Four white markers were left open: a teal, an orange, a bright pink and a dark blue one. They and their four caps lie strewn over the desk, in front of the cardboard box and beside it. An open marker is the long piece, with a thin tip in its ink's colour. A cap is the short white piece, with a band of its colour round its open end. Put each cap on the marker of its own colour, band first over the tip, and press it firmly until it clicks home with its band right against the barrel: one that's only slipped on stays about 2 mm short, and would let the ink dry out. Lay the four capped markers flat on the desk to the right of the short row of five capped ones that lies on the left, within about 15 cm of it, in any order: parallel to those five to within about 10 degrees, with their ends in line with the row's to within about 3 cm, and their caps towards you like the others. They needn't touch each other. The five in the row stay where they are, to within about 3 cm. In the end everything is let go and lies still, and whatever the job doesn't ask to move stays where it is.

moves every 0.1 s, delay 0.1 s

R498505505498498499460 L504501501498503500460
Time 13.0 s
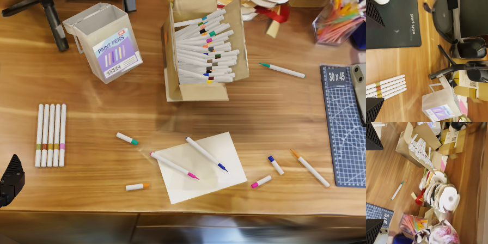C568 R612651317466559574591501541108e611660214 L442687308510560580599500487108e424671182

R496510509496495498460 L508502502497507500460
R491522521491489494460 L515503507494515502460e465504540
R488532530486485491460 L523507509489522503460e453502561
R484541539483481488460 L525505515488527507460
R483545544482478485467 L531506517487532508467
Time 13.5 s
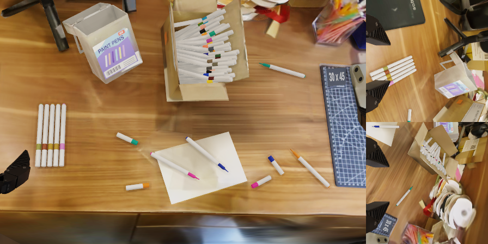C568 R608661327461572557583501556054e619652222 L452690309529571565592499461055e411670199

R483545544483478483481 L532508517487533510480
R493526526491488489493 L515506512493518507492
R493522523493490491500 L519506511493520508500
R494519521494491492500 L517505505494515505500
R492528529491486487500 L519505511495520510500e490455555
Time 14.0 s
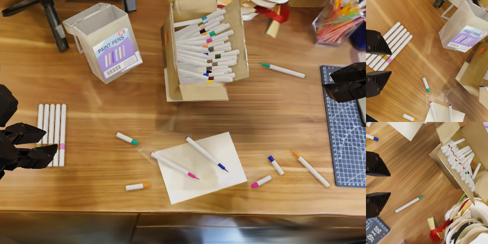C568 R601679344465589528563501577029e624635245 L466694314541584535566499425029e393653237

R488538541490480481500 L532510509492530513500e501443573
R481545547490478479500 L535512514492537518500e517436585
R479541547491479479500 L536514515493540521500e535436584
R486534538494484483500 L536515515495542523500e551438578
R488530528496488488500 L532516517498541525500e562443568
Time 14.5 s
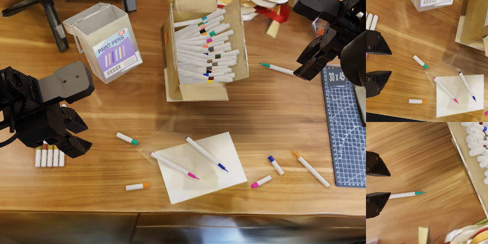C568 R596700364491600504534499594029e606632272 L485698318534594506521499402029e400632266

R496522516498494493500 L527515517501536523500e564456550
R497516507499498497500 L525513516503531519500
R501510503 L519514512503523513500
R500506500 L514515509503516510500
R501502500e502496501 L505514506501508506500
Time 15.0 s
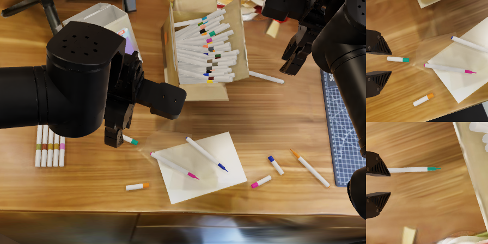C568 R594709370500600500525500597029e593631282 L500705324503600499464500407029e428615286

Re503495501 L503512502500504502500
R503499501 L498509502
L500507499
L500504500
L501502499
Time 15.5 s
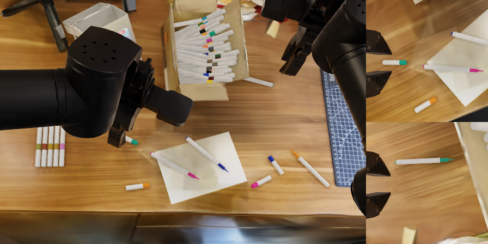C568 R594709370500600500525500597029e594630282 L501709325499600499459499409029e433616287

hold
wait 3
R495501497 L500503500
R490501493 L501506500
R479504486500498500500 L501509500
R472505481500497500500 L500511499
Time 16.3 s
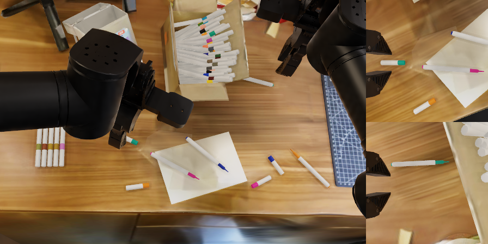C568 R590709368500600501525499597029e595631281 L502711325499600499459499409029e434617287

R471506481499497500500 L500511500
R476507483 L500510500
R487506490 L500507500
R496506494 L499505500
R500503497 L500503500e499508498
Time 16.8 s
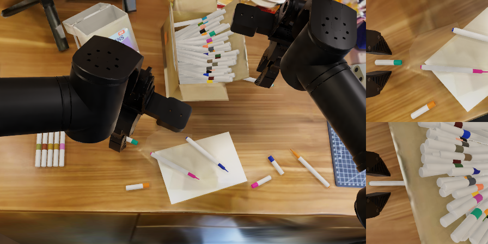C568 R579711362500600500523500597029e597635277 L502715325499600499459499409029e435620287

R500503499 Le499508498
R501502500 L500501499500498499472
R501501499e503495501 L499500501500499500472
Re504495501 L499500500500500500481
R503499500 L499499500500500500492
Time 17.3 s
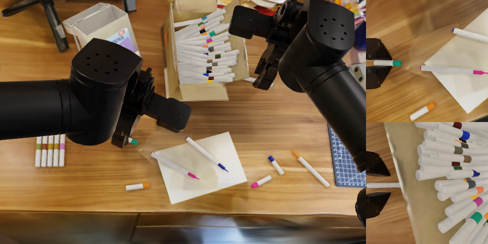C568 R578712361500600500523500597029e597635277 L502716325500600500459499409010e434622287

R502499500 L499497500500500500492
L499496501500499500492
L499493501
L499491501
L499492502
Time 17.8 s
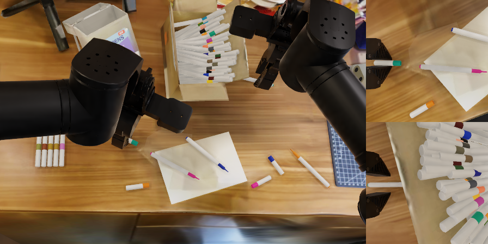C568 R579712361500600500523500597029e598634277 L502714324499600499459499409010e434621287

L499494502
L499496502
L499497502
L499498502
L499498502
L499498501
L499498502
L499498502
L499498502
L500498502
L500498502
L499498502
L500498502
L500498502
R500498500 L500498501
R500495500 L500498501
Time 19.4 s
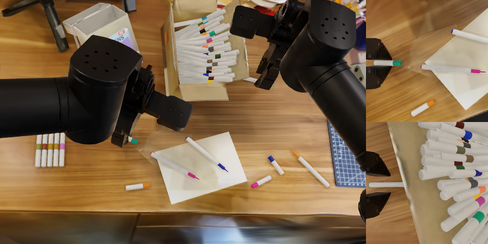C568 R579712361500600500523500597029e598634277 L502713324499600499460499408010e434620287

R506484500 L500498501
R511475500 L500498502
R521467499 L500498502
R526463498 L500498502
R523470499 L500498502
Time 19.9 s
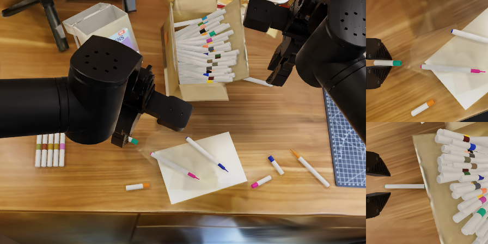C568 R584702359500600499523501597029e603630276 L502713324499600499460499408010e434620287

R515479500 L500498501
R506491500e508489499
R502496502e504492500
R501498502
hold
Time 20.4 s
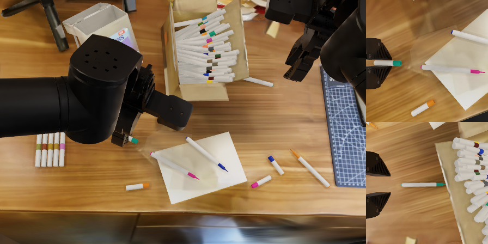C568 R590695359500600500523500597029e608626274 L502712324500600500460499408010e434620287

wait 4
R496505501
R492509502
R484519502
R478528503
R477532501
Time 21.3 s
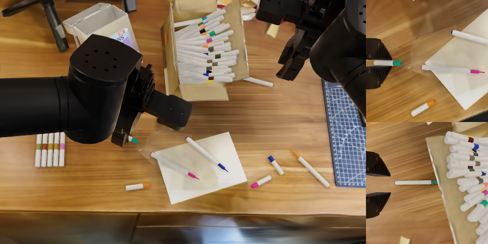C568 R585699361500600501523499597029e605627276 L502712324500600500460499408010e433620287

R481532501
R490525500
R496518498
R499511499
R499507499
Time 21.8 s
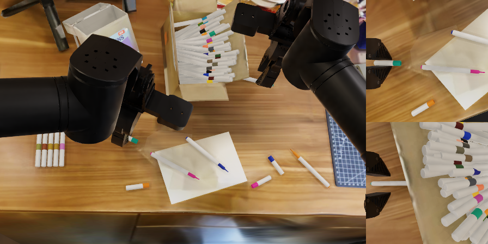C568 R579711362500600501523499597029e599632278 L502712324500600500460499408010e433620287

R499504499
R500502499
R499502499
R499502499
R499502499
R499501499
R499501498
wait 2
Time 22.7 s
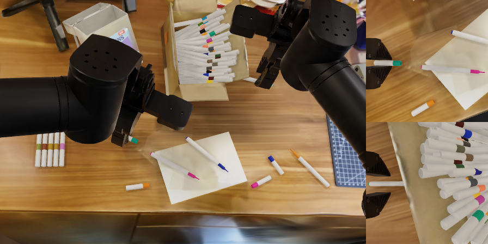C568 R579712362500600500523500597029e598633278 L502712324500600500460499408010e433620287

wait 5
R500503500 L500498500
R500505500 L500495500
R500507500 L496490498499497500492
R499508500 L492487495499494501492
R499507500 L483486488498485501492
R499505500 L477486481496477501492
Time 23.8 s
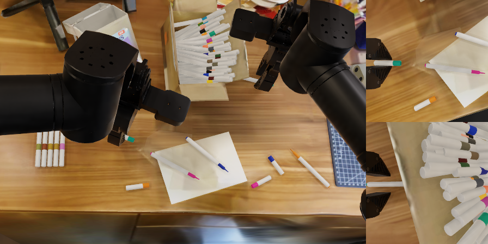C568 R579715361500600500523500597029e598634278 L499708323499600498468498405010e430619286

R498503500 L468489475494470500492
R498502500 L464492469494466499492
R498501500500499500471 L462493468494464498492
R499501500500499500471 L465493467493464497492
R499500500500500500481 L457487470494458497492e455475481
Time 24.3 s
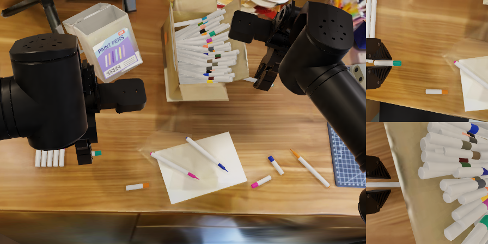C568 R579716361500600500522500597014e598634278 L482705310502599488518488402010e417622282

R500499500500500500492 L448483465493450497492e439477468
R500497500500500500492 L454480465493451496492e438476464
R501495500500500500492 L461476469493453496492e440475461
R504490500 L473477480495460497492e454477469
R507484500 L483481491496469499492e470480479
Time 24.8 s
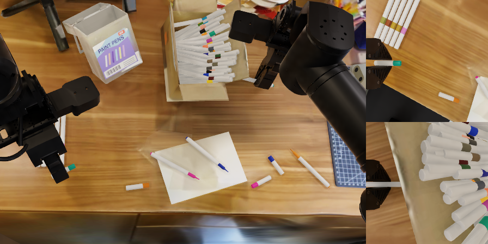C568 R579715361500600500523500597009e599634277 L471704301511598484552481417010e405615276

R507481495502498500492 L490488499498481500492e485485489
R506480490504497499492 L495497504500494501492
R503486472507493499492
R499491459510490498492
R495496443513487498492
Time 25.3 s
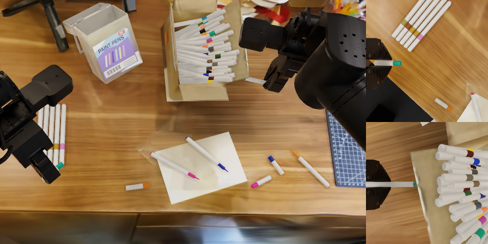C568 R582706351501599510514489598009e613630266 L467700299515598484568478430010e398610272

R491497436515484499492 Le502491502
R483499438514484500492 Le502489502
R476500446514484501492
R459501462514484502492
R449501473514484502492
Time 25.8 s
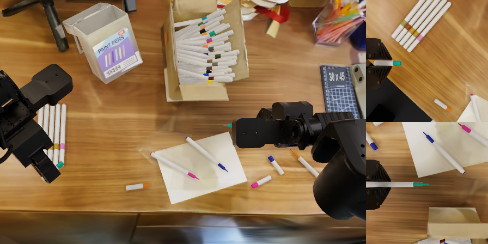C568 R572704329496593537490463592009e629626244 L467700300515598485569478430010e398607272

R437501483514484504492
R433502487514484505492e488532497 Le502492502
R431502490514484507492e485535497 Le502491502
R431504488512484507492
R433503490512485507492
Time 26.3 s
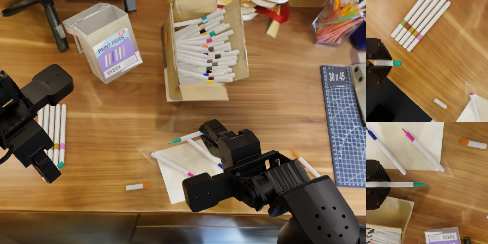C568 R539702324476577559470437571009e626636242 L468700300515598485568478430010e398605273

R432501491513485508492
R433501493513485509492
R433501494512484510492
R442499498510486509492 Le502493501
R451495503509489508492e479519504 Le502492502
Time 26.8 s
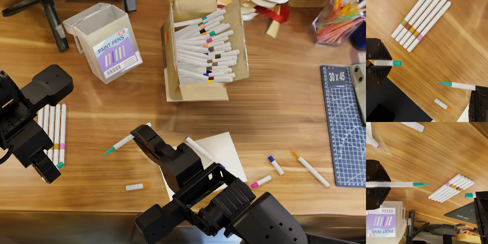C568 R502701322446554564466416542009e615649244 L468700299516598484568478430010e399605273

R466494505507492505492e484514503
R480497505504495503492
R491498504502498502492
R497498503
R499499502
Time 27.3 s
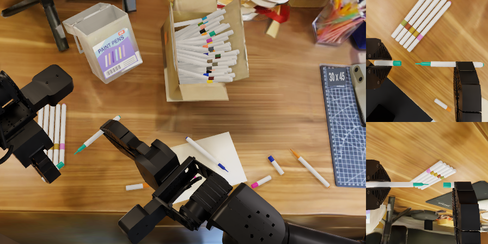C568 R493699324438547563467412533009e610654246 L467700300515598485568478430010e399603273

R499499501
R499498501
R499498501
R499498501
R499498501
R499499500
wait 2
L502501502
L504501504
L505500505
L504501505
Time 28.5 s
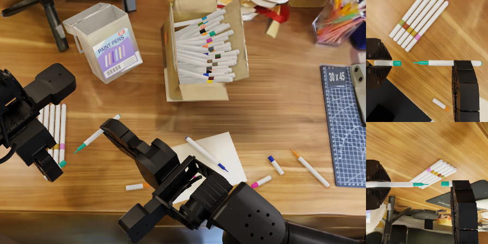C568 R492699324438546563468411533009e610654246 L469700300515598485568478430010e400603274

L504501505
L505501505
L506500505
L506500505e508495505
L503500502e505495503
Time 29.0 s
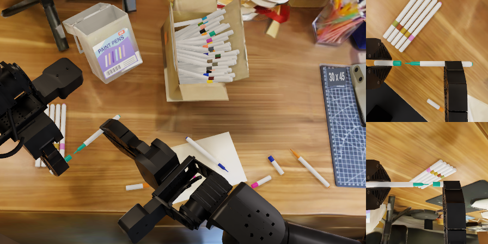C568 R492699324438547563467411533009e610654246 L471700303515598485568479430010e403603276

L500500500
hold
hold
L503500502
L505500505
L508500508
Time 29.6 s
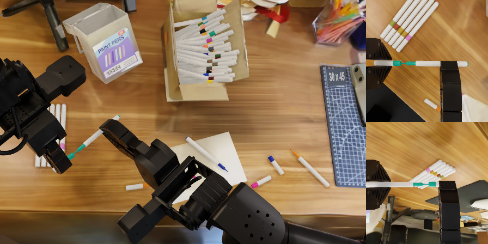C568 R492699324438546563467411533009e610654246 L472700304515598485568479430010e405602277

L510501510
L510501510
L510501509
L509501509
L509501509
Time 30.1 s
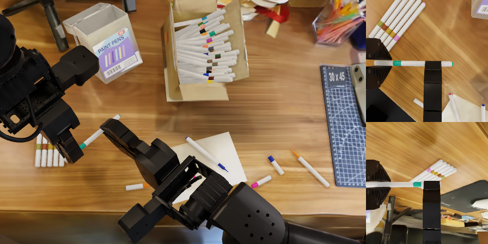C568 R493699325438546563468411533009e610654246 L477700309515598485568479430010e411601281

R497499498 L510500509
R496498496 L510499509
R494498495 L510498509
R493498494 L509498509e509494504
R492497492 L509498508e508494503
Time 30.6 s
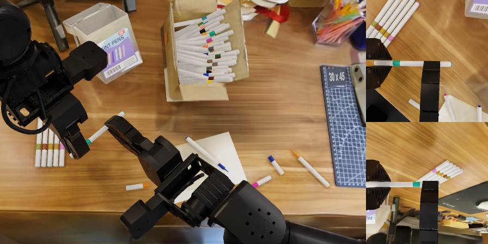C568 R495700327440547565467412534009e610654246 L479701311513598483568479430010e415601283

R491497492 L509497509
R491497491 L508497508
R490496491500497501492 L508497507
R490496490499497501492 L507497507
R489496490499497502492 L507497507
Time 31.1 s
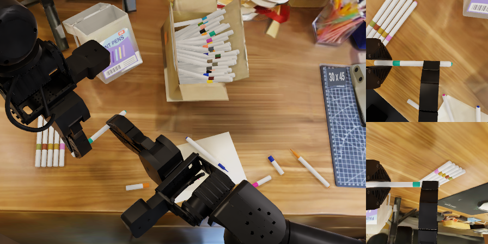C568 R495700327441547565467412534009e611654246 L480701312513598483568479430010e417600283

R489497490499497502492 L507497506
R489497490499497502492 L507497506
R489496490499497502492 L507497506
R489496490500497502492 L507497506
R489497490500497502492 L507497506
R489497490499497502492 L507497506
R489497490499497502492 L507497506
R489497490499497502492 L507497506
R489497490499497502492 L507497506
R489496490499497502492 L501497501
R489496490499497502492 L496497495
R490497491499497502492 L493497492
R493498493 L492498491
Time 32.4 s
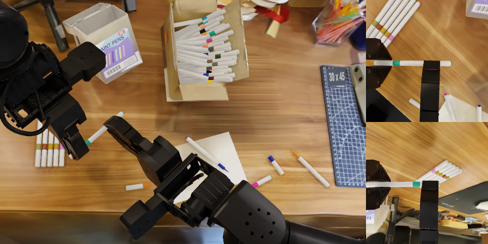C568 R494700326439547564467412533009e610654246 L478701310514598484568478430010e414600282

R496498496500499501520 L496499495
R499499499500500500520 L499500498
R502499498500501500516
R505499496500500500506
R516499491498497498500
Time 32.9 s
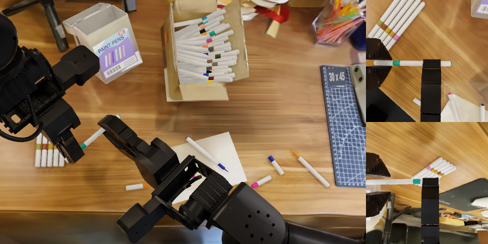C568 R492698324437546563468411533026e612652246 L477700309515598485568478430010e411600281

R526498489496494496500
R543499492495488492500 L500501500500496501492
R556500495493482488500 L500502501501492502492
R570502504494478484500 L499505503503482504492
R572503507495476483500 L499507504504474505492
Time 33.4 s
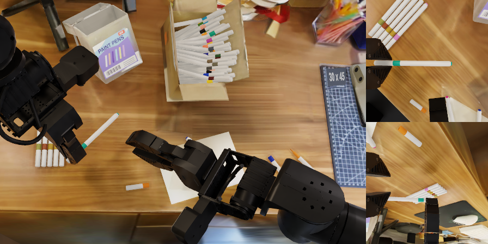C568 R509699315431560540449420532027e624636246 L478701309515598488576481438010e410600280

R549501511497487489500 L496506501502485504492
R548500511499486488500 L498507501501481505492
R559505498496476483500 L502508506503467508492
R573504508499476481500 L499514500501467508492
R569502508501475482500e482502528 L501517497500472507492e497522499
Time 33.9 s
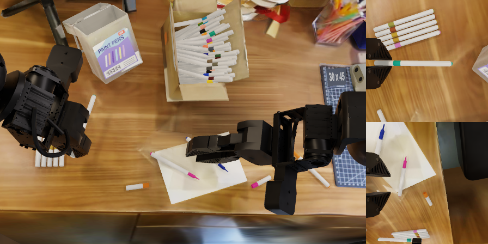C568 R539702312441580507421440511027e626625252 L478704312507600499598493480010e406601277

R570504505502474480500e480501529 L501520498500481505492e500526500
R566502506504475482500 L505521496499490501492
R566501505506475482500 L502519498499496500492
R565501503507474483500 L501516500
R569501501510472482500 L499510500
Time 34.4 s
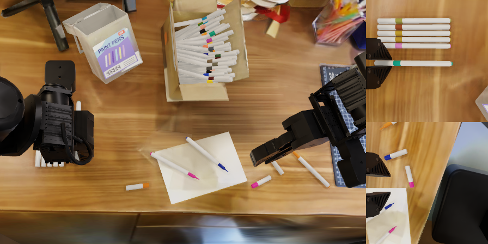C568 R574705311472595490410470467027e621621263 L478714311501600500600499505010e406610278

R575503498511471482500e523472478 L499505500e498511498
R566506496510474485500e523479473 L500502500500500500514e498511497
R555509495509477488500e521484471 L501501499500499500509
R530512493505487493500 L501500500500500500507
R511513494501496497500
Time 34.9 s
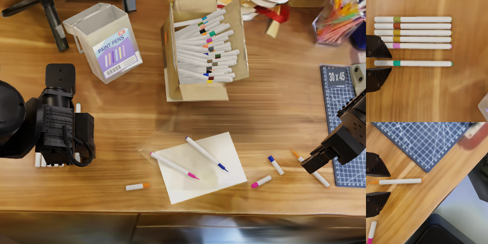C568 R602709310498600499426498432027e628610256 L478716311501600500600499505017e406613277

R503510499
R503508498
R502504499
R502502499 Le499505498
R501502499 Le499505498
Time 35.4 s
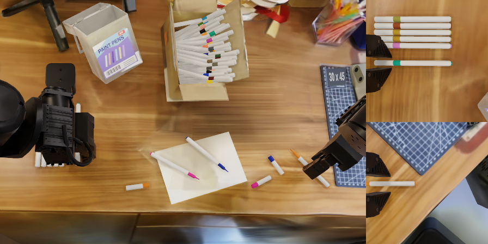C568 R603712309500600500428499431027e629611254 L478715312501600500600499505018e406614277

R501502499
hold
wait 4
R500502501 L499498500
R499505502 L499496500
R499507502 L501491500
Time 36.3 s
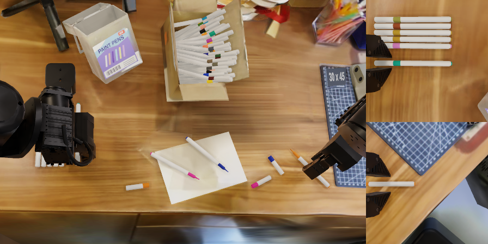C568 R603713310500600500428500431027e628611255 L478715311501600500600499505018e405614277

R499508501 L501486500
R500507500 L503482500501503500511
R500506499 L505481499501506500511e497499498
R501503499 L512485496502515500508e502501501
L518491493503522499500
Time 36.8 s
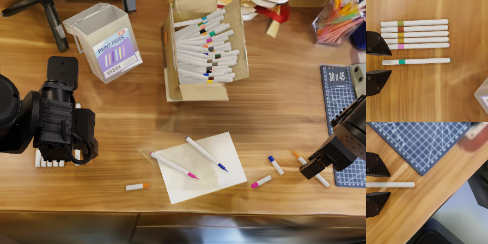C568 R603716310500600500428500431027e628612256 L479708311500600501600500497027e405612277

R500501500500500500473 L524495490503530499500
R500501500500500500473 L526496490504536499500
R501500500500500500482e500494501 L526498489504537498500
R502499500500500500492e500493501 L526498489504537498500e520502511
R502497501500500500492 L527497489504537497500e521505510
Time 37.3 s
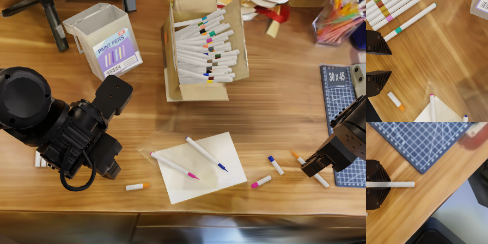C568 R603716310499600499428499431009e628611256 L491707305505600506580499440028e413610281

R502495501500500499492 L530498487502537496500
R501493501 L527499487502535497500
R500492501 L527499488502533496500
R500492502 L521503488500526497500
R500493502 L516506489500519498500
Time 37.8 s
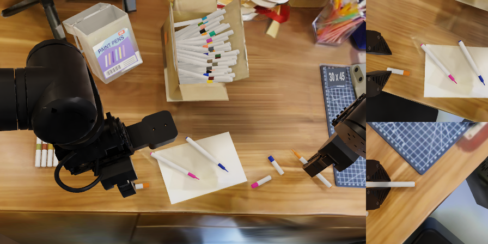C568 R603714310500600499428499431009e628610256 L504707300515599504529500404028e422612285

R501496502 L509510493500510499500
R501497502 L504511494499504499500
R501498501 L502509496
R500498501 L501506497
R501498501e501493500 L500503499
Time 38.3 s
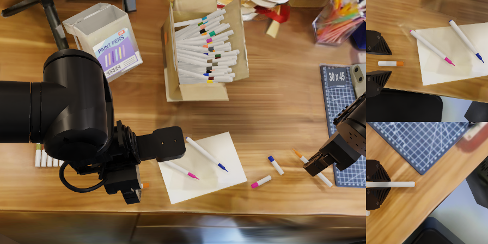C568 R603713310500600499428499431009e628609256 L507711298517598502516499401028e425614286

R501498501e501493500
R502498503
R500499502
hold
hold
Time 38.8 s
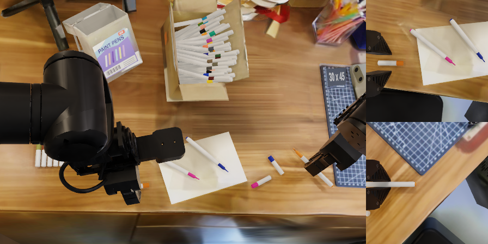C568 R603713310500600499428499431009e628608256 L507712298517598502515499401028e425615286

L501502499
L500505499
R500497501 L500507499
R500494501 L500508499500501501500
R495490500502497499492 L501507499
R491486500503495498492 L501505498
R475485501507488495492 L501503499
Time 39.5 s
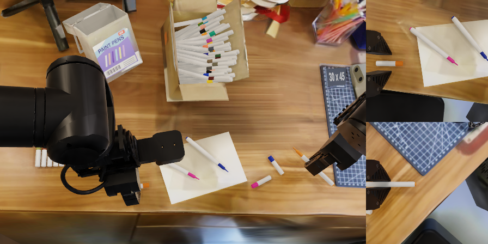C568 R602710310501600500430501429009e628607256 L507715298517599502515500401028e426616286

R464486502511481492492 L501502499
R446491499514473492492 L501501499500500499472
R440494498517469492492e486501520 L501501498500500499472
R435496495518468494492e484501522 L500500498499500500481
R437495497519468495492 L501499497499501500492
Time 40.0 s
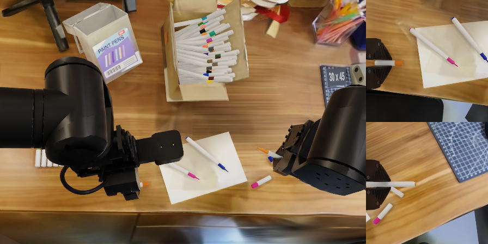C568 R580705312511595529466531411009e624608262 L507715298517598502515500401010e425616286

R436496495520468498492 L500497498500501500492
R436498493520467499492 L500495499500500501492
R436499491519468502492 L500490500
R437499491518468504492e482495517 L501485502
R440499490517468506492e482484518 L499481500500498499492
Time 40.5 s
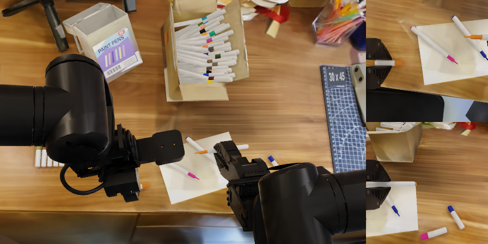C568 R547702314485575564516566427009e616612272 L507713297517599501515498401010e425615286

R442497493518468507492 L495479499499494499492
R452500493515473507492 L487481496496485499492
R460502495512477507492 L481482493494478498492
R475501498508485505492 L475485492492472496492
R486502500504491502492e484489511 L474487489491469494492
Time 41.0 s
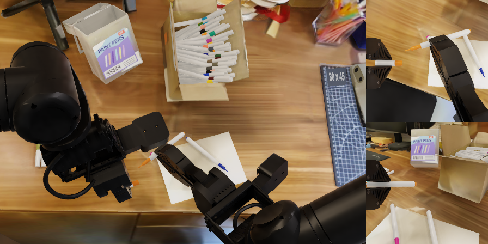C568 R519700312443550565532586462009e607605280 L500703295519598498541490409010e416613282

R493500501502495501492e486490509 L480492491493475495492e460510473
R498499502 L488494492495482496492e473510479
L501496496497490497492
L506498500499497499492
L507499500
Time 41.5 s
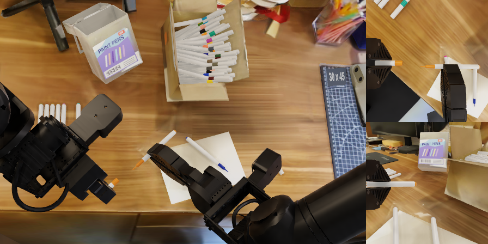C568 R516700312438548562533588466009e603602283 L494700292527596496568478430010e401616273

L505500502
L503500501
Re495498503 L502499500
Re495498503
hold
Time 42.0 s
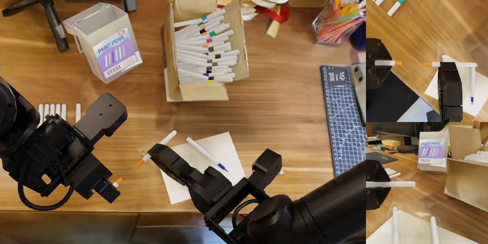C568 R516700312438548562533588466009e602602283 L495700292527596496568478430010e402616274

hold
hold
L503500502
L505500504
L506499505
L506499505
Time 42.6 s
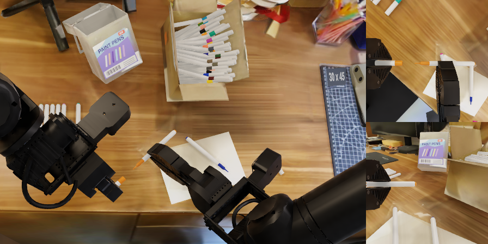C568 R516700312438548562534588466009e602602283 L497700293527596496568478430010e403616275

L505499506
L505499506
L505499506
L505499505
L503499503
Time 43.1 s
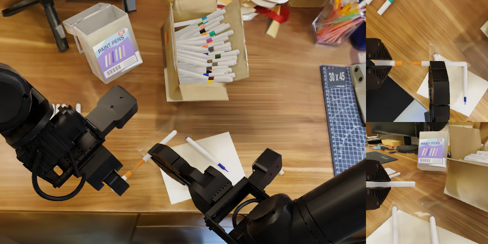C568 R516700312438548562534588466009e602602283 L499700296527596497568478430010e406616277

hold
hold
hold
L497500497
L495500494
L491500490
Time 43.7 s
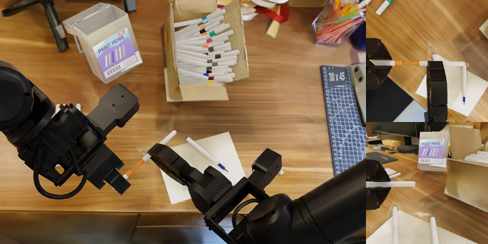C568 R516700312438548562534588466009e602602283 L499699296527596497568478430010e406616277

L489500487
L493501491
L498501497
hold
hold
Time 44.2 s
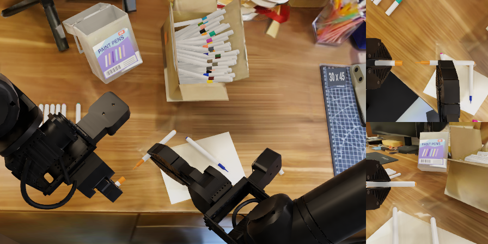C568 R516700312438548562533588466009e602602283 L496699293527596496568478430010e403616275

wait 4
L501501501
L502502503
L503501503
L504500503
L505500504
L505500505
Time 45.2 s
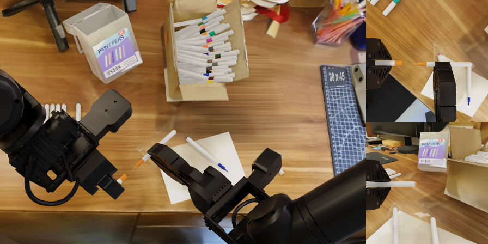C568 R516700312438548562533588466009e602602283 L497700294527596497568478430010e404616276

L505499505
L506499506
L504499504
L501499502
hold
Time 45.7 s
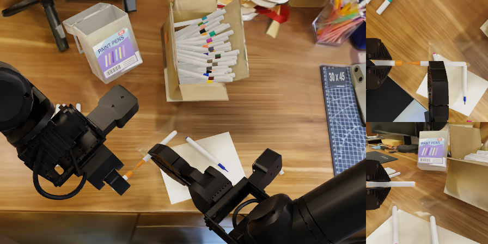C568 R516700312438548562534588466009e602602283 L499700296527596496568478430010e406616277

hold
L497500498
L494500495
L492500492
L491500490
R502502500 L495500493
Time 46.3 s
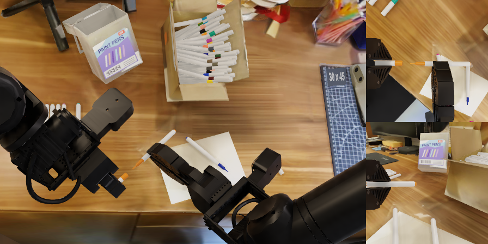C568 R516699312438547563533588467009e602602283 L497700294527596497568478430010e404616276

R502502500 L498500497
R502502500
R502502501
R502502501
R502502500
R502501500
R502501500
R502502500
R502502500
R502502500
R502502500
R502502500
R502502500 L501499501
R502502500 L501497502
R502502500 L501497503
R502502500 L502497504
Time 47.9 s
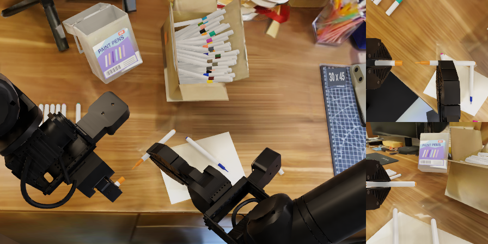C568 R516699312438547562533588466009e602602283 L496699293527596496568478430010e403616275

L502497504
L502498504
L502499503
L501499501
hold
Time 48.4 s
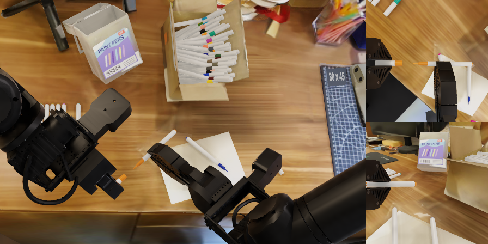C568 R516700312438548562534588466009e602602283 L497699294527596496568478430010e404615276

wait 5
L501500501
L502501500
L502502501
L502502501
L501502501
L501501500
hold
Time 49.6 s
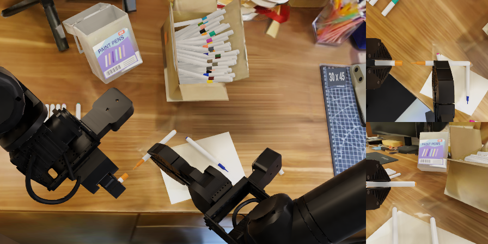C568 R516700312438548562533588466009e602602283 L497699294527596497568478430010e404616276

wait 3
L500502500
L499503500
L499503500
L499503499
L499502499
hold
hold
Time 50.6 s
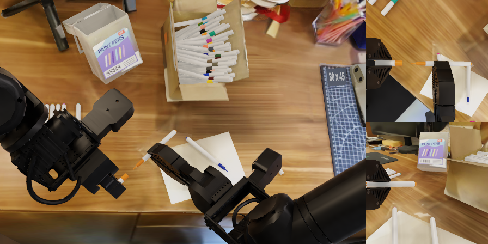C568 R516700312438548562533588466009e602602283 L497700294527596497568478430010e404616276

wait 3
L500499500
L501498501
L503499503
L504499505
L505499506
L505499507
R498498500 L503499504
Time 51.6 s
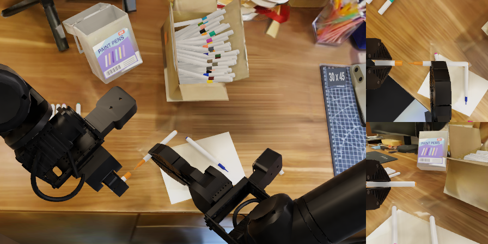C568 R516700312438548562534588466009e602602283 L499700295527596496568478430010e406616277

R498498500 L501499502
R498498500
R499498500
R499498501
R499499501
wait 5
L497500497
L494500494
L491500491
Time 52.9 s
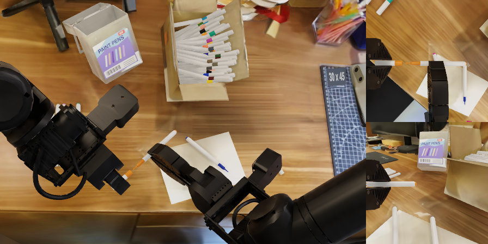C568 R516700312438548562534588466009e602602283 L499700296527596496568478430010e406616277

L490500489
L494500492
L499501496
L500501498
L500501498
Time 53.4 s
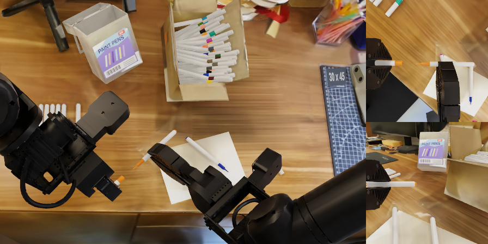C568 R516700312438548562533588466009e602602283 L496699293527596497568479430010e403616275

L500501498
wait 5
L502500502
L504500503
L505500504
L505500505
L505500506
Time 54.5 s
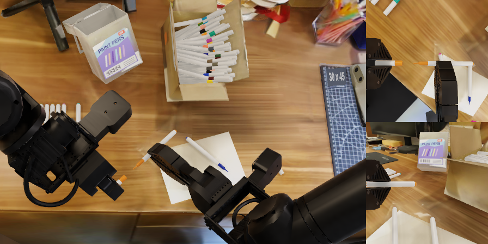C568 R516700312438548562533588466009e602602283 L497700294527596496568478430010e404616276

L506500506
L506499506
L505499506
R498498499 L503499504
R499499500 L501499502
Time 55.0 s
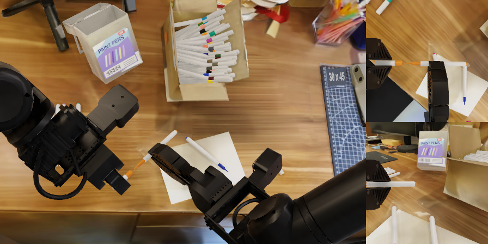C568 R516700312438548562534588466009e602602283 L499700296527596496568478430010e407616278

hold
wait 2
L503499504
L506500507
L509500510
L510500511
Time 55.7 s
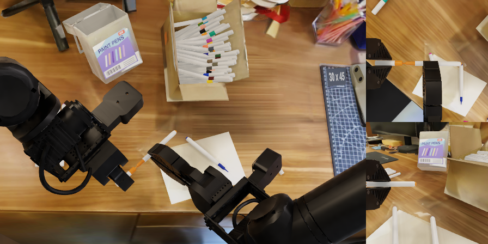C568 R516700312438548562534588466009e602602283 L501700298527596496568478430010e409616279

L510500511
L511499511
L510499510
L509499510
R497499498 L510499510
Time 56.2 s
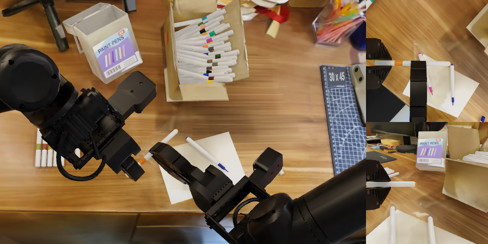C568 R517700313439548563534588466009e602602283 L506700302526596496568479430010e415615282

R496498496 L511498511
R494498495 L510497510
R492497494 L509496511
R491497493499498503492 L509496510502498498492
R490497492499498503492 L509495510502498498492
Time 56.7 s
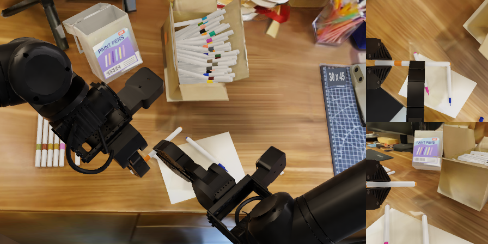C568 R519701315441548564535587467009e602602283 L508701304525597495567478429010e419615284

R490497491499498503492 L508495509502498498492
R489497490498498503492 L507495509502498498492
R489497490498498503492 L507495508
R489497490498498503492 L507495508
R489497490498498503492 L507495508
R489497490498498503492 L507495508
R489497490498498503492 L507495508
R488497490498498503492 L507495508
R488497490498498503492 L507495508
R489497490498498503492 L507495508
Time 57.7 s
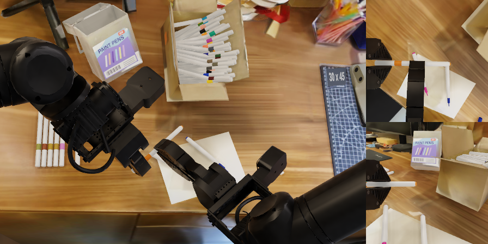C568 R519701315441548565535588467009e602602283 L508701305525597495568479430010e419615284

R489497490498497503492 L507495508
R489497490498497503492 L507495508
R489497490498498503492 L507495508
R489497490498498503492 L501495503
R488497490498498503492 L496495497
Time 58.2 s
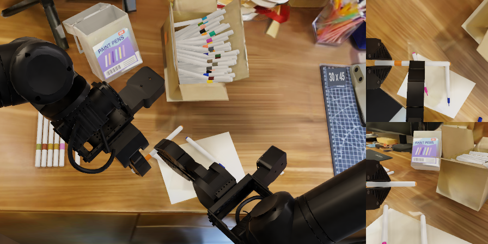C568 R519701315441548564535588467009e602602283 L508701304526597495568479430010e418615283

R490497491499498503492 L493496494
R493498493 L493498492
R496500495499499501520 L496499495
R498501497499500500520 L499501497
R502500496499500500516
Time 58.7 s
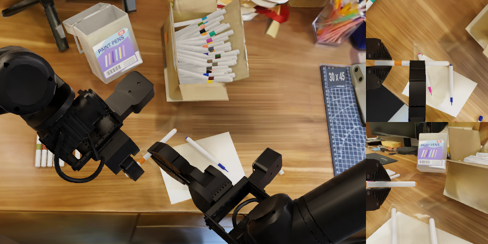C568 R516699313438547563533588467016e602602283 L505699302527596497568479430010e413615281

R505500494499500499506
R513499495498503498500
R519497496497506497500
R529500501493514494495 L496501502500496501492
R535501507490521492495 L493502504501492502492
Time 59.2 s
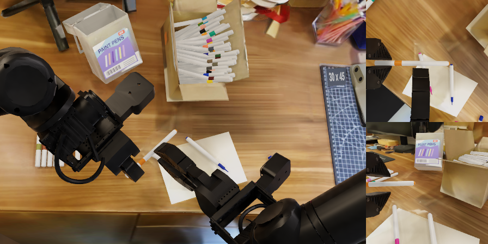C568 R522698311444551565533586461027e605601281 L505700302527596498569479431010e412616281

R536502514486527492500e508510494 L484506506502483503492
R538505519483531492500e500509500 L478508508503475505492
R537502526483532494500 L471511509503468507492
R538503525482533497500 L470511509502464508492e483523483
R541505518481533499500 L472514507501467507492e491524487
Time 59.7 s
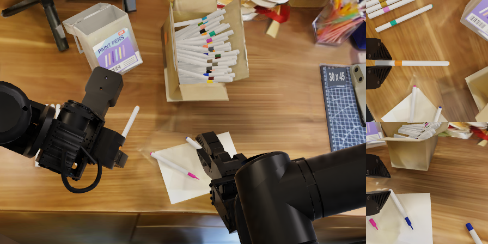C568 R545701319492579561510562422023e608603279 L492703310511598515596493474010e405621275

R543505512481533500500e499487501 L479515505500472505492
R545506501480533502500e505486496 L486518504499481504492
R546504496481533503500 L492522502499489503492
R547506488481534506500 L497520500500495501492
R546506485483534509500 L499517499
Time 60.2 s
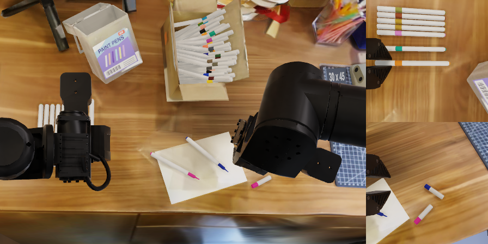C568 R565704318513595530462533413023e610600277 L485711312500598518600499505010e403628272

R545507483484532510500 L500510499e503496504
R542508484486531511500 L500505500e503492505
R533510487490524510500 L500500501500501501514
R525513489492518508500 L500500500500501501509
R513513492495510504500 L500500500500500500506
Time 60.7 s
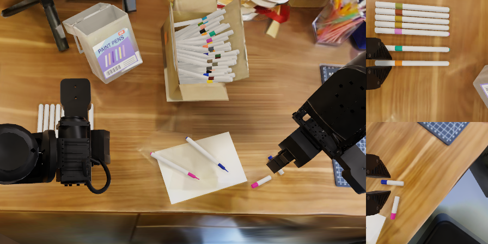C568 R583708310502600503421503439023e621602266 L485715312500599517600499506014e404628273

R506513495498504501500
R501511495
R501508495 Le502492504
R500505496e499496501 Le502492504
R500503496e499496501
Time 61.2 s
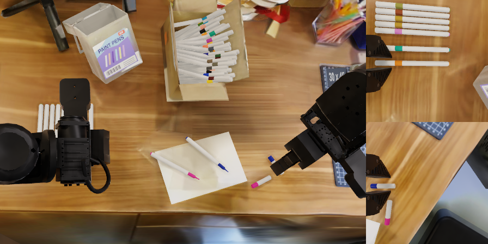C568 R586712310500600501417500444023e622603265 L485715312500599517600499506017e404626273

R500500497
R499501496
R499501496
R499501496
R499501496
R499501496
R500501496
R500501496
R500501497
R500501497
R500501497
R500501497
R499503497 L500498501
R499506496 L500496501
R499508496 L500490501
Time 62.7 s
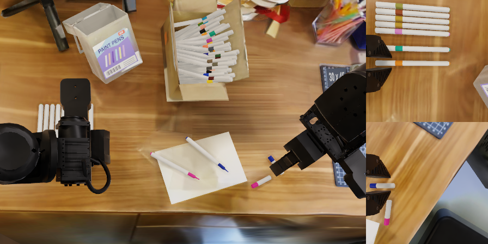C568 R585713310500600501417500444023e622603266 L485715312500599517600499506017e405625274

R500510495 L501485500
R500509496 L506482502499498499500
R500507495 L512481502498496499500e508489509
R500505496 L529485504495490497500e523494517
R500504496 L541490505491485496500
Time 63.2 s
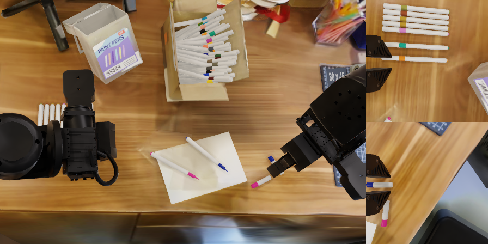C568 R585715309500600501417500444023e621604266 L489708311501599513599498511017e408623276

R500503496499500501477 L554495506489480494500
R500502496499500501477 L562498507487476491500
R501501496499501500486 L566499505487476489500
R500501496499501500491 L565499507488475489500
R500499496499500500491 L564500505489476488500e548536495
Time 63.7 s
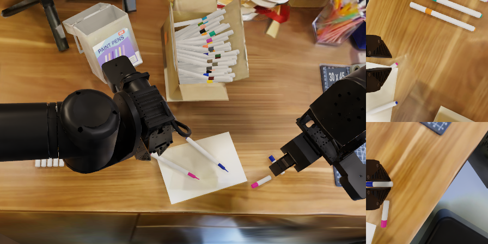C568 R585716309500600501417500444010e622604266 L523705313515598492584492554017e433631283

R500497496499500500491 L562501505491478487500e546539489
R500494497 L549507501492482489500
R500493497 L536508502494487492500
R500494498 L519511503497493496500
R499496498 L508512502499497498500e510514491
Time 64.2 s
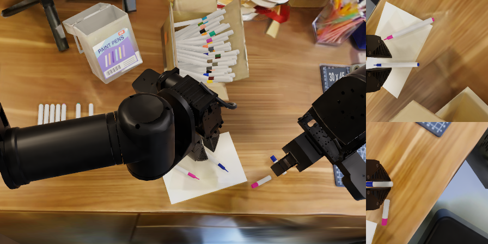C568 R585713309500600501418501443010e622603265 L545707314533594488565487575017e450642280

R499498498 L502510501e505512492
R499499498 L502507498
R500500497 L501503500
R499500497e499495501
R499500497e499495501
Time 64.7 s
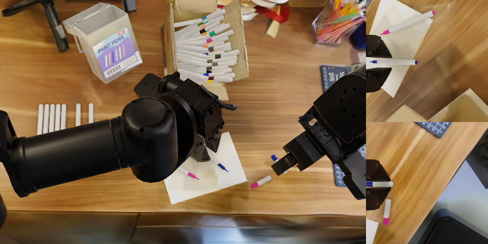C568 R585713309500600501417501444010e622603265 L546711314534593488563487576017e452646278

R500500497
R499501497
R499501497
R499501497
R500501497
R500501497
R500501498
R500501498
R500501498
hold
L501502500
R500501498 L501504500
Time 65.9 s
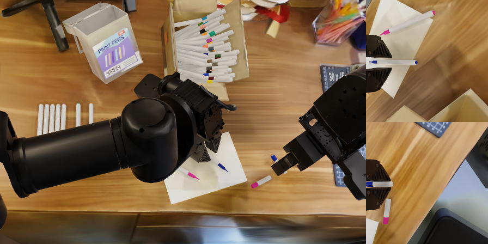C568 R585712309500600501417500444010e622601266 L546711314534593488563487576017e452646277

R500501498 L501506499
L500508499
L500508499
L500506499
L500503499
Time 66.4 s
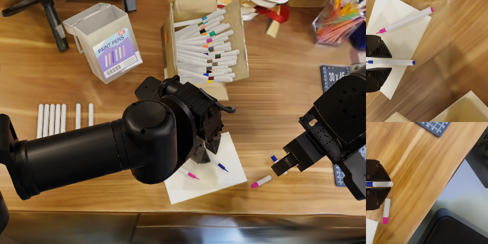C568 R585713309500600500417500444010e622601266 L547714314535593488563486576017e452647277

L500502499
L500502500500500500483
L500502500500500500483
L500500500500500500490
L499499499499500500493
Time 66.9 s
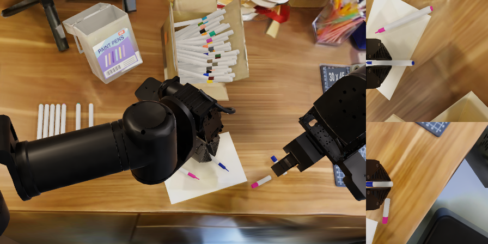C568 R585713308500600500417500444010e622601266 L547714314535593488563486576009e453647277

L499498499499500501493
L499496500500500501493
R500497500 L499490500
R500494500 L498486499
R494488500500500501491 L494483500502500498493
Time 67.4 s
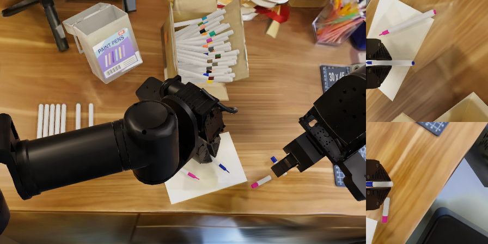C568 R585712308500600500417500444010e622601266 L547712313534593487564488576009e451647277

R487484499e497489503 L490482501504501497493
R471483496499500502491e493490508 L479484503510504492493
R459485492498500503491 L471485504515506487493
R446488489498500504491 L457490504519508482493
R439491486497500505491 L453491503523511478493e414516450
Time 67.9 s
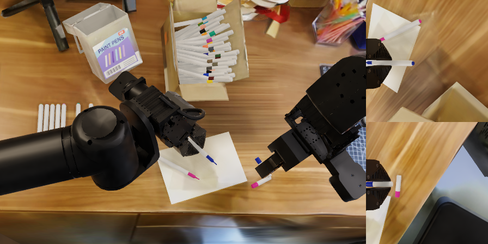C568 R568705304494600496416493446010e618598270 L535703316552585503564458564009e428648271

R436492484496499505491 L445494503523511476493e419508442
R438493484497499504491 L446495502521511475493
R439494484497499504491e478509518 L449497505517508479493
R440494484497499505491e477512517 L455500506514507482493
R447495488497500505491 L470500504509505487493
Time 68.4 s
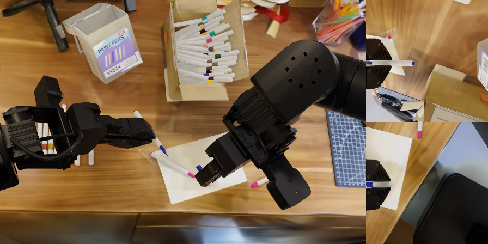C568 R535701298485598490417482447010e607598280 L512699320586549515544415529009e397649253

R458496493498499503491 L478503504504502493493
R473498500 L491500502502501497493
R483499503 L495502502
R492499504
R495499503
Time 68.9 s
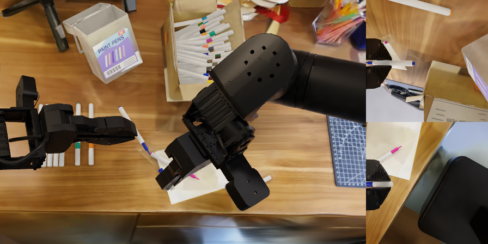C568 R522700297482598488418479447010e599600285 L506700321589543515539411525009e394647251

R498499502
Re501504500
hold
hold
hold
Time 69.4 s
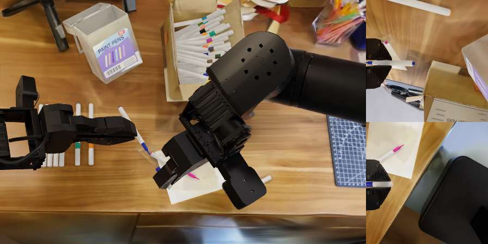C568 R522700297482598488418479447010e599601285 L506700321589543515539411525009e394647250

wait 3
R499499502
R498499504
R496499505
R495498505
R495499504
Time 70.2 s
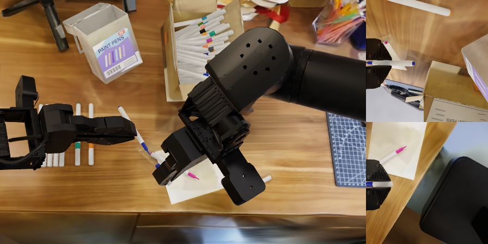C568 R521700299483598489418479447010e598601286 L506700321589543515539411525009e394647250

R495499504
R497499502
R498499500
hold
hold
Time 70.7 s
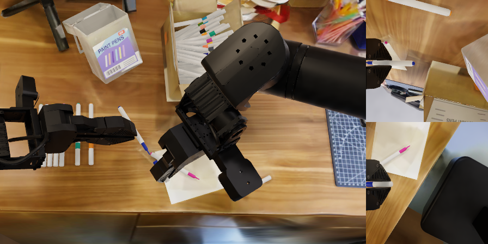C568 R520700300483598489418479447010e596601287 L506700321589543515539411525009e394647250

R497500500
R496500501
R495500503
R496500504
R495500505
R494500505
R496500503
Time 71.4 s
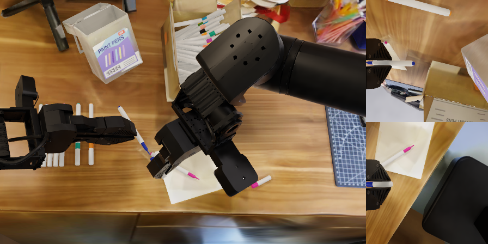C568 R519700302483598489418479447010e594601288 L506700321589544515539411525009e394647250

hold
hold
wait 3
R497500502
R495500505
R492500509
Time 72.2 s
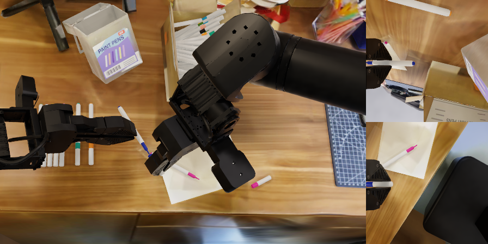C568 R518700304483598489418479447010e592601288 L506700321589544515539412525009e394647250

R491500512
R490500512
R490500512
R492500510
R492500510
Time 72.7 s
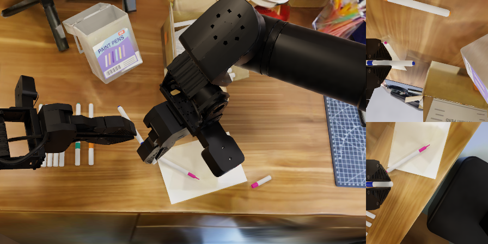C568 R514700309483598488418479447010e586601291 L506700321589544516539412526009e394647250

R491499511 L502499498
R491498512 L503499497
R491498512 L505498495
R491498512 L506498493
R492497510 L507498492
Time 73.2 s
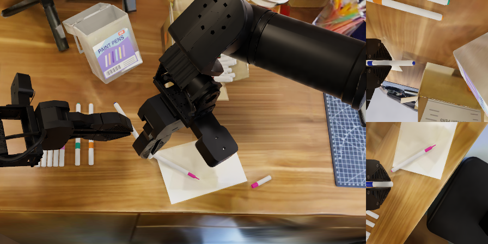C568 R512700312484598487418479446010e581602292 L504700324588545518540412526009e394647250

R493497510502502501491 L508497491
R493497510502502502491 L509497490
R494497509502502502491 L509497490500503498493
R494497508 L510497489500503498493
R494496508 L510497489499503498493
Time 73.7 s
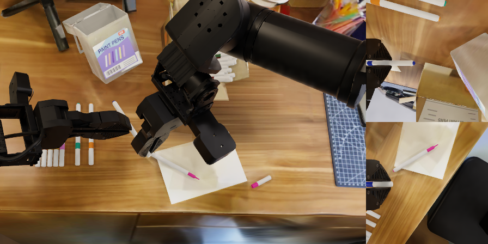C568 R511701313484598487418479446010e580602292 L503701324587545519540412525009e394647250

R494496508 L510497489499503498493
R495497508 L510497489499503498493
R495497508 L510497489499503498493
R494496508 L510497489499503498493
R494496508 L510497489499503498493
R495497508 L510497489499503498493
R495497508 L510497489499503498493
R494496508 L510497489499503498493
R494496508 L510497489499503498493
R499497501 L510497489499503498493
R503497495 L510497489499503498493
R506496491 L509497489499503498493
R507497490 L507498492
R504498495 L504499497500500499521
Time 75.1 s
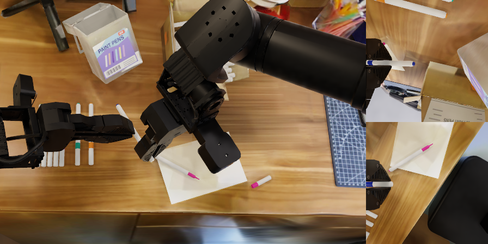C568 R513700310482598489418479447010e585602291 L506700321589544516539411525009e394647250

R501498498 L501500500500500500521
L496499500500500500517
R500499502 L490499501500499501506
R501499502 L476497500
R501499502 L466495498
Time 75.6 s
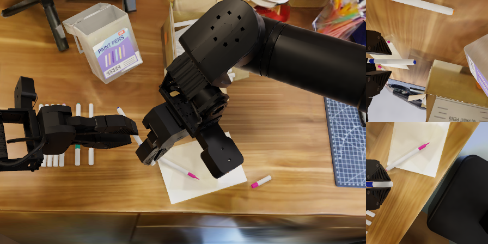C568 R513700309482598488418478447010e586601291 L505698319589543515538411525028e392646249

R495501503501504498491 L449497496
R490503504502508497491 L439498493
R478509504503516493491 L436503494
R468513505504524490491 L439504494e485487481
R463518502504524490491e471516506 L455504496e491493486
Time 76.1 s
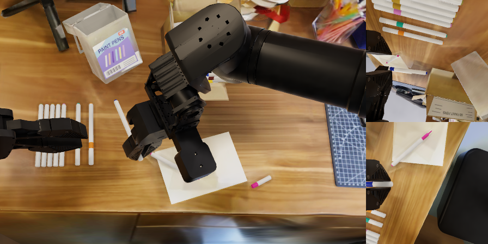C568 R503702312488599496406488469010e581603292 L477696315589543514539411524028e383637241

R465522501502524489491e466524505 L469504501
R473524498500517493491 L485503501
R482524498500509496491 L491503503
R496521501500505497491 L496502502
R501517499 L496502502
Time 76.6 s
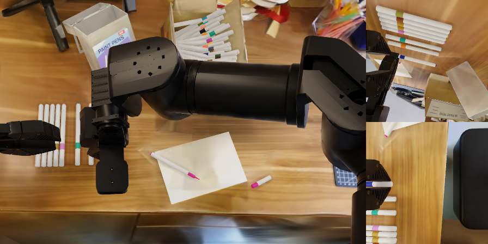C568 R492712313499600500400499494010e569610294 L470696315589543515539411525028e381635238

R503511501e502512498 L496502502
R503506501e504511498 L495502502
R502502501500501500514 L495502503
R503502501500500500508 L496502502
R503502501500500500506 L497502502
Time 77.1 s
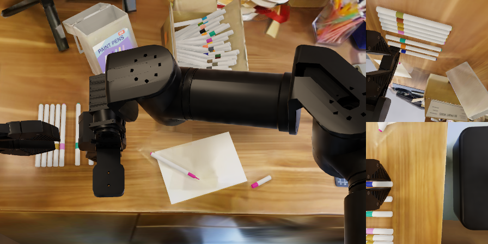C568 R491716313499600500400499494014e568615293 L470696315589543515539411525028e380635238

R503501502 L497501502
R503501502 L497501502
R503501502 L497502502
R503501502 L497502502
R503501502 L497501502
R503500502 L497501502
R502500501 L497501502
L497501502
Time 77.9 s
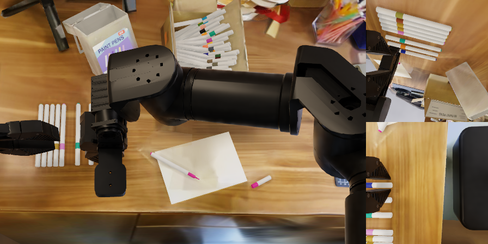C568 R492716313499600500400499494017e569615293 L470696315589543515539411525028e380635238

L497501502
L497501502
L498501501
hold
R501498501
R501496501
R500489501
R499484500
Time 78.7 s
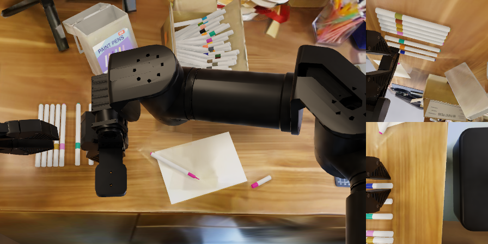C568 R493715313500600500400500494017e569614293 L469697315589543516539411525028e380635238

R505481501501496500511 L507502500498498503500
R512481500501491500511 L513503499496497505500
R529486499500481500508e522494498 L532504494491494511500
R542491498500472500500e527496497 L545507494486490517500
R554497498500466500500 L564503487482490518500
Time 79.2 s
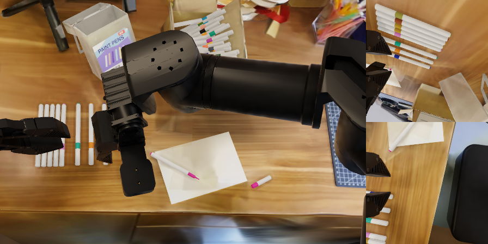C568 R501708311500600500404500472027e576610293 L476700316579558519549421538028e382636239

R559498497500462501500 L571504487479488519500
R563497498500462500500 L576501488477487519500e561551550
R562497496500461500500 L577502488475485519500e587549564
R559496495500461500500e537511486 L578501489474485517500e601530569
R559497492499461500500 L574503491473486516500e607505567
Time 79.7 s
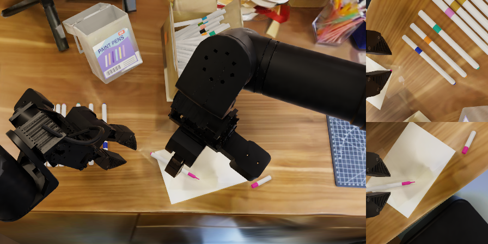C568 R533708308500600500446500416027e590607289 L507704310547588505556466575028e406652256

R562498490499458501500e555478473 L556506496480490512500
R573497491500452500500e564451463 L535512501486491510500
R583494490500446499500e569442452 L518514501492495506500
R569492483498455498500e556453457 L507507501497499502500e507488510
R575493472495450496500e559459446 L501508502e499488508
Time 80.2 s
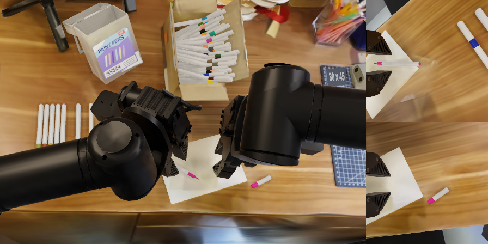C568 R554709310498600504491504400027e608601279 L529708307531594485547499588028e441652273

R569499471495454496500e550469447 L499506505
R563504474496461496500e540477452 L499506501
R544510480497477497500e520485473 L500503500
R520512492498494499500 L500502499
R505507502
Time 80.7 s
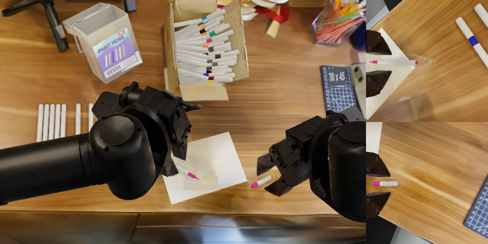C568 R577711301499600499545500410027e623590262 L529711308531594485546499589028e441649275

R503505501
R501503499e492492507 Le499495503
Re492491507 Le499495503
R502499502 L500498502
hold
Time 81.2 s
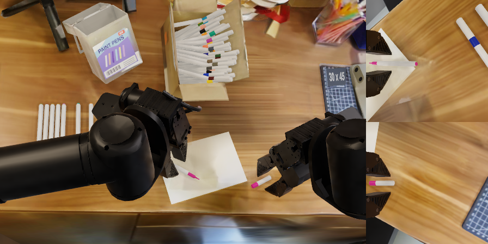C568 R577712301500600499546500411027e621588264 L529711307531594484547499588028e440649276

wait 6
R499502501 L500502500
R499504501 L501505500
R499507500 L501507499
R499508499e491497509 L500509498
R499507499e491495509 L500508499
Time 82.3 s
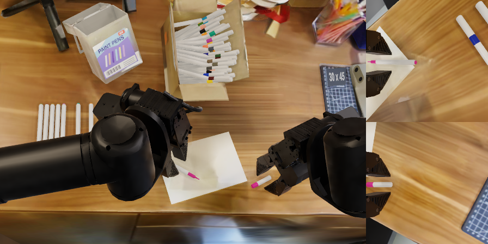C568 R577714302499600500545500411027e620588265 L530712308531594485547499588028e441649276

R501504500 L500507499
R501503500 L500504499
R500502498 L500503499
R499501499500500500472 L500502499500500500472
R499501499500500500472 L500502499500500500472
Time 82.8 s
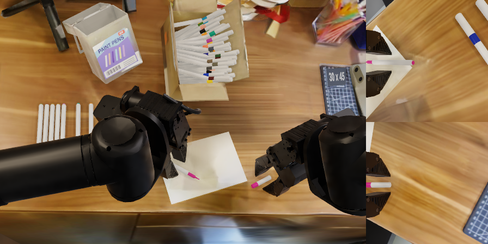C568 R577716302500600500545500411023e618587268 L529714308531594485547499588024e441650275

R499500498500500500482 L500501499500500500482
R499499499500500500491 L500500499499500500492
R499497499500500500491e497495501 L500498499499500500492
R500496499500500500491e498494501 L500495500500500500492
R500491500 L500489501
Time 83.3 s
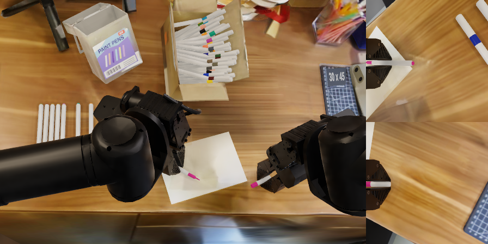C568 R577715302500600500545500411010e618586267 L529714307531594484547500588009e440649275

R500487499 L500484501
R496483499500503500491 L499482504504501498492
R494482498499506500491 L497481505507503496492
R485483498498514499491 L492485509515508492492
R478486498498522499491 L491487513522512487492
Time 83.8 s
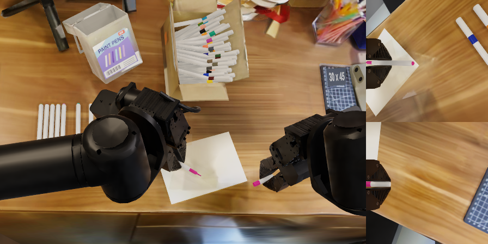C568 R576708301501600498537498407010e618583267 L529706309535593491550489586009e435648275

R467490496496528500491 L487493510524515483492
R463493493495534500491 L486494510526517480492
R460494495495536500491 L483496511526517477492e441506455
R459494494495536501491 L483496511525517476492e454501459
R460494495495536503491 L481500512520514478492
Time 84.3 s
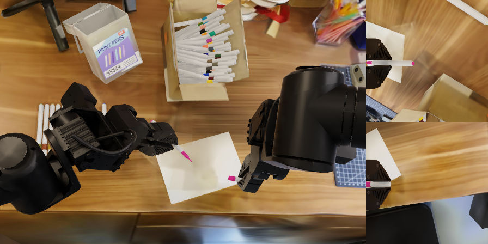C568 R560703298499600490478490403010e610590276 L525700317570570517555433550009e407651261

R461494494495538503491 L481501512516512480492
R463494496495538503491 L486502509510508487492
R463494496495538503491 L488505507505504493492
R472497499496530502491 L496501503503502496492
R481499501498520502491e505505497 L497502502
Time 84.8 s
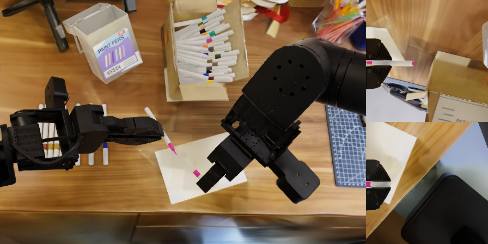C568 R540700296485598487426480436010e606595280 L519699321589543516539411525009e400650255

R486499502499510501491e501506500
R489500501499503501491
R492500503
R495500502
R497500500
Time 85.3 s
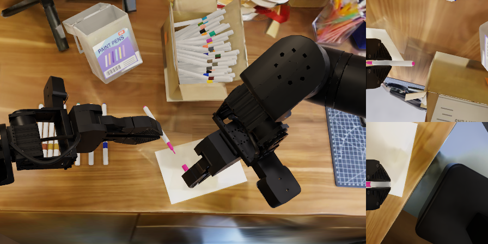C568 R535700298482598489418479447010e606596280 L519700321589543516539411525009e400650255

hold
hold
hold
R498501500
R498501501
R497501502
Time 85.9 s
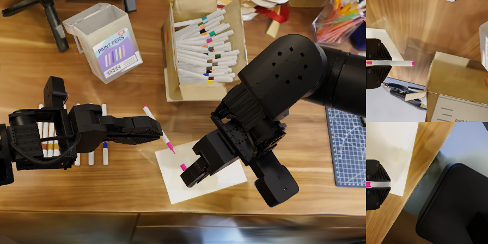C568 R534700298482598488418479447010e605596281 L519700321589543516539411525009e400650255

R497501503
R497500503
R498500502
hold
hold
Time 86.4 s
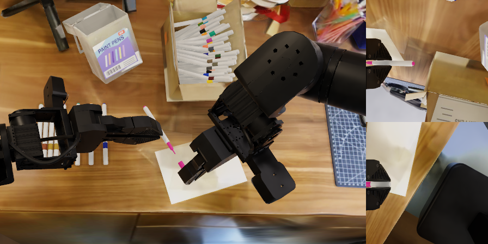C568 R533700299482598489418479447010e604596282 L519700321589543516539411525009e400650255

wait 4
R499500502
R498500503
R497500505
R497500505
R496500506
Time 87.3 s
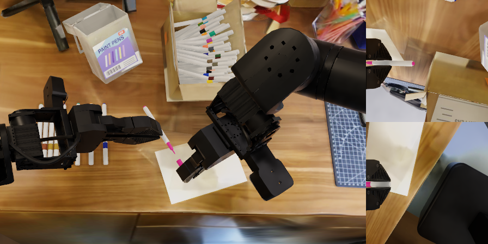C568 R532700301482598488418478447010e603596283 L519700322589543516539411525009e400650255

R495500506
R497500503
hold
hold
hold
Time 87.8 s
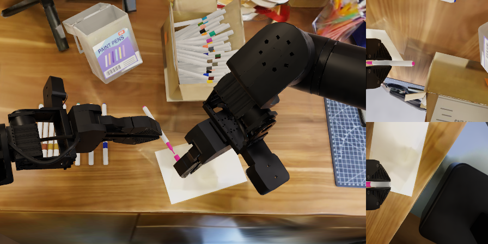C568 R531700303482598489418479447010e600596284 L518700322589543516539411525009e400649255

R497500503
R495500507
R492500510
R491500512
R491500512
R491500512
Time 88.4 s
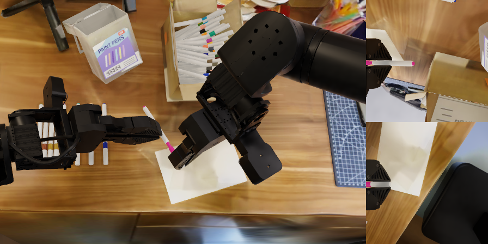C568 R528700307482598488418478447010e596596286 L519700322589543516539411525009e400649255

R492500511
R492500511
R491499512 L502499498
R490499513 L503499497
R491498512 L505498495
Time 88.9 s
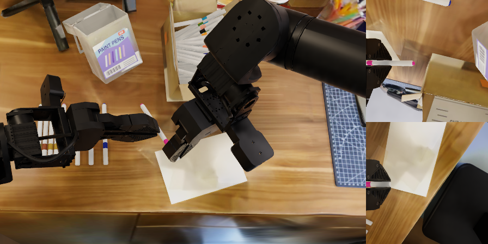C568 R526701311483598487418478447010e590596289 L517700323588544518539412525009e400649255

R491497512 L506497494
R491497512 L507497493
R491497512502502501491 L507497492
R492497510502502501491 L508497490
R493497509503502502491 L509497489499503499493
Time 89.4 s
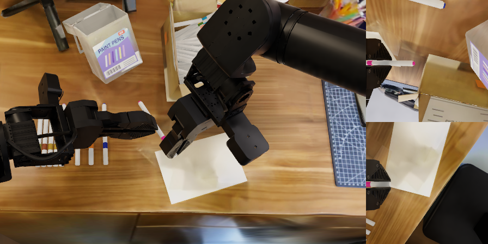C568 R525701313484598486418479447010e588597290 L516701325588544519539412526009e400649255

R494497509503501502491 L509497489499503499493
R494496509 L509496489500503498493
R494496509 L509496489500503498492
R494496509 L509496489499503498492
R494496508 L509497488499503498492
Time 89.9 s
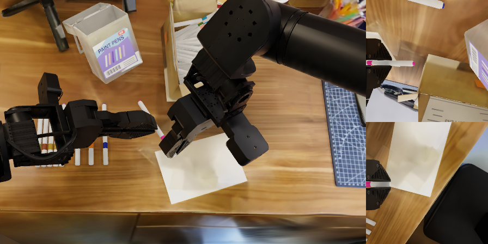C568 R524701313483598486418479447010e588597290 L516701325587545519539412526009e400649255

R494496508 L509497488499503498492
R494496509 L509497489499503498492
R494496509 L509497489499503498492
R494496508 L509497489499503498492
R494496508 L509497488499503499493
R494496509 L509497489499503499493
R494496509 L509496489500503498493
R498496502 L509497489500503498493
R503496496 L509497489499503498493
R505496492 L509497489499503498493
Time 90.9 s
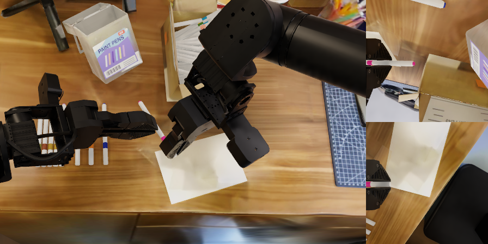C568 R525701312483598487418479447010e589597289 L517700324588544518539412525009e400649255

R506497491 L506498493
R503498495 L504499496500501500521
R500499498 L502500498500500500521
R499499500 L497499499500500500516
L492499500499499500506
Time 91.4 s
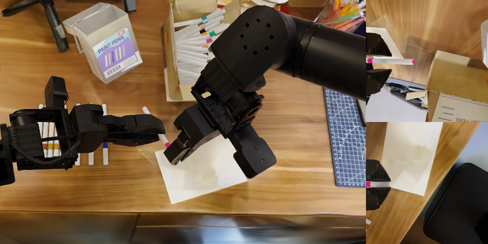C568 R526700309482598489418479447010e594596287 L519699321589543516539411525025e399649255

L478497498
L467495496
R494501502501504498491 L451497494
R487503502501508497491 L441498491
R471508501503515494491 L438502491
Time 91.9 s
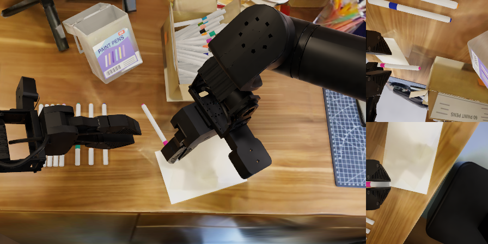C568 R524700310483598490415480451010e592596288 L504696318589542515538411525028e391644250

R459512503504523491491 L441503492e480486477
R452517499503524490491e467516511 L457503495e488492483
R453521498502524489491e460524511 L472503499
R462523494500517494491 L487502500
R475524496500509497491 L493503501
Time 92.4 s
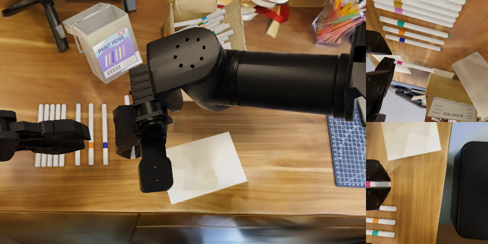C568 R503707313497600500401497488010e579601293 L483696316589542516538411525028e383638241

R492522500500505497491 L497502501
R498518498 L497502501
R502512499e501513499 L497502501
R502507500e503511499 L497502501
R501503500499500501514 L497502501
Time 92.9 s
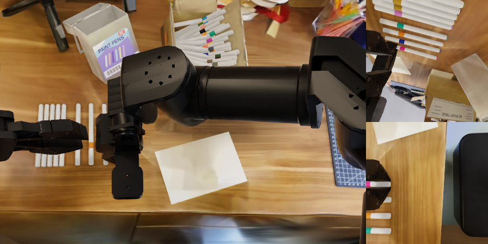C568 R499715312500600500400500495010e572608294 L483696316589543516538411525028e383638241

R501501501500500500508 L498501501
R501501501500500500506
hold
hold
hold
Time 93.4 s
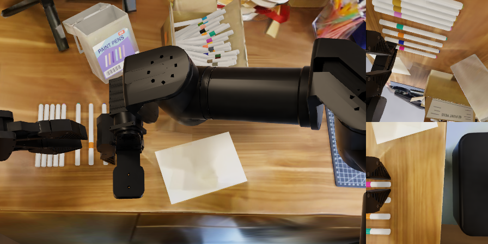C568 R499716312499600500400499494017e573609293 L482697316589543516538411526028e383638241

R500499500
R500496500
R501490500
R501485501
R504477500
R507471498
R511468497e522490496
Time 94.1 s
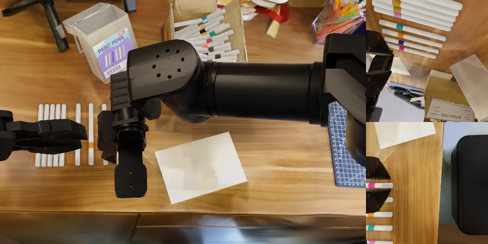C568 R500709311500600499400500494017e576606293 L482697316589543516538411526028e383638241

R514469495e525491495
R511478495
R508484496
R505492499
R502496501
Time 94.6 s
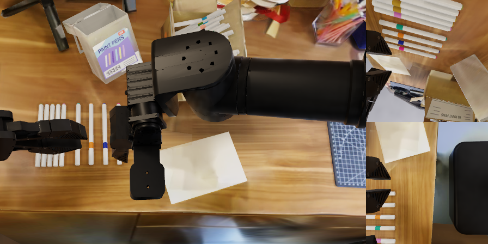C568 R505698309499600500400499494017e584601291 L482697316589543516538411526028e383638241

hold
hold
hold
hold
hold
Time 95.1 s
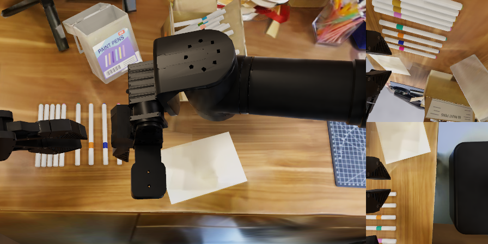C568 R506697309499600500400499494017e585601291 L482697316589543516538411526028e383638241

hold
hold
hold
hold
hold
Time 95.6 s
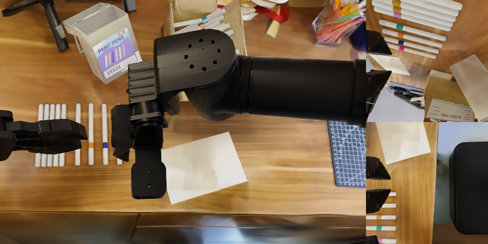C568 R506697309499600500400499494017e585601291 L482697316589543516538411526028e383638241

hold
hold
hold
hold
hold
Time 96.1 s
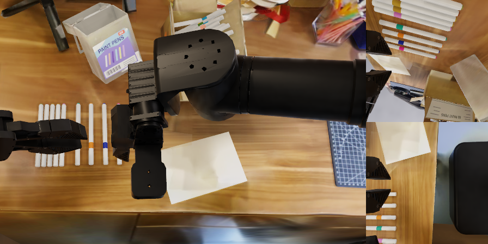C568 R506697309499600500400499494017e585601291 L482697316589543516538411526028e383638241

done
